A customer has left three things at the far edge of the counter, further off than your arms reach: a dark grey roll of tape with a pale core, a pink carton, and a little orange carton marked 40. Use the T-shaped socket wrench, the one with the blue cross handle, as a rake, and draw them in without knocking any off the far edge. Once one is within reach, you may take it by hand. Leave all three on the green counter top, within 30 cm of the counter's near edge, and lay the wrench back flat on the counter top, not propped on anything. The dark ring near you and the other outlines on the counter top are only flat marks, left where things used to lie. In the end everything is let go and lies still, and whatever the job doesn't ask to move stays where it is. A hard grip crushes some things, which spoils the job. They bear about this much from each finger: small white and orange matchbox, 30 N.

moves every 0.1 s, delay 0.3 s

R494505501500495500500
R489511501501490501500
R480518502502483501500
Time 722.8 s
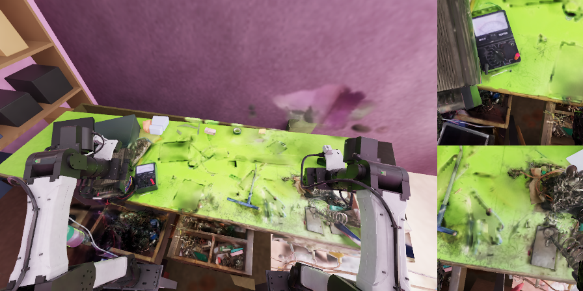C549 R591636325503588547600499496094 L415634333503587549600499497094

R473518504505477501500
R467515505508472501500
R465514507509470502500
R464515508509470502500
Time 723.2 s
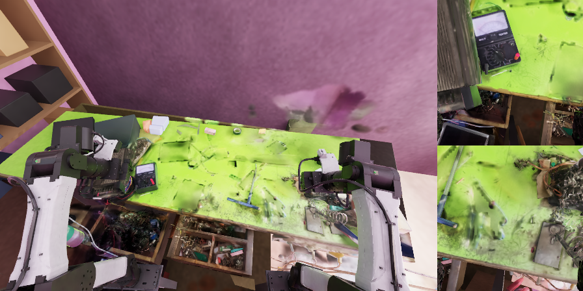C549 R589642325498590543600501503094 L415634333503587549600499497094

R464515509509470503500
R464515508509469503500
R464515507510469503500
R463515507510469503500
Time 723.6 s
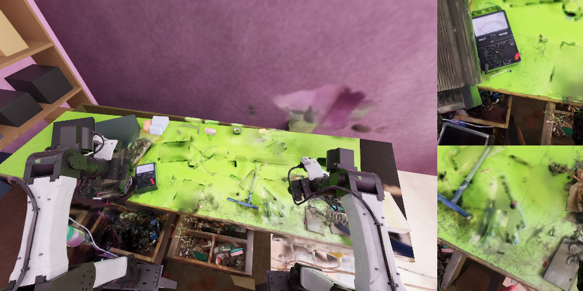C549 R580651325485590542596503529094 L415634333503587549600499497094

R463516506509469504500
R463515507509470504500
R464518507508470504500
R463522507507469504500
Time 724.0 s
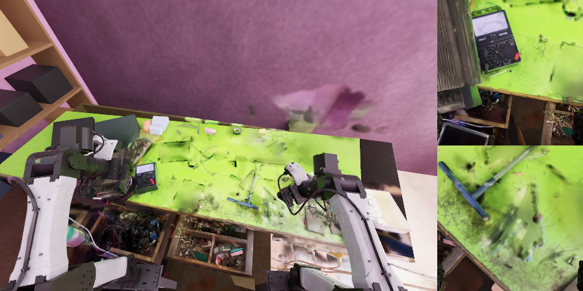C549 R571660326471588538584504554094 L415634333503587549600499497094

R465522506506471504500
R473514505505477504500
R476511504505480504500
R478509503505482504500
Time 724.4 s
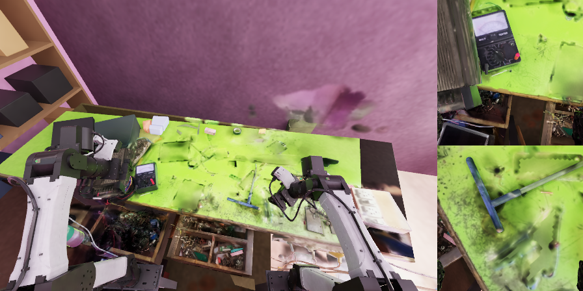C549 R562667328460586532566503575094 L415634333503587549600499497094

R477511501503483504500
R479510500502485504500
R483507500502488504500
R485506499502489504500
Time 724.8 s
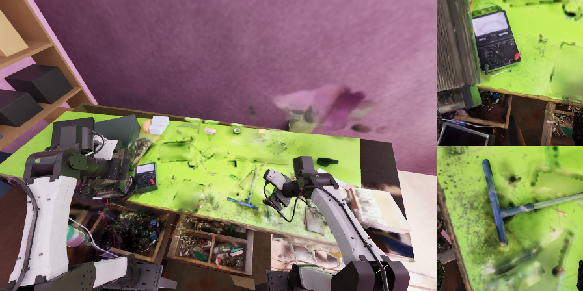C549 R556671329454584527551501586094 L415634333503587549600499497094

R486506499501490504500
R485507498500490504500
R485507498500490503500
R485506497500491503500
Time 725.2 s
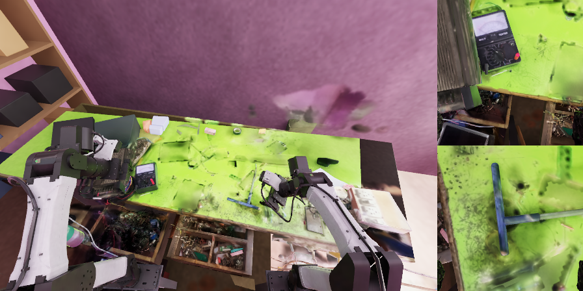C549 R553674330451584524543499590094 L415634333503587549600499497094

R488504497500493503500
R491502497499495504500
R492502497499496504500
R492501497499496503500
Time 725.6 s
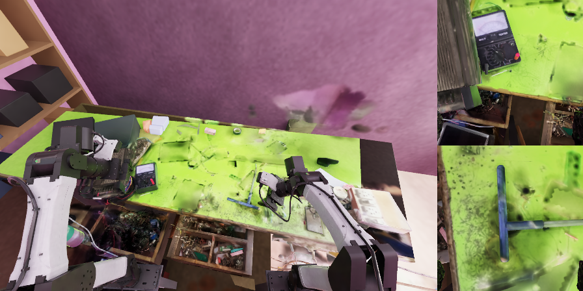C549 R551676331449583521537499593094 L415634333503587549600499497094

R493501497499497503500
R493501496499497503500
R494501497499497503500
R495501497499498502500
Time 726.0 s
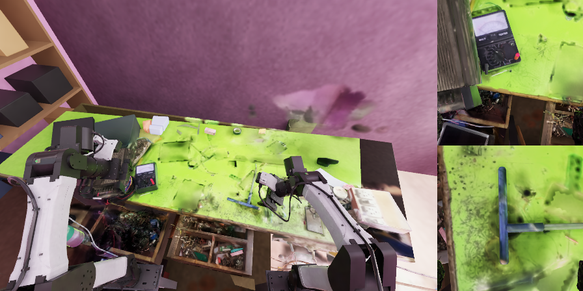C549 R550676331448583521535499594094 L415634333503587549600499497094

R497500498
hold
hold
hold
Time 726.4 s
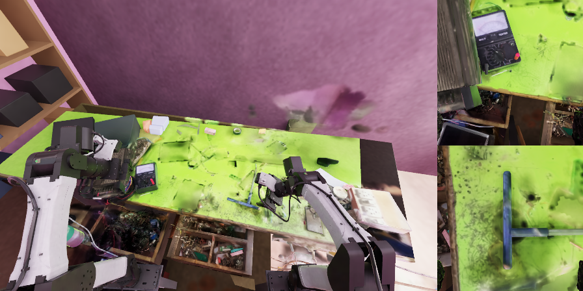C549 R549676330446582519533500594094 L415634333503587549600499497094

hold
R495512502500500500488
R488524503500500500488
R482535506500500500474
R479537511500502500480
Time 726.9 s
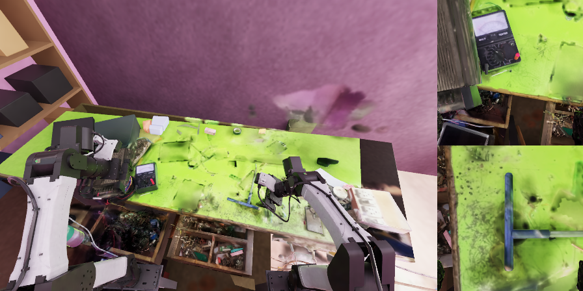C549 R548677330445582519533500595091 L415634333503587549600499497094

R480536516502503500490
R487523517504504500500
R488524518504505499483
R488524518504505499483
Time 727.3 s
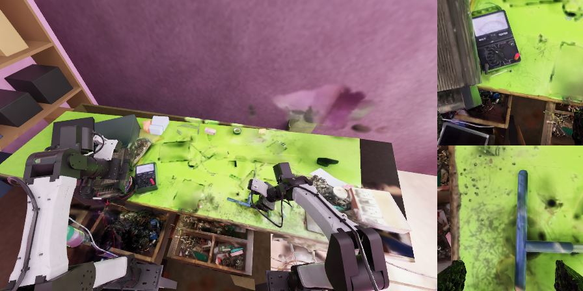C549 R542688328444582513528504596063 L415634333503587549600499497094

R487529516503505499491
R492522514503505498500
R495517515504505498500
R496514516504505499500
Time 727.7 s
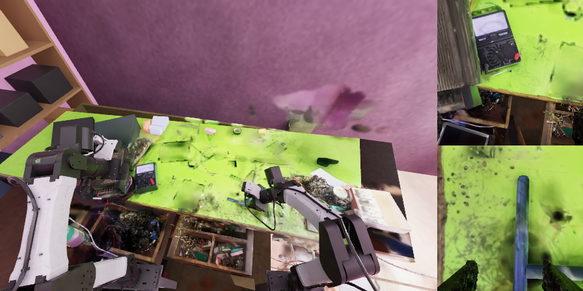C549 R537697330443581514528503596047 L415634333503587549600499497094

R497516513503504499500
R499514510502504498500
R500510509502504498500
R500508509502504498500
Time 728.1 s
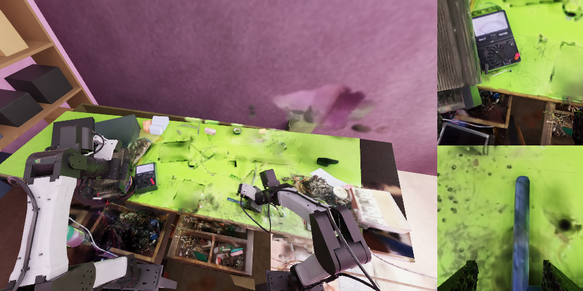C549 R534703332443581515529502596047 L415634333503587549600499497094

R501510508502504498500
R501512507501504498500
R501512507501504498500
R501510508501504498500
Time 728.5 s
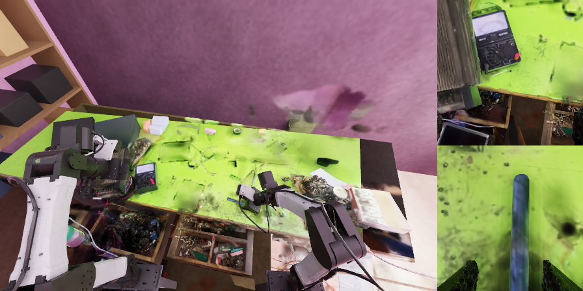C549 R533706333443581516529502596047 L415634333503587549600499497094

R502507508501504498500
R503504508501504498500
R503503507501504497500
R503503506501503497500
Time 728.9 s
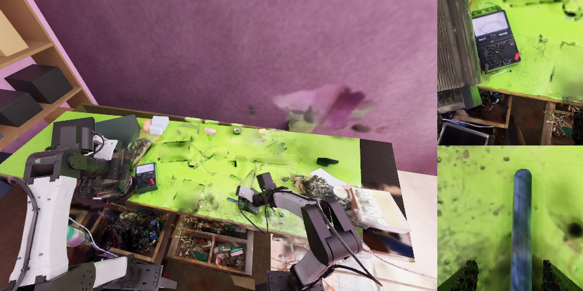C549 R532709333443581516529502596047 L415634333503587549600499497094

R504503506501503497500
R504503506501503498500
R503502505501503498500
R502501504
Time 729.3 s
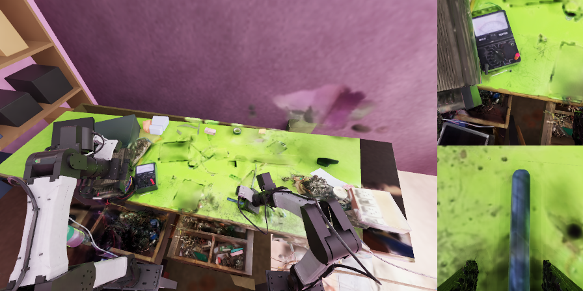C549 R532709333443581516530501596047 L415634333503587549600499497094

R502500503
hold
hold
hold
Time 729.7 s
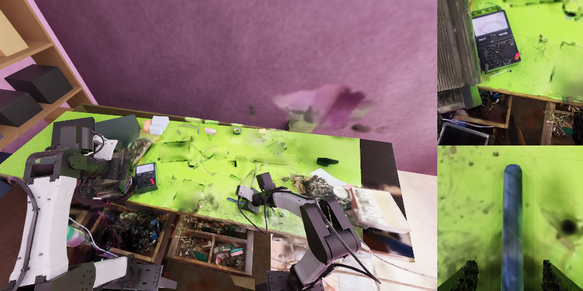C549 R533710334445582518532500595047 L415634333503587549600499497094

hold
R500500500500500501485
R499501500500500500485
R500501500500500500460
R500502500500500500467
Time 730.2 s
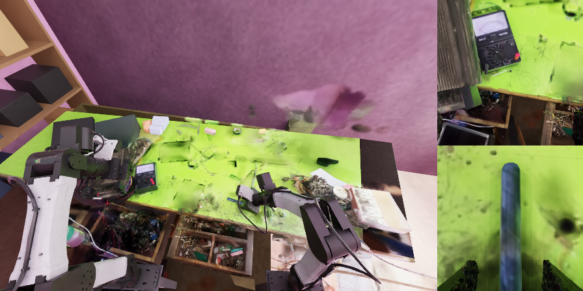C549 R533710334446582518532500595043 L415634333503587549600499497094

R500501500500500500486
R500501499500500500486
R500501499500500500486
R499487501500502501490
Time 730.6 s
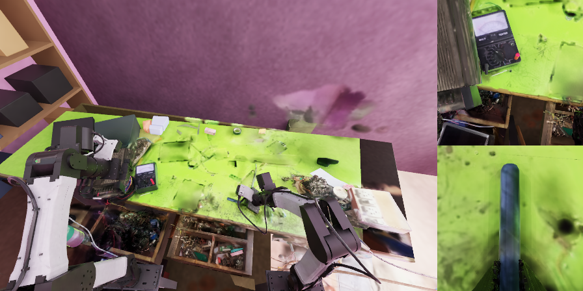C549 R533710335446582519532500595014 L415634333503587549600499497094

R498472504500504501490
R494467508500511501490
R489461514501518501490
R483461520502523502490
R480461527504526502490
R480463532505529502490
R480463537507530503490
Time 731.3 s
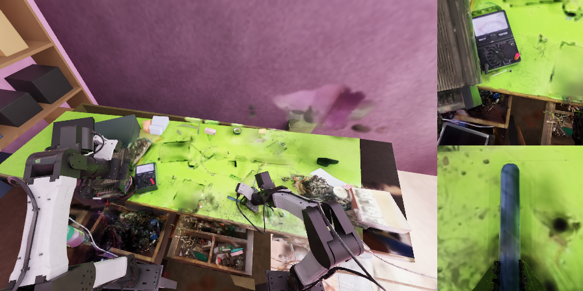C549 R532707335449583521542503591014 L415634333503587549600499497094

R482465537508531503490
R484468537509532504490
R485473535509532503490
R486477534508532503490
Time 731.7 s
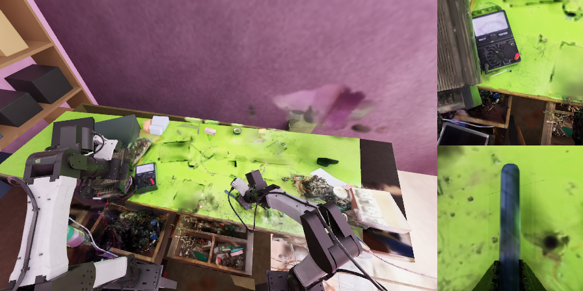C549 R527704338458586530563504578015 L415634333503587549600499497094

R486479534508532503490
R487479535508533503490
R487479535508533502490
R487479534508533502490
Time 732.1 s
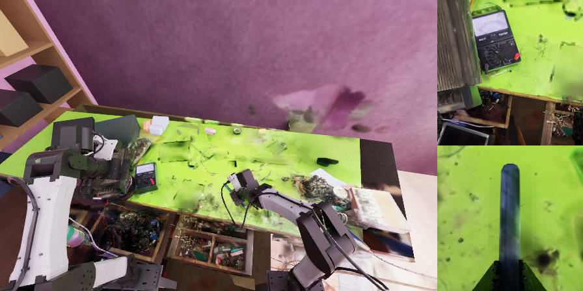C549 R522702343468586541582503558015 L415634333503587549600499497094

R490481529507533501490
R493485525505533500490
R496487522504533499490
R498488521504533498490
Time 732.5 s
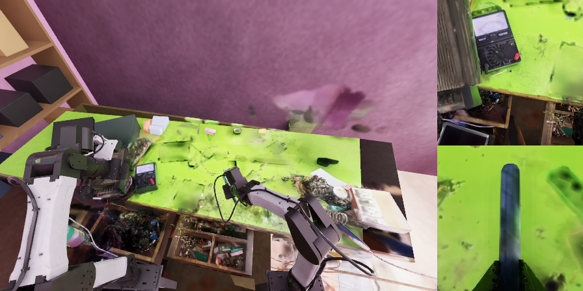C549 R517700351480584551594502533015 L415634333503587549600499497094

R500489518504533498490
R501490516503532497490
R498493518503532497490
R496496520503532496490
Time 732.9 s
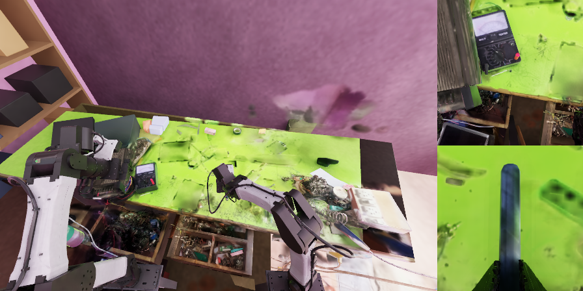C549 R512700357495584555600503505015 L415634333503587549600499497094

R496500520502532495490
R498502516502531494490
R506499508501523494490
R511498502501521493490
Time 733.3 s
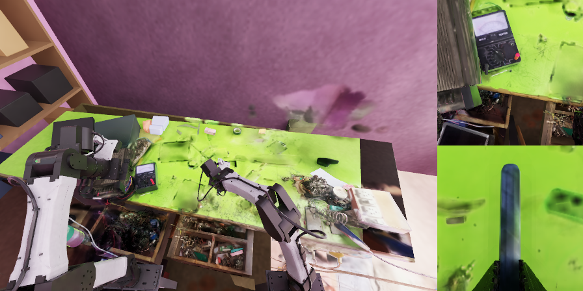C549 R507702364509584554597505476015 L415634333503587549600499497094

R513497500500519492490
R509499503501515492490
R510501501501511492490
R513502496500507491490
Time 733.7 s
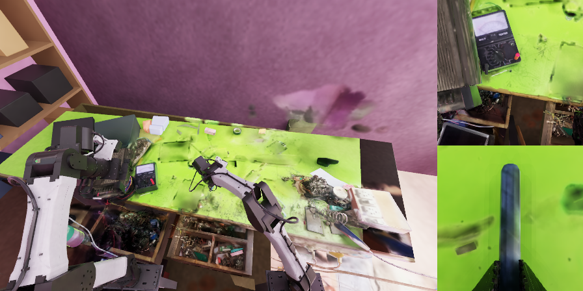C549 R503706368520584550589506454015 L415634333503587549600499497094

R511500497501505493490
R508500499502504494490
R506500500503504495490
R505503501502504496490
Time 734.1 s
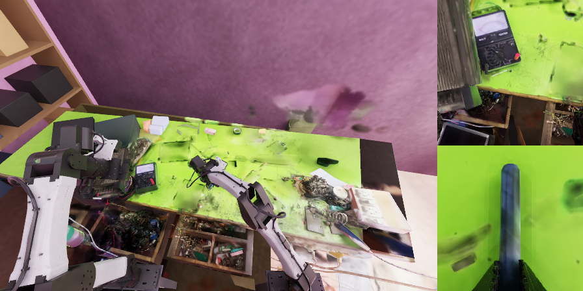C549 R503709369527584547584503446015 L415634333503587549600499497094

R504501501502503497490
R503499501502503498490
R503499501502503498490
R503499500501503498490
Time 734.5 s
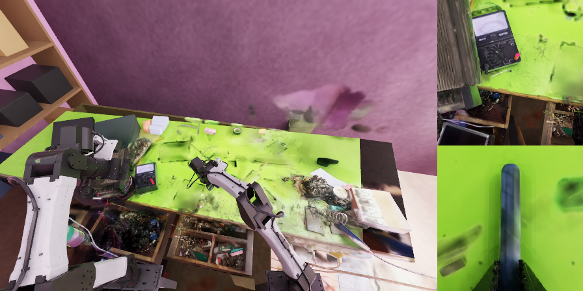C549 R505710369530583547583500445015 L415634333503587549600499497094

R503499500501503498490
R503499500502503498490
R502499500502502498490
hold
hold
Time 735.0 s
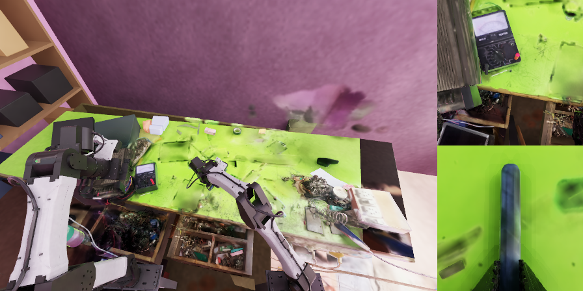C549 R505710369531583547583500444015 L415634333503587549600499497094

hold
hold
hold
hold
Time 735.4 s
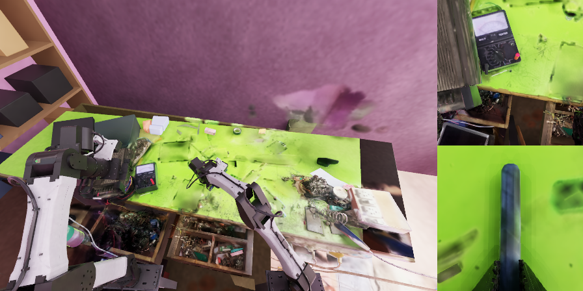C549 R505710369533582547582500443015 L415634333503587549600499497094

hold
hold
R500499501500499500531
R500499501500499500531
R500499501500499500524
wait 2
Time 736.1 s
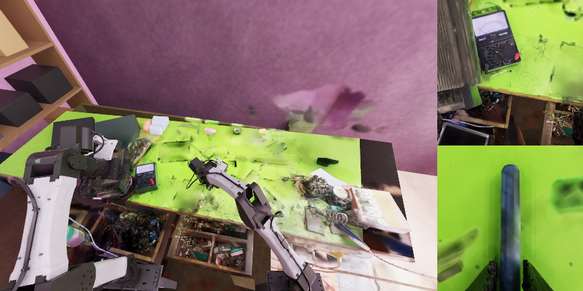C549 R505710369533582547582500442032 L415634333503587549600499497094

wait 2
R500486498
R500472495
R504461491501495500500
R511456484501490499500
R521457479503484499507
R520456482506479503507
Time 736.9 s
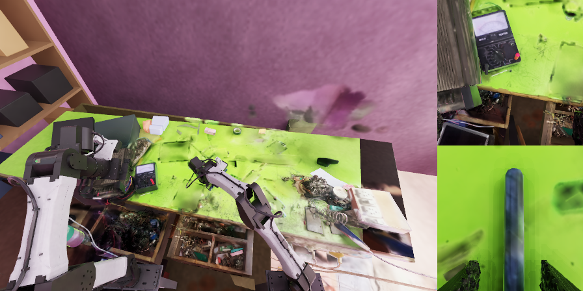C549 R504708370532582548582501443044 L415634333503587549600499497094

R518461487509475505508
R516467491510473507500
R514471492510471507506
R516471493510471508500
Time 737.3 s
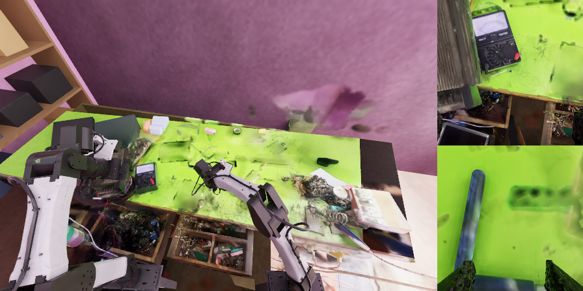C549 R513700360529581551589496455051 L415634333503587549600499497094

R515469494511471508507
R514467492511471508505
R513467491511470507507
R514469489511469507500
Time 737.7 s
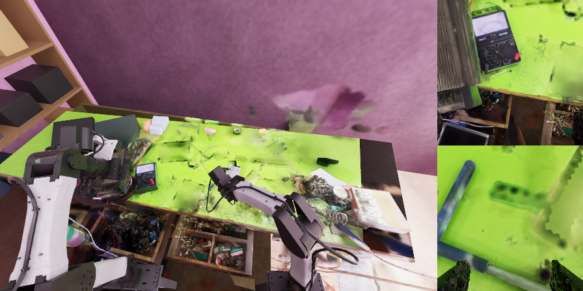C549 R522695353513579560598499479059 L415634333503587549600499497094

R515471487511469506506
R514471486511468506500
R513471484511468506507
R513471482511467506505
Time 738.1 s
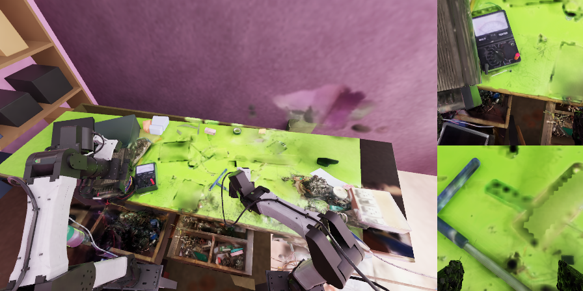C549 R531689347495576565600504504067 L415634333503587549600499497094

R513473479510466505507
R512474478510465505505
R512477474510465504507
R513482469508464503500
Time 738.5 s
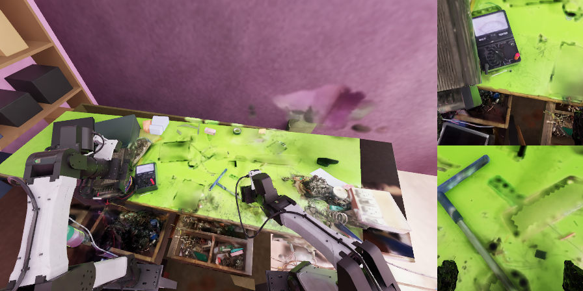C549 R540683342477571566596505528075 L415634333503587549600499497094

R513485464507463503506
R511486464506464503500
R501489467504470504500
R497487470505472505505
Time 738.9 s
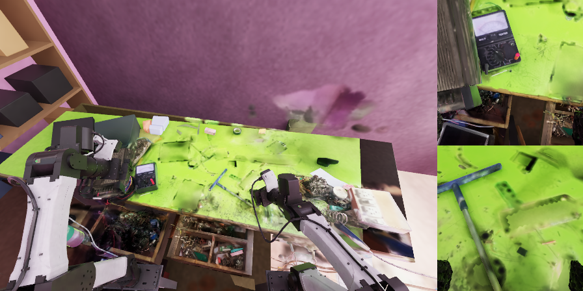C549 R549676338460565565586503550084 L415634333503587549600499497094

R496481474506475505505
R499477479507477506500
R499479482507480505500
R496484483505483506500
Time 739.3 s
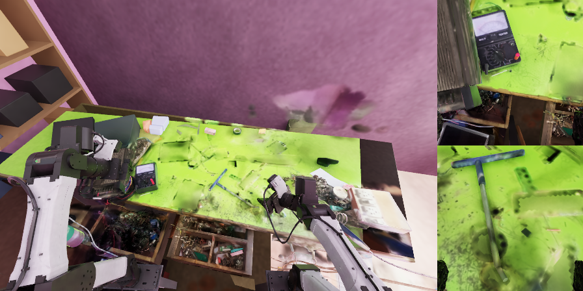C549 R555676331447565554573503568089 L415634333503587549600499497094

R495488483503485506500
R496488485503487506500
R497486486503488506500
R497486487503488506500
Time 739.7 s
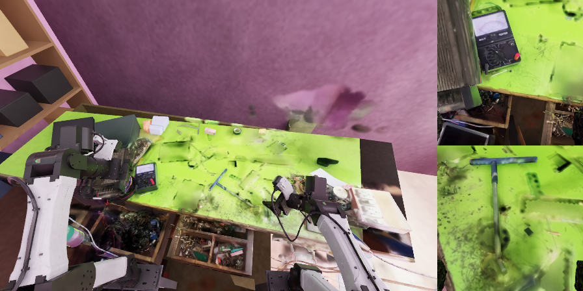C549 R558673328440563549563500577091 L415634333503587549600499497094

R497486487503489507500
R495488489502491507500
R493489490502493507500
R491489492502495507500
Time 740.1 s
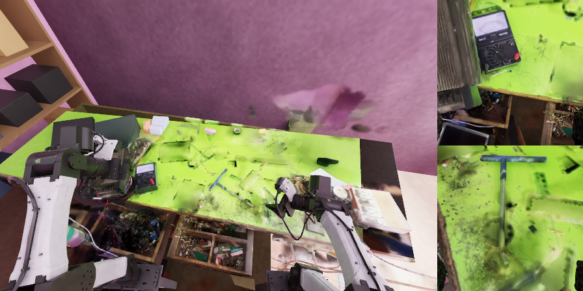C549 R559672326436562545557499582091 L415634333503587549600499497094

R492488494502496507500
R492488495502496507500
R492488495502497507500
R494489496502497507500
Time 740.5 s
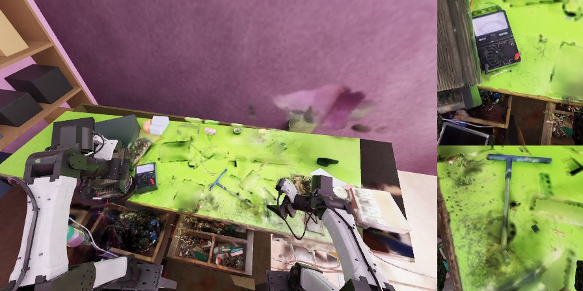C549 R560672325435562543554498584091 L415634333503587549600499497094

R495491497501498505500
R497493498501499503500
R497495499
R499498499
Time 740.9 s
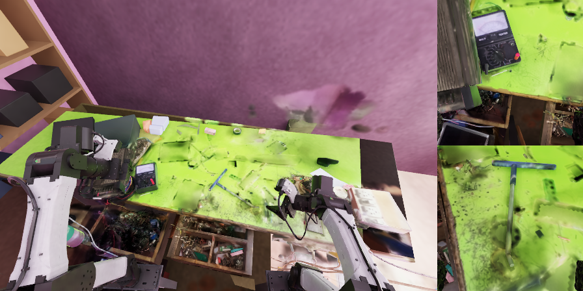C549 R558670324431559542552500585091 L415634333503587549600499497094

hold
hold
hold
hold
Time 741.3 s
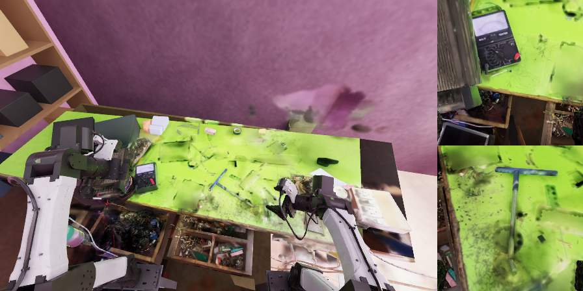C549 R558669324429557542551500586091 L415634333503587549600499497094

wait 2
R496512503501500502495
R491523506502500503495
R486537509502501505484
R482543512504501507487
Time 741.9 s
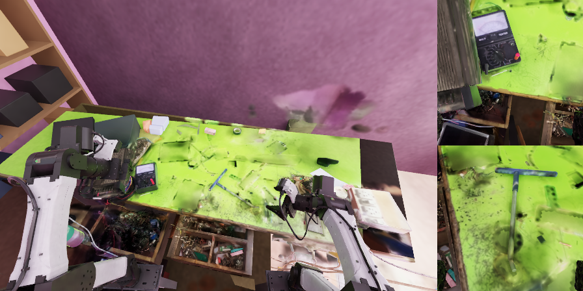C549 R558669324429557542551500586090 L415634333503587549600499497094

R483541517506501507493
R484539521507502508486
R483537522508502508486
R482536521509501508493
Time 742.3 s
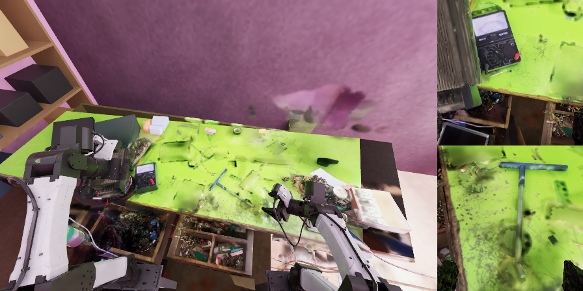C549 R554680324427554542551503586074 L415634333503587549600499497094

R483534521510501508489
R485528520511502507489
R486522518512502506494
R490509515512501505500
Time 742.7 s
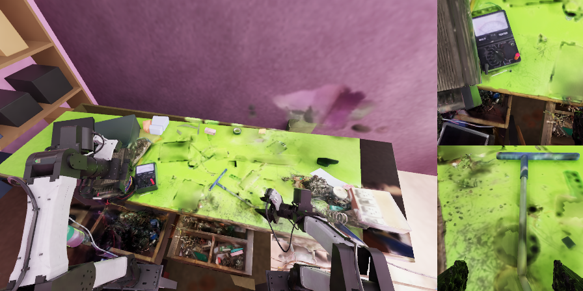C549 R548694327424549542551506586058 L415634333503587549600499497094

R493506513510501503500
R495507509508501502500
R495512504505501502500
R496513500503501501500
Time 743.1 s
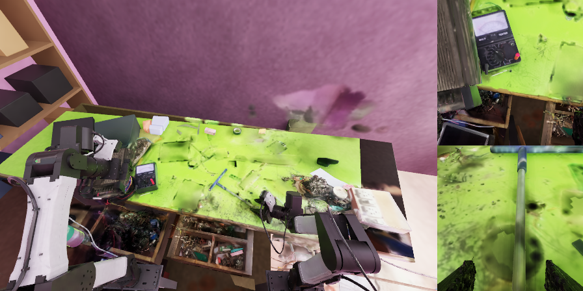C549 R545703331422543545552504585050 L415634333503587549600499497094

R497511499503501501500
R497510499
R497512497
R497513496
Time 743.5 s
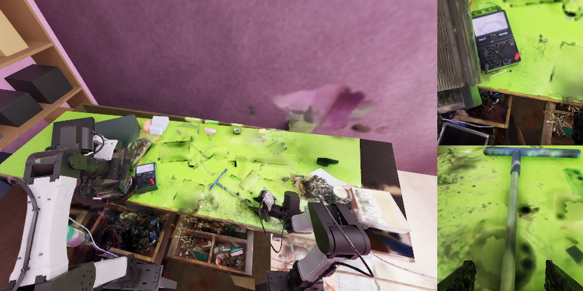C549 R544705333422540547552502585050 L415634333503587549600499497094

R497513496
R498512496
R499510496
R500507496
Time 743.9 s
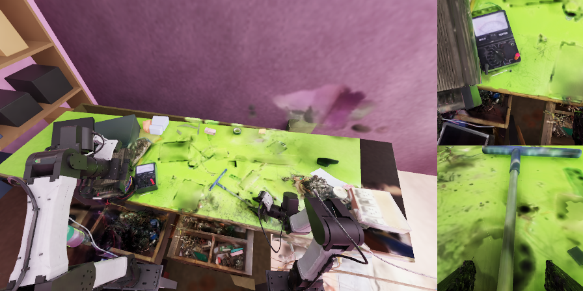C549 R543708334421539547552501585050 L415634333503587549600499497094

R500507495
R500507495
R500507494
R500506496
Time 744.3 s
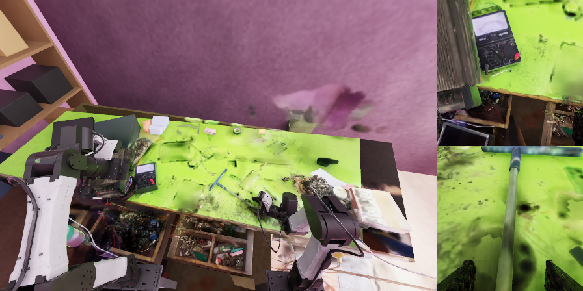C549 R543708334421539548552500586050 L415634333503587549600499497094

R500503500
R501501502
hold
hold
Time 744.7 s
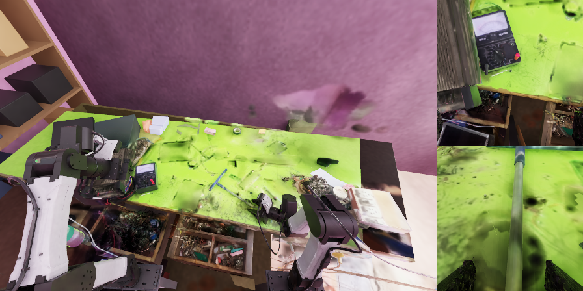C549 R543710333421539547552501585050 L415634333503587549600499497094

hold
hold
R500500499499500500460
R500500499499500500460
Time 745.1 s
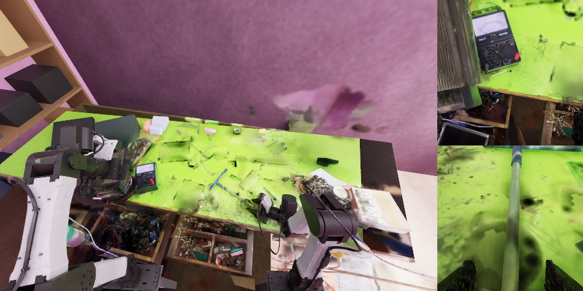C549 R543710333422539549553500585050 L415634333503587549600499497094

R500500499499500500469
R500500499499500500488
R500500499499500500488
R500500499499500500488
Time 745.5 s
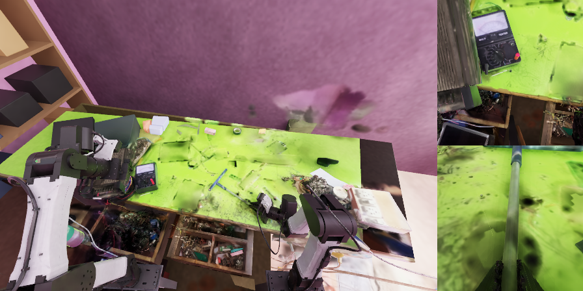C549 R543710333422539549553500585012 L415634333503587549600499497094

hold
R501489507
R501478515
R502466532500502501490
R504457547502504502490
R504459554504511502490
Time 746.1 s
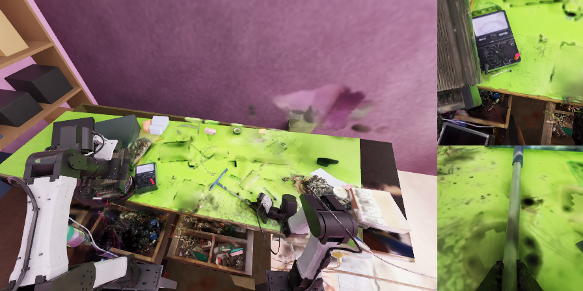C549 R543709333422540548553501585012 L415634333503587549600499497094

R504464553505517502490
R504472553506522502490
R503472557508523503490
R502469552512518503490
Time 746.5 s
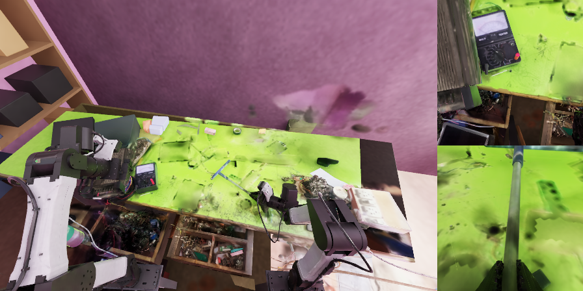C549 R545702344426542552559504581012 L415634333503587549600499497094

R504467558514519503490
R505466561515521502490
R502466554515517502490
R503463557516519502490
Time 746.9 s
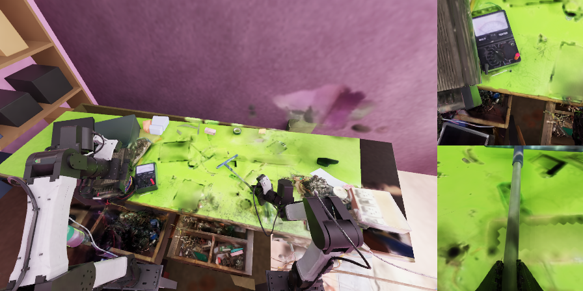C549 R546703353438546564574507567012 L415634333503587549600499497094

R505462561517522502490
R503463554517518502490
R504461557517520502490
R506459560517522503490
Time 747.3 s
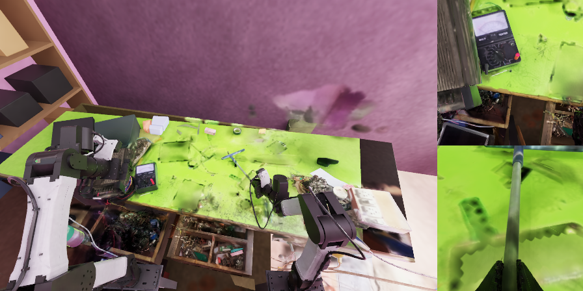C549 R547702364451547573585506553012 L415634333503587549600499497094

R504460554517518503490
R506460555516520503490
R507463556515523502490
R506466549514519502490
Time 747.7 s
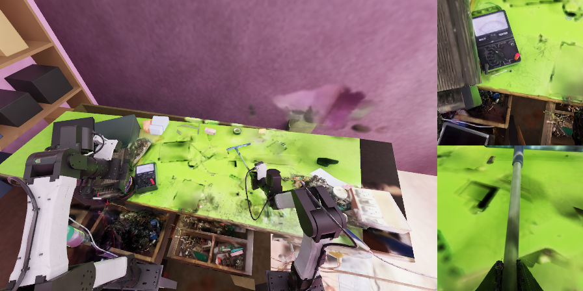C549 R548701375465546582592503538012 L415634333503587549600499497094

R506466550513521502490
R508467550512522502490
R507469546512520502490
R508469543512519502490
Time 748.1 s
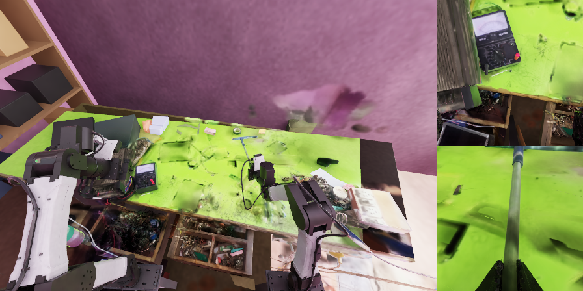C549 R549699387479543588597501522012 L415634333503587549600499497094

R508471537511518502490
R508471538511517502490
R506471534511516502490
R505471528511513502490
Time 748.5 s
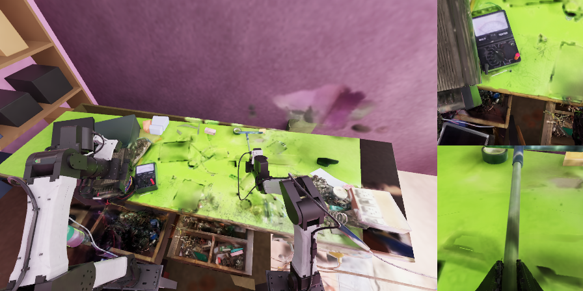C549 R550697397494541591600500506012 L415634333503587549600499497094

R505472525511511502490
R504473524511510502490
R504473525511510502490
R503472525512509502490
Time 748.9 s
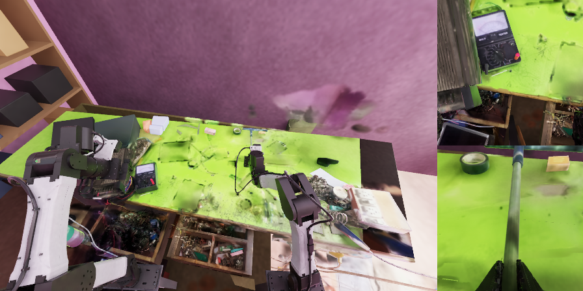C549 R551696403505541591600499495012 L415634333503587549600499497094

R502471524512509502490
R502471522512508502490
R501471519511507502490
R501472516511506502490
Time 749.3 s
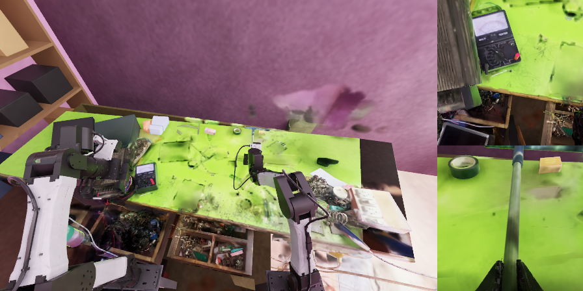C549 R552696406511541591599499489012 L415634333503587549600499497094

R501473515511505502490
R501473515511504502490
R501472515512504502490
R500474513511503502490
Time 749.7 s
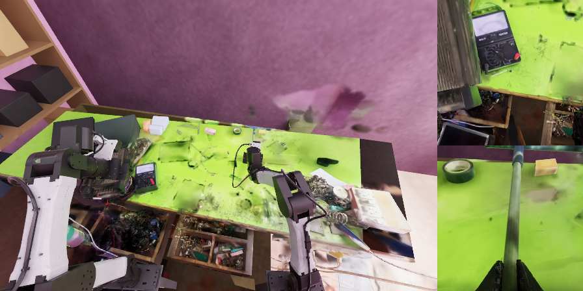C549 R553696407514541590599498486012 L415634333503587549600499497094

R500478510510502502490
R499483507508501502490
R498488505506500501490
R498493503504500501490
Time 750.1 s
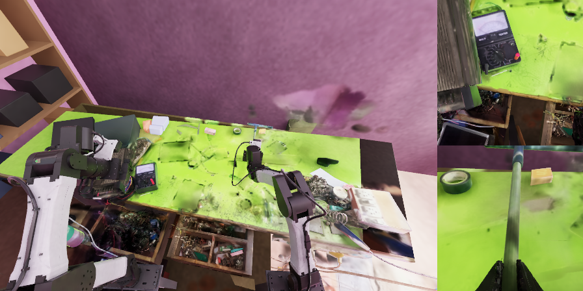C549 R553693409516537591599499483012 L415634333503587549600499497094

R498496502
R499498501
hold
hold
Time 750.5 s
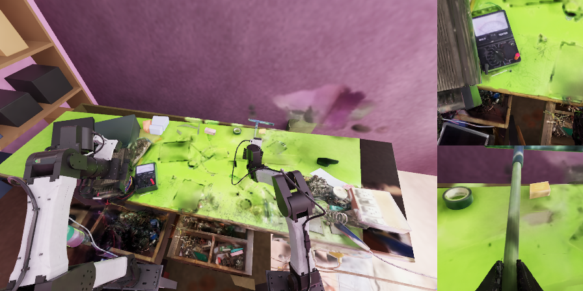C549 R553690411517532593598501482012 L415634333503587549600499497094

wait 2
R502505513495499500490
R504509525491499501490
R507516536486498502490
R511527535481498502490
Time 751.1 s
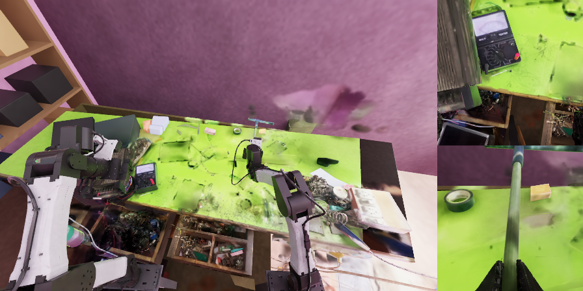C549 R553689412517531594598501482012 L415634333503587549600499497094

R515537528478498501490
R514551516474498501490
R509560506473497501490
R504560497477497501490
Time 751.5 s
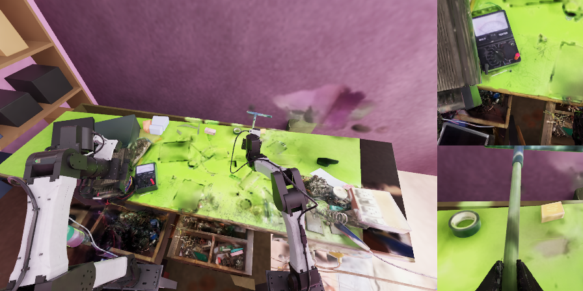C549 R553685426515533593598504483012 L415634333503587549600499497094

R502555490482498501490
R502540482486498500490
R502523478490499501490
R501515472493500501490
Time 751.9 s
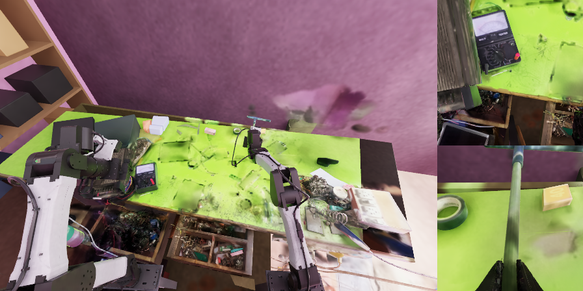C549 R555696431514546588598503483012 L415634333503587549600499497094

R500505469495500501490
R498497460494500501490
R495498452492500501490
R493502445491500501490
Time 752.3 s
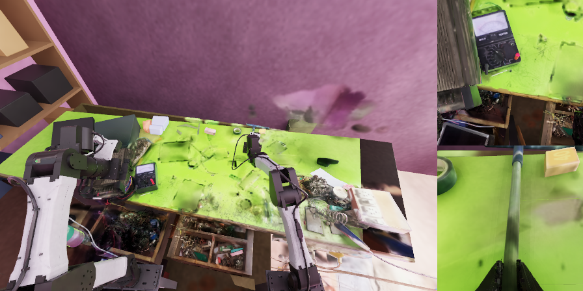C549 R556704427514551585599502483012 L415634333503587549600499497094

R492503444491501502490
R496504456491501502490
R498506455491501501490
R500507450491501501490
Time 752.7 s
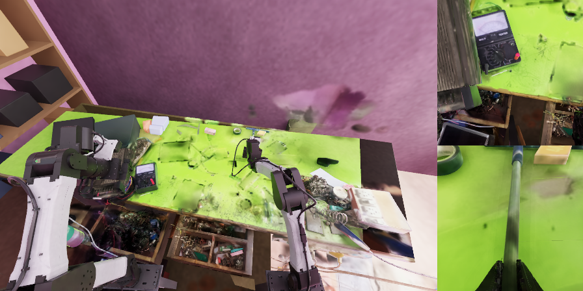C549 R553703416513553584599502483012 L415634333503587549600499497094

R501507448491501501490
R498508445490501501490
R498509444490501501490
R499509445490501500490
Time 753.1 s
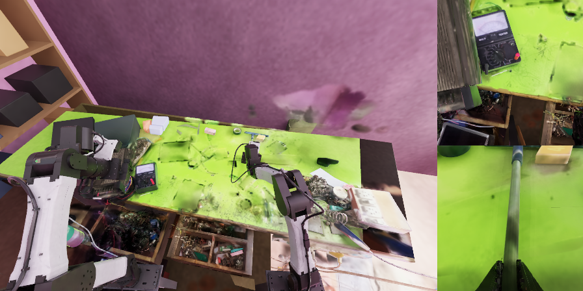C549 R551702406512555583599503483012 L415634333503587549600499497094

R500510442491501500490
R500510441491501500490
R502511443491502499490
R502510442491502499490
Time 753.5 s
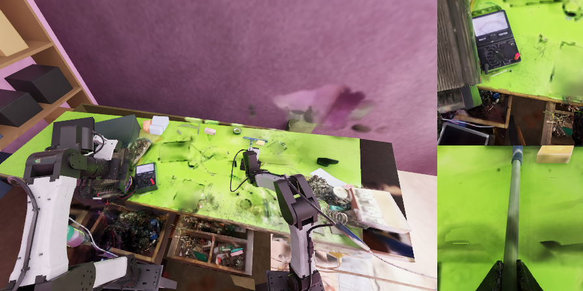C549 R548701394511557582599504484012 L415634333503587549600499497094

R503511441492502499490
R505511442492502499490
R506511442493502498490
R506511441493502498490
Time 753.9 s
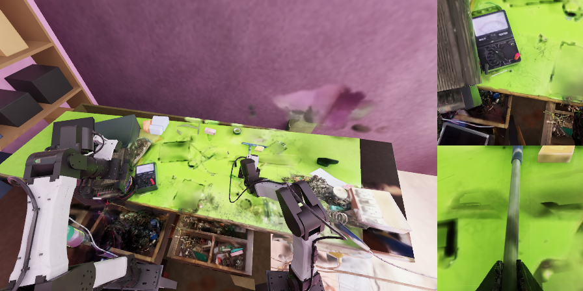C549 R544701381510558581599505484012 L415634333503587549600499497094

R507512444494503498490
R507512443494503497490
R509512443495503497490
R511512444495503497490
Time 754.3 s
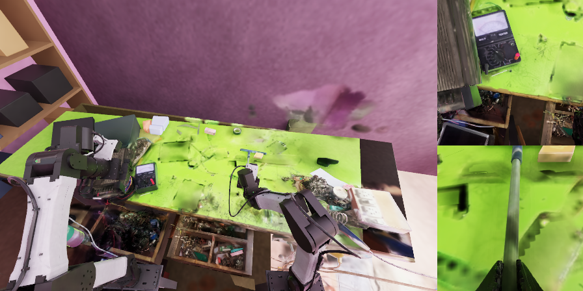C549 R541700367509558581599506485011 L415634333503587549600499497094

R512514444497503496490
R512515445498504496490
R513516447499504496490
R514517447500504495490
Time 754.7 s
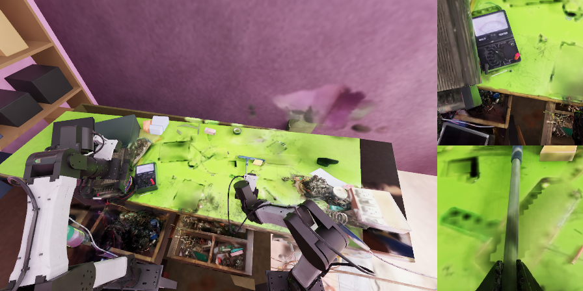C549 R538701353508558581599506486011 L415634333503587549600499497094

R516518447500505495490
R517517450501505495490
R519517450501505494490
R521517451501506494490
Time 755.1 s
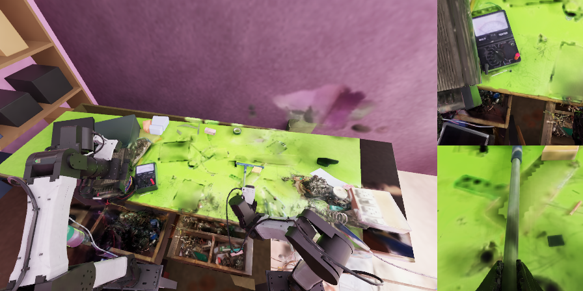C549 R535703340507555583599506487011 L415634333503587549600499497094

R521505476501506494490
R523494502500507493490
R524488522500507492490
R517481532501505492490
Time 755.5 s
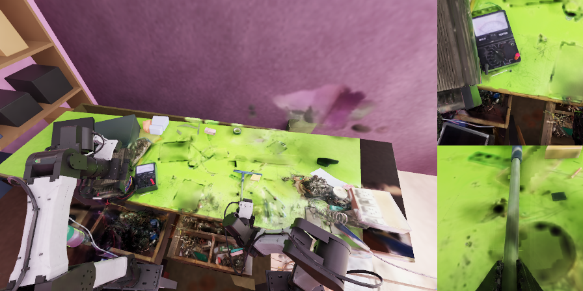C549 R530705328505551586599508490011 L415634333503587549600499497094

R508480533501502491490
R506486524500499491490
R504493525499498491490
R503500528499497490490
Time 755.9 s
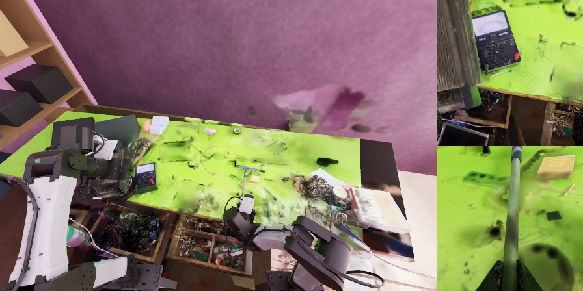C549 R532701335510548587598510483011 L415634333503587549600499497094

R501502535499497490490
R501502528499497492490
R498500529500497493490
R496500531500496493490
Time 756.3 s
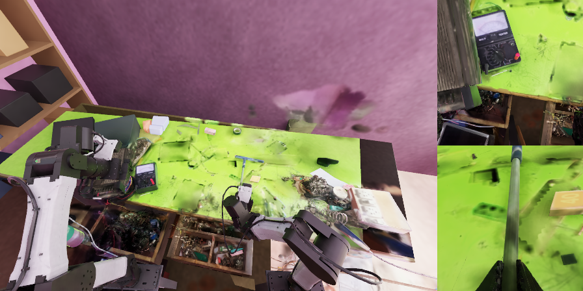C549 R530696346510545589598508484011 L415634333503587549600499497094

R494501538500496494490
R498502529500497494490
R497501529500497494490
R495501531500496494490
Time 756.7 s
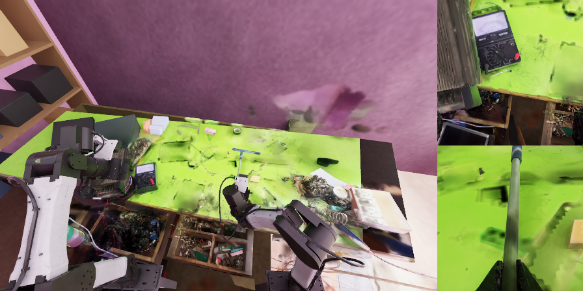C549 R528694357509542590599507487011 L415634333503587549600499497094

R493500538501496495490
R497501531500497495490
R497501530500497495490
R494501532500496495490
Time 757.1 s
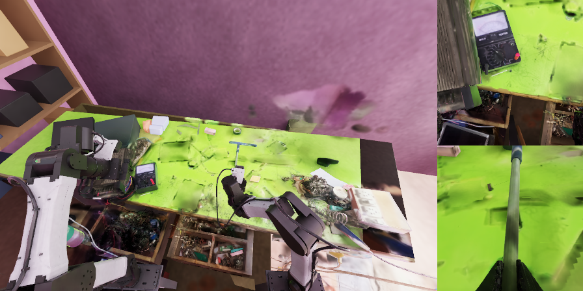C549 R525693369508539592599506489011 L415634333503587549600499497094

R492501539501496496490
R496502530500496496490
R496503530500496495490
R495502530499496495490
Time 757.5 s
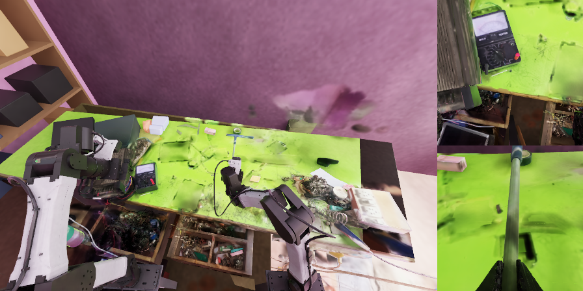C549 R521691381506536593599505491011 L415634333503587549600499497094

R493502532500496496490
R496504527499496495490
R500509518497497495490
R501511514496497494490
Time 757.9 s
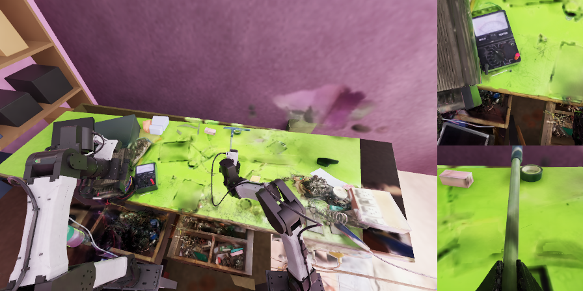C549 R518689392504532595600506494011 L415634333503587549600499497094

R501512511495497494490
R502511511495497494490
R503512509495498495490
R504513508495498495490
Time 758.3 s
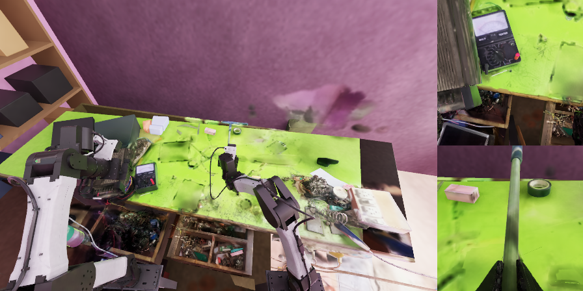C549 R516687399502528596600506496011 L415634333503587549600499497094

R504514508494498495490
R503514508494498494490
R504514507494498494490
R504514504495498495490
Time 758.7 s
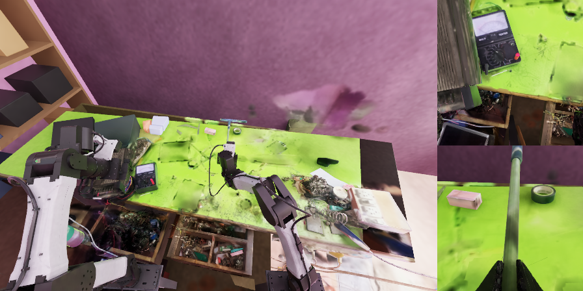C549 R515686403502527596600506497011 L415634333503587549600499497094

R506515501494498495490
R506515500494498495490
R506514500494499495490
R506513500495499495490
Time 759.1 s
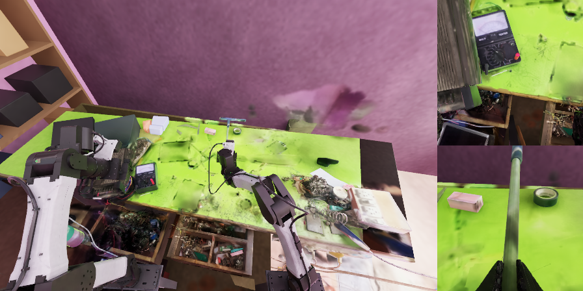C549 R515686405501527596600506497011 L415634333503587549600499497094

R506513500495499495490
R506512500495499496490
R504510499496499497490
R502506499
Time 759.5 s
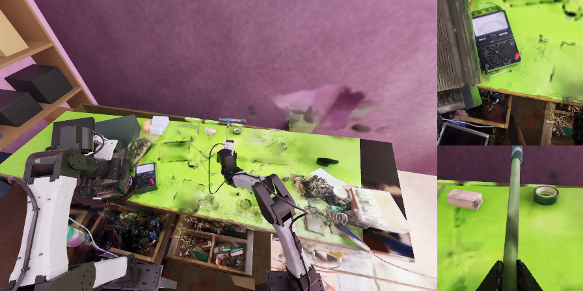C549 R515687405501528596600504498011 L415634333503587549600499497094

R499503499
hold
hold
hold
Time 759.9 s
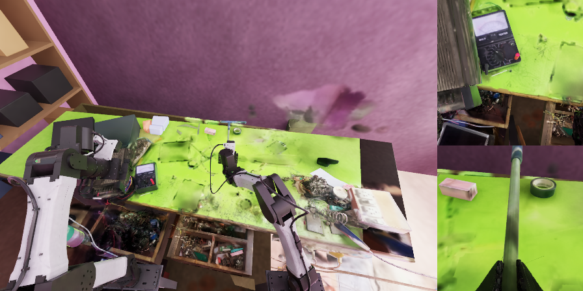C549 R517690405501532595600501498011 L415634333503587549600499497094

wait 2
R500501511499500501490
R501504523497501502490
R502507535495501503490
R507509541493501504490
R509512539492501504490
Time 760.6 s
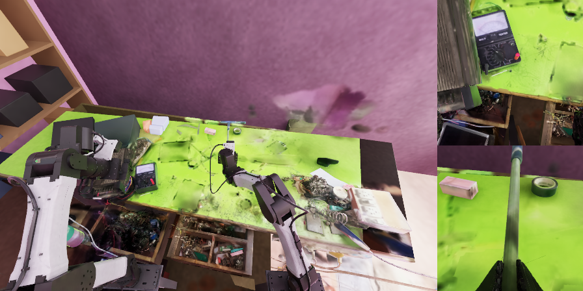C549 R516690406501533595600501499011 L415634333503587549600499497094

R507522534491501504490
R504531529491500504490
R500540516492500503490
R499544505493499502490
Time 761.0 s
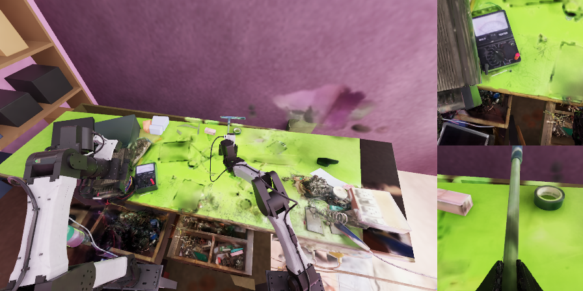C549 R517691420501535594600504498011 L415634333503587549600499497094

R500538498495500502490
R500527499498500503490
R500506498500501503490
R500492497502501504490
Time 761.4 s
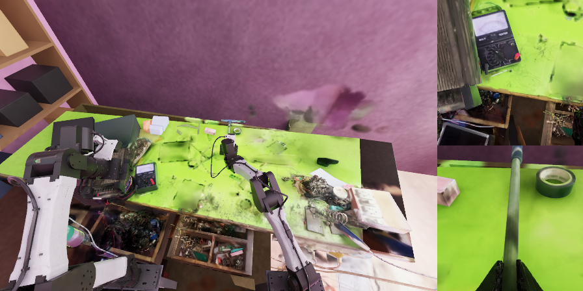C549 R518703426500541591600505498011 L415634333503587549600499497094

R500486492502501504490
R500484487501502504490
R501480482500502503490
R502477479499502502490
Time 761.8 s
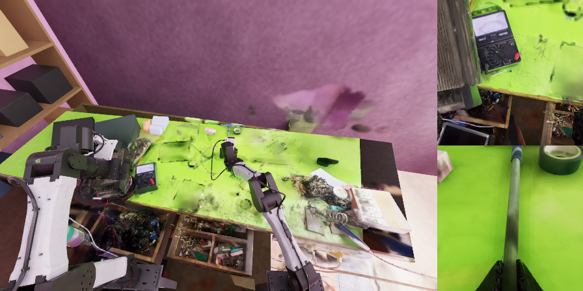C549 R518709425500544590600504498011 L415634333503587549600499497094

R500479472498502502490
R498480467498502502490
R497482459497502502490
R497484453496502502490
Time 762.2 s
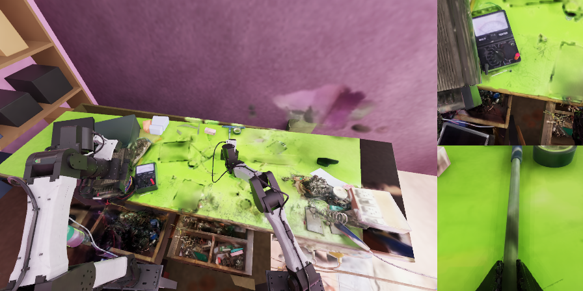C549 R520709421500545589600506497011 L415634333503587549600499497094

R498485464497502502490
R499488463497502502490
R502491460497503502490
R504492462497503501490
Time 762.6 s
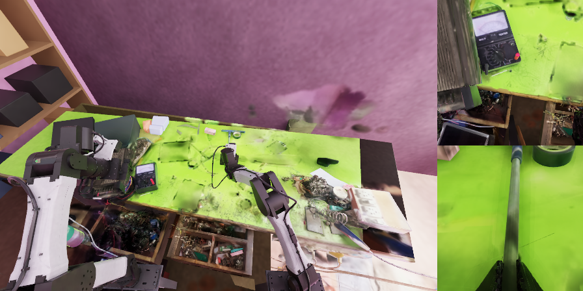C549 R518707410500548588600506497011 L415634333503587549600499497094

R503493458497503501490
R502496455496503501490
R504497455496503501490
R503497453496503501490
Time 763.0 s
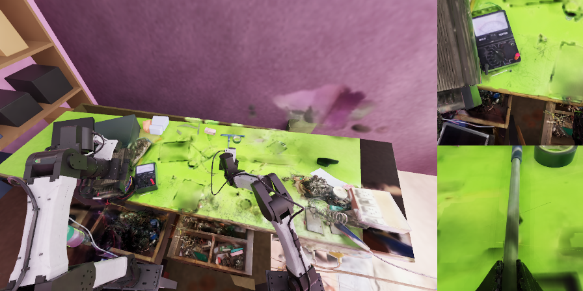C549 R517706400499550587600506497011 L415634333503587549600499497094

R505498451496503501490
R506498453496503501490
R506498452496503501490
R507498450496503501490
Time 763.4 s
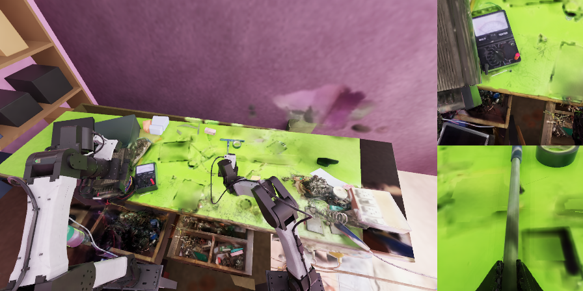C549 R516705388499551586600507497011 L415634333503587549600499497094

R508498453496503500490
R508498452497503500490
R509498450498503500490
R511498453498504500490
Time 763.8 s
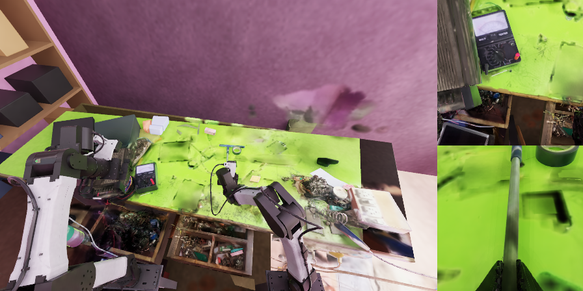C549 R515705375498552585600508497011 L415634333503587549600499497094

R511498452498504500490
R511498452499504500490
R513498455499504499490
R513499454500504499490
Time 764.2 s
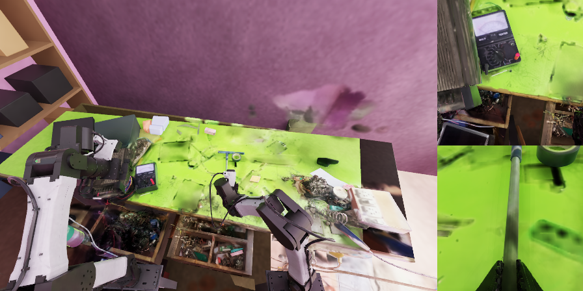C549 R514704362497553585600508498011 L415634333503587549600499497094

R515500454501505499490
R516500456502505499490
R516501455503506499490
R517502455504506499490
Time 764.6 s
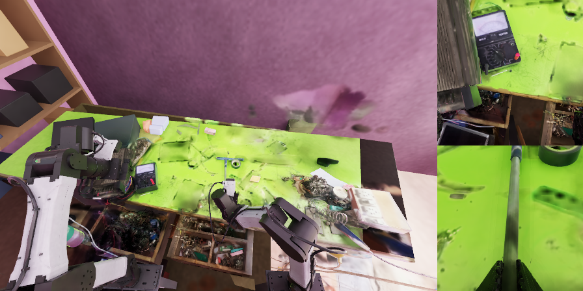C549 R513704350496553585600508500011 L415634333503587549600499497094

R518502459504506499490
R519502460504506499490
R520501462504506499490
R516496485504506499490
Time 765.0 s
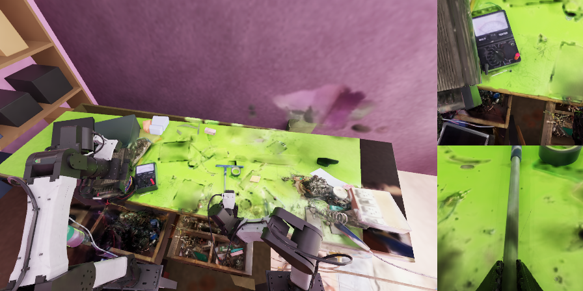C549 R512706336495551586600508500011 L415634333503587549600499497094

R512491509505507498490
R508486530505506498490
R501483541506505499490
R494484544506502498490
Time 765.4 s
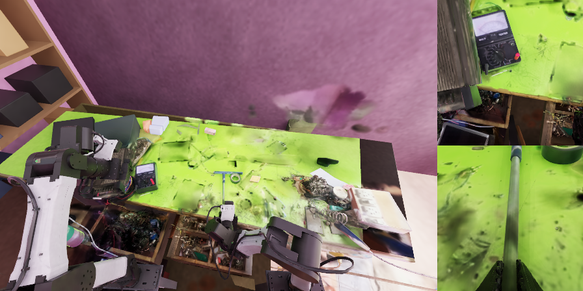C549 R511707327494549587600508502011 L415634333503587549600499497094

R495490529504500497490
R493490528504497497490
R493490531504495498490
R490488540504493498490
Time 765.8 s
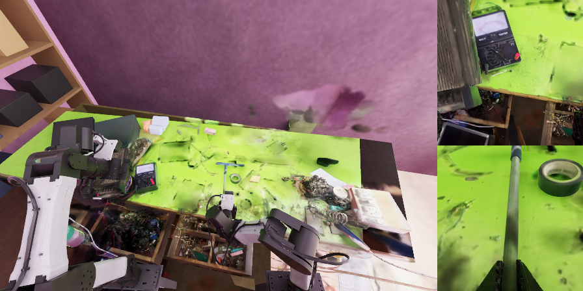C549 R510703339498546589600510498011 L415634333503587549600499497094

R493489532504495499490
R489487532504493500490
R486487533504492500490
R483486539504491500490
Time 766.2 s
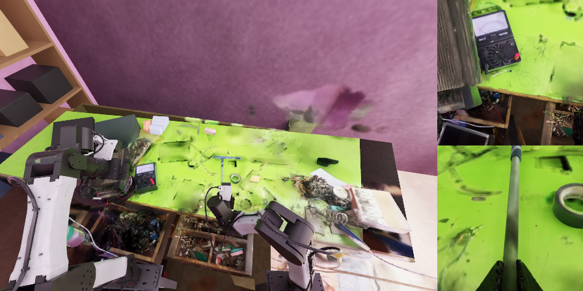C549 R508702349494544589600508502011 L415634333503587549600499497094

R488487531504493501490
R489486531504493501490
R486486533504492501490
R483485540504491501490
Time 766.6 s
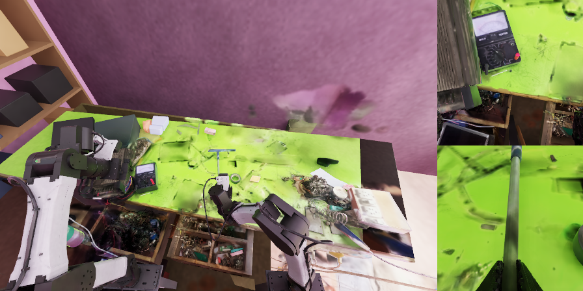C549 R505700360488543589599508510011 L415634333503587549600499497094

R488486531504493501490
R489487530503493500490
R487490531503492500490
R483489538503490500490
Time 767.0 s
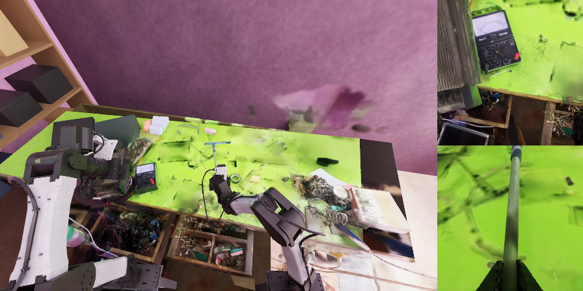C549 R501697371482541590598508516011 L415634333503587549600499497094

R489492529502492499490
R490492528501492499490
R489493526501492499490
R486493528501492499490
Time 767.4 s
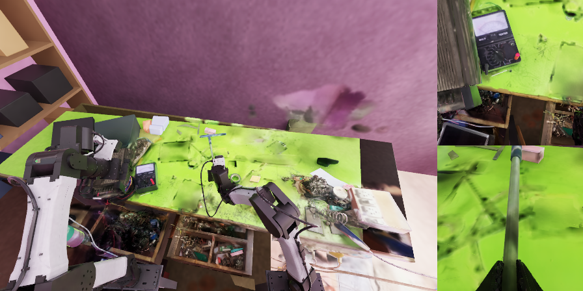C549 R498694383475537589597509523011 L415634333503587549600499497094

R489494524501493499490
R493495518500494499490
R494496514500495499490
R494496512500495500490
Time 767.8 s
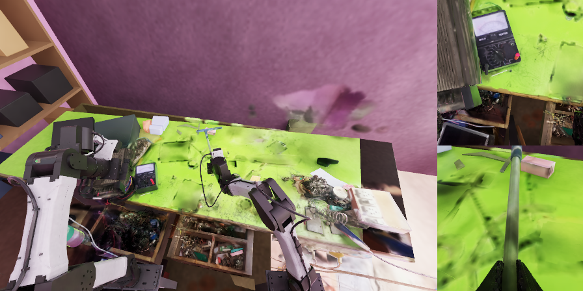C549 R495692392470536588595508529011 L415634333503587549600499497094

R494495512501496500490
R495495511501496500490
R496494510501497500490
R497493510501497500490
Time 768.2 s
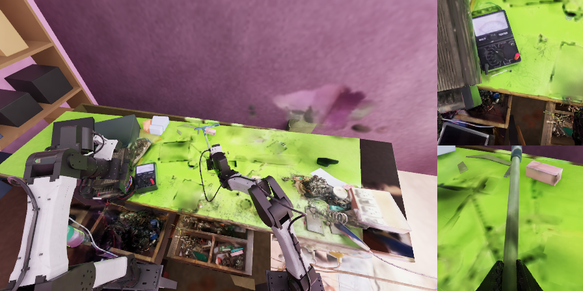C549 R493691397467536587594507533011 L415634333503587549600499497094

R497493511501497501490
R498493509502498501490
R499494506
R499495503
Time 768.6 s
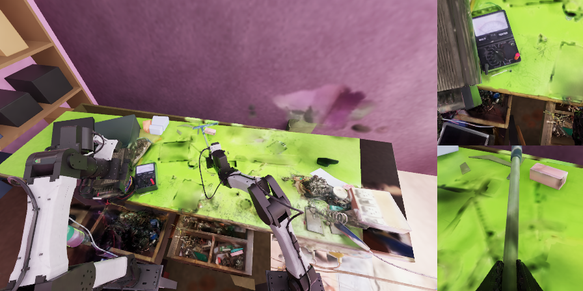C549 R492691400465537586593507535011 L415634333503587549600499497094

R498494503
R499494503
R499494503
R500495502
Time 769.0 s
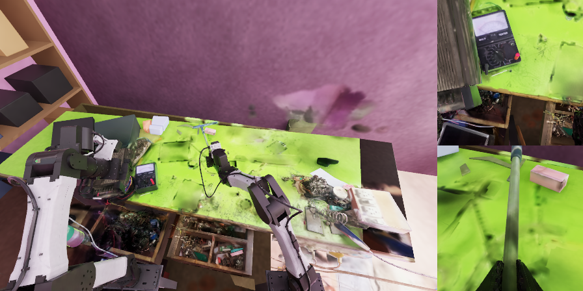C549 R492691401464536586593507536011 L415634333503587549600499497094

R500496502
R500497501
R500497501
R500498500
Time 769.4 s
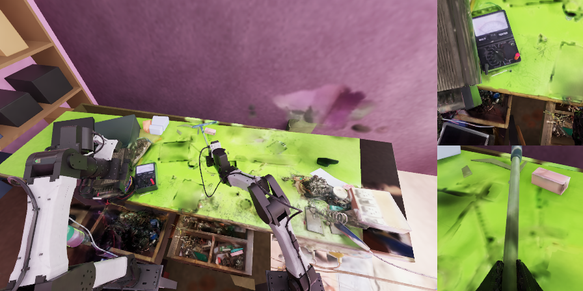C549 R492691401463536586593507537011 L415634333503587549600499497094

R500498500
R500498500
hold
R500498500
R500498500
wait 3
R500498500
R497501511499499500490
R494503522498498499490
R491508534496498498490
R492518538492497496490
R494528532489497494490
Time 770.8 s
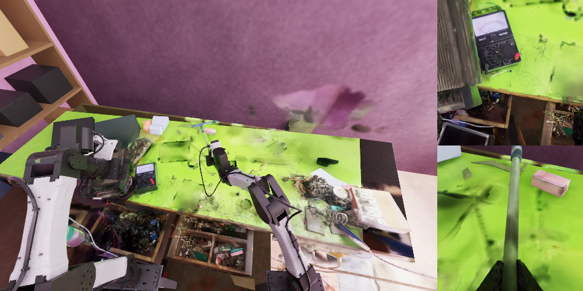C549 R491689403462534586592507537011 L415634333503587549600499497094

R495543524487497492490
R495555518486497492490
R496562507487497492490
R498565497488497493490
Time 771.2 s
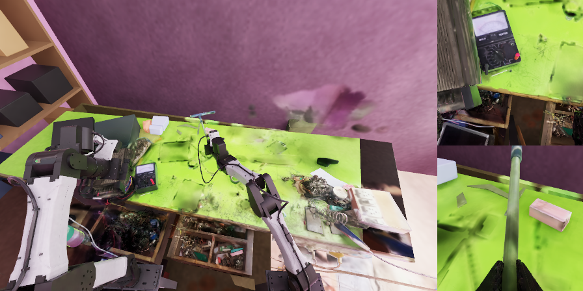C549 R488686418461530587592508538011 L415634333503587549600499497094

R501558491490498494490
R500545493493498496490
R501526492495499497490
R503514491495499497490
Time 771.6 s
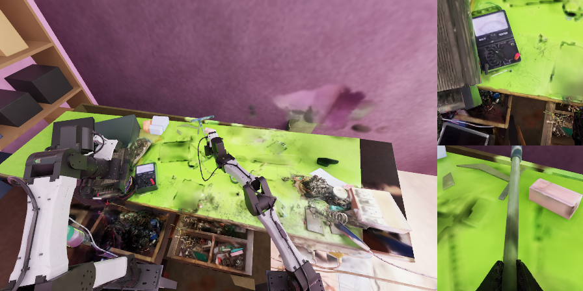C549 R487698423461537584592508539011 L415634333503587549600499497094

R503507487495501498490
R503497484495502498490
R501482482497503499490
R502474479496505499490
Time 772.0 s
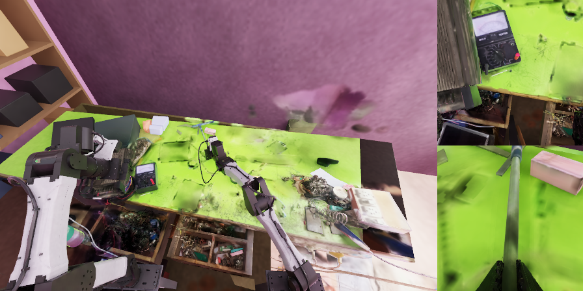C549 R488707421462543582592507539011 L415634333503587549600499497094

R503475473495507499490
R503477466495508500490
R504480457494509499490
R506482453493511499490
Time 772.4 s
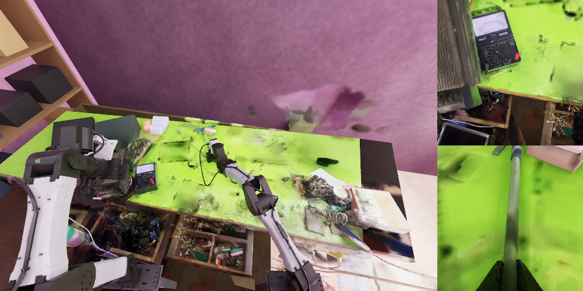C549 R490709417464547581593507537011 L415634333503587549600499497094

R505485465495509500490
R506488464495509500490
R508490460495510500490
R509490460495510499490
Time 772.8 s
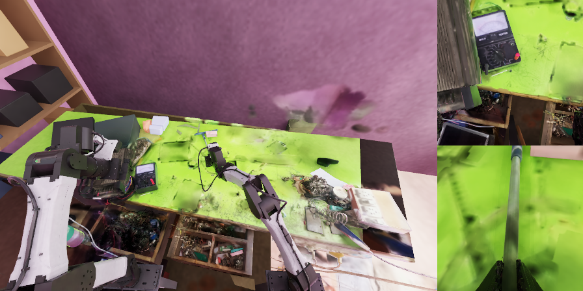C549 R491706406469551580595507532011 L415634333503587549600499497094

R507491455495510499490
R505493452495509499490
R507493454496509499490
R506494453496509499490
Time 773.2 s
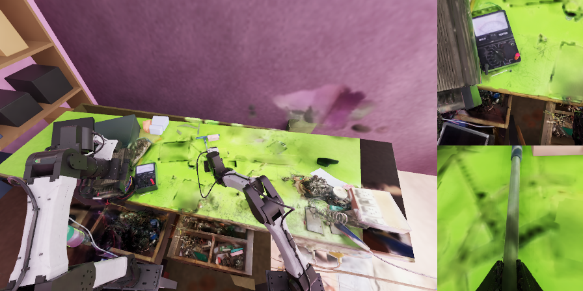C549 R491704396474554580596508526011 L415634333503587549600499497094

R507495452496510499490
R508495455496510499490
R508495453497510498490
R509496451497510498490
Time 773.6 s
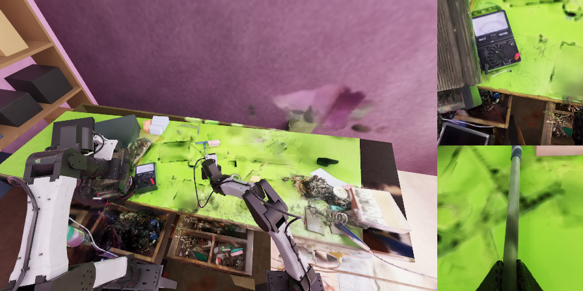C549 R489703383477555580597509522011 L415634333503587549600499497094

R511496454498510498490
R511496452498510498490
R513497451499510498490
R514497455500510498490
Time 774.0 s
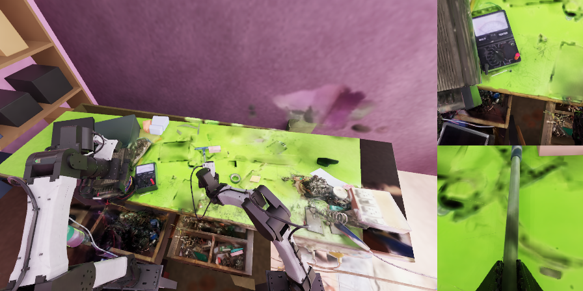C549 R487703371480556580598509518011 L415634333503587549600499497094

R514499454501510498490
R513500454502511498490
R515500458502511498490
R514501456504511498490
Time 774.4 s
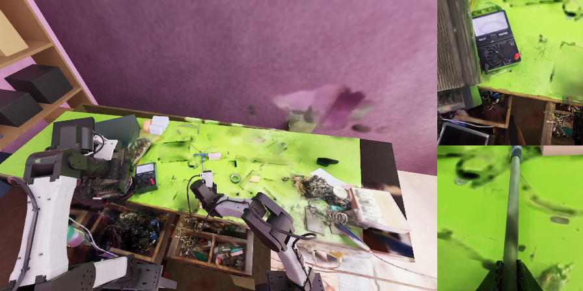C549 R485703358483556581598509515011 L415634333503587549600499497094

R515503455505511498490
R517503459505511497490
R517503460506511497490
R518503462506511497490
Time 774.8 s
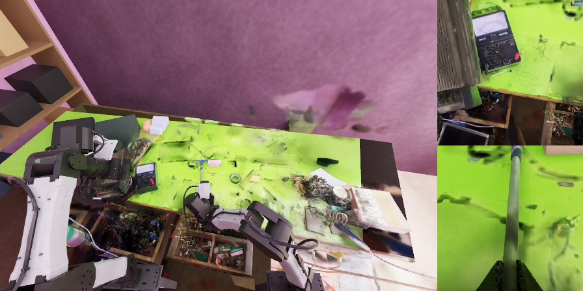C549 R483704345485554583599510511011 L415634333503587549600499497094

R515505480506511496490
R511506497505510494490
R507509514504509492490
R502512521503509491490
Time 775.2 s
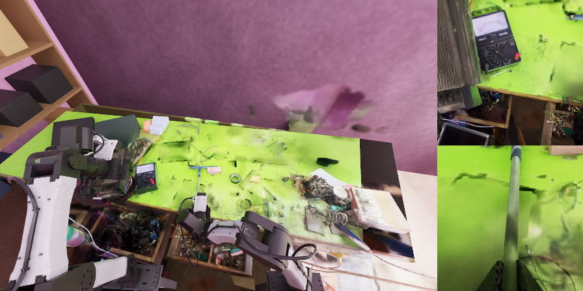C549 R479705333485550586599513509011 L415634333503587549600499497094

R503513521502508490490
R510512514502507489490
R513514509501506487490
R514516507501505486490
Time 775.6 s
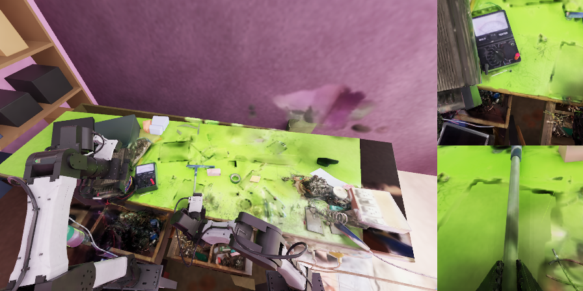C549 R473705336486547587598518507011 L415634333503587549600499497094

R513517507501505486490
R515517507501505486490
R517515504501505486490
R517514504501505487490
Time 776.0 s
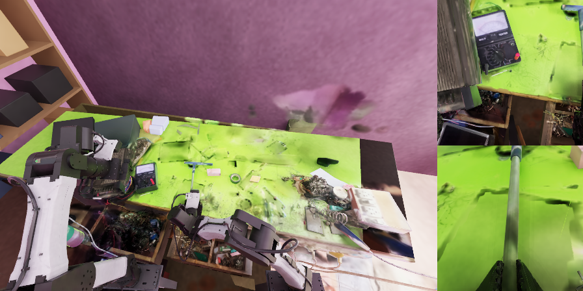C549 R470705340486545588598519506011 L415634333503587549600499497094

R516515504501505487490
R515516505501505487490
R515517505501505488490
R517516503500505488490
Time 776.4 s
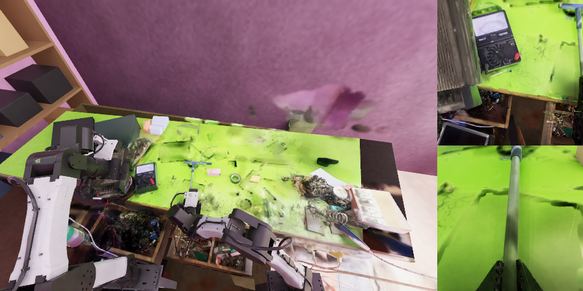C549 R468706342487545588598518506011 L415634333503587549600499497094

R518515501500505488490
R518514500500505489490
R519514499500505489490
R519514499500505488490
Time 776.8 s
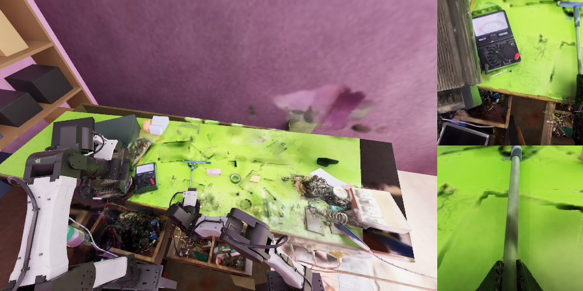C549 R467707343487544589598517506011 L415634333503587549600499497094

R519514499500505489490
R518513499499504489490
R516511498499503490490
R512509498499502492490
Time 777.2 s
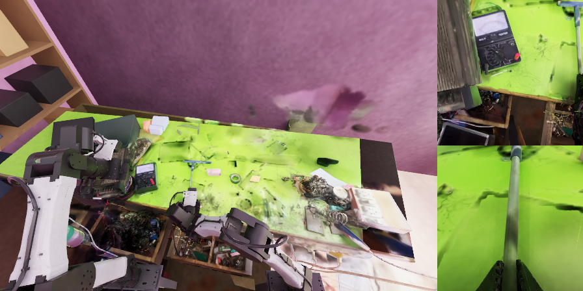C549 R468708344489544589599516505011 L415634333503587549600499497094

R509507498499501495490
R506505499499501497490
R503504498
R503504498
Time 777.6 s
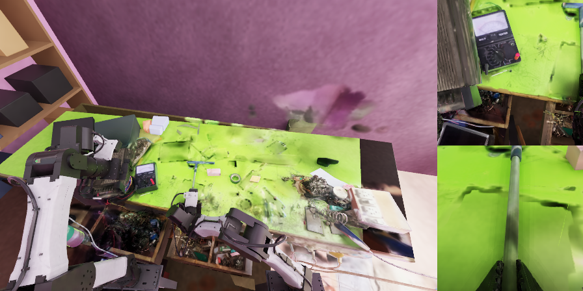C549 R471710344494545589600509502011 L415634333503587549600499497094

R502504498
R501504498
R501504498
R501503499
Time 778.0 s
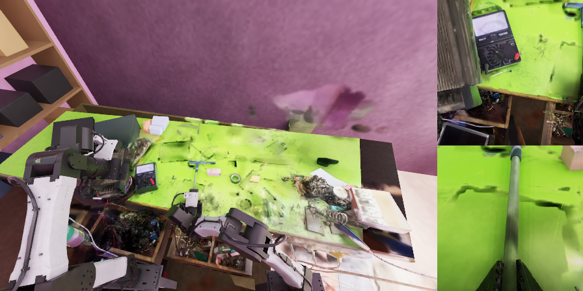C549 R472710344495544590600508501011 L415634333503587549600499497094

R501504498
R501503498
R501503499
R501503499
R501503499
R501503499
R501503499
R500502499
R500502499
R500502499
R500502499
R500502499
R500502499
R500502499
R500502499
R500502499499499499539
R500502499499499499539
R500502499499500500528
R501502499
R501502499
R501502499
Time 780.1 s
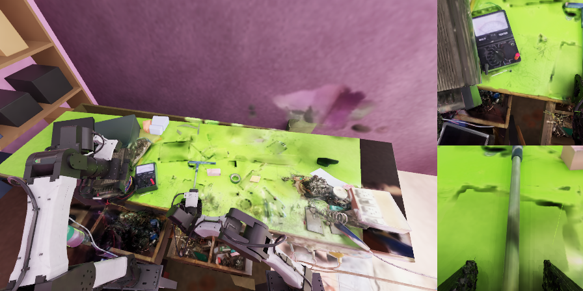C549 R471710343495544589600508501048 L415634333503587549600499497094

R501502499
R501489496
R502475493
R502456488499500500506
R500436484501500502505
R496415482504500506513
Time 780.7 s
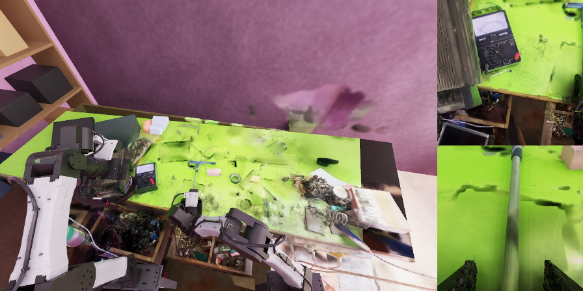C549 R472710343496546589600507501049 L415634333503587549600499497094

R491424486506500508510
R490421484506501508505
R491428487506502508506
R493425488507502508506
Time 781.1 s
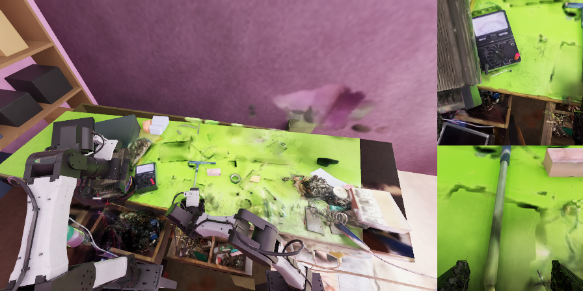C549 R475700338498551586600500502061 L415634333503587549600499497094

R493433493508502509500
R493444498509503510500
R493456502509503509500
R492461503508503509500
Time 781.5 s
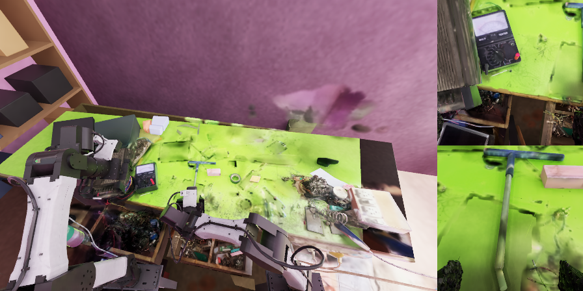C549 R475689333498553585600499503069 L415634333503587549600499497094

R490460503509502510500
R489459504509502511500
R490462503508502511500
R491469503507501510500
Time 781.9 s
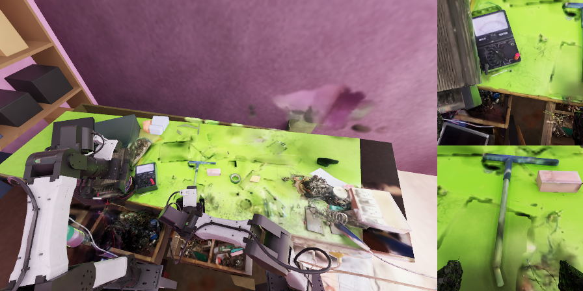C549 R476687332499553585600498503069 L415634333503587549600499497094

R493481503505501507500
R496493502502500504500
R497502501
R498504500
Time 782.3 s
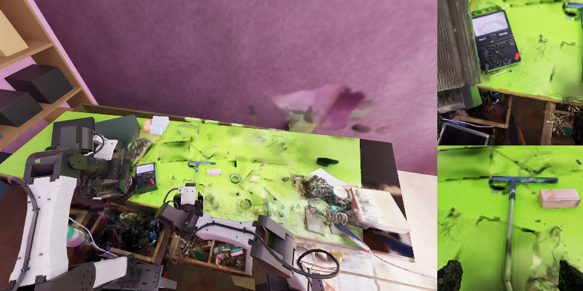C549 R474677333497547588600505501069 L415634333503587549600499497094

R499505499
R500505499
R500505499
R500505499
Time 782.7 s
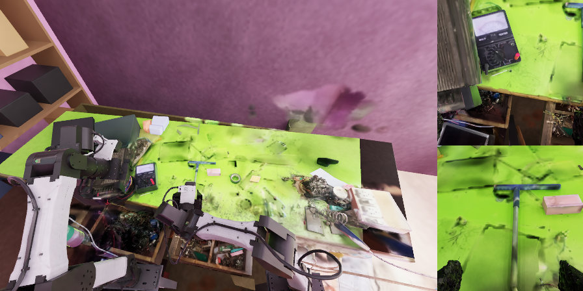C549 R473676334496545589600508501069 L415634333503587549600499497094

R500505499
R500505499
R500505499
R500505499
R500505499
R500505499
R500504500
R501504500
R501504500
R501503500
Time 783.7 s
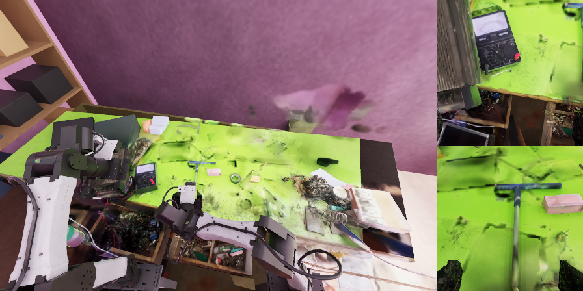C549 R472676334495545589600508501069 L415634333503587549600499497094

R501503500
R501503500
R501503500
R501503500
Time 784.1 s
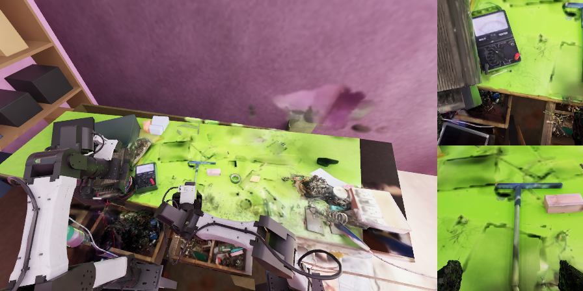C549 R472676334495545589600508501069 L415634333503587549600499497094

done
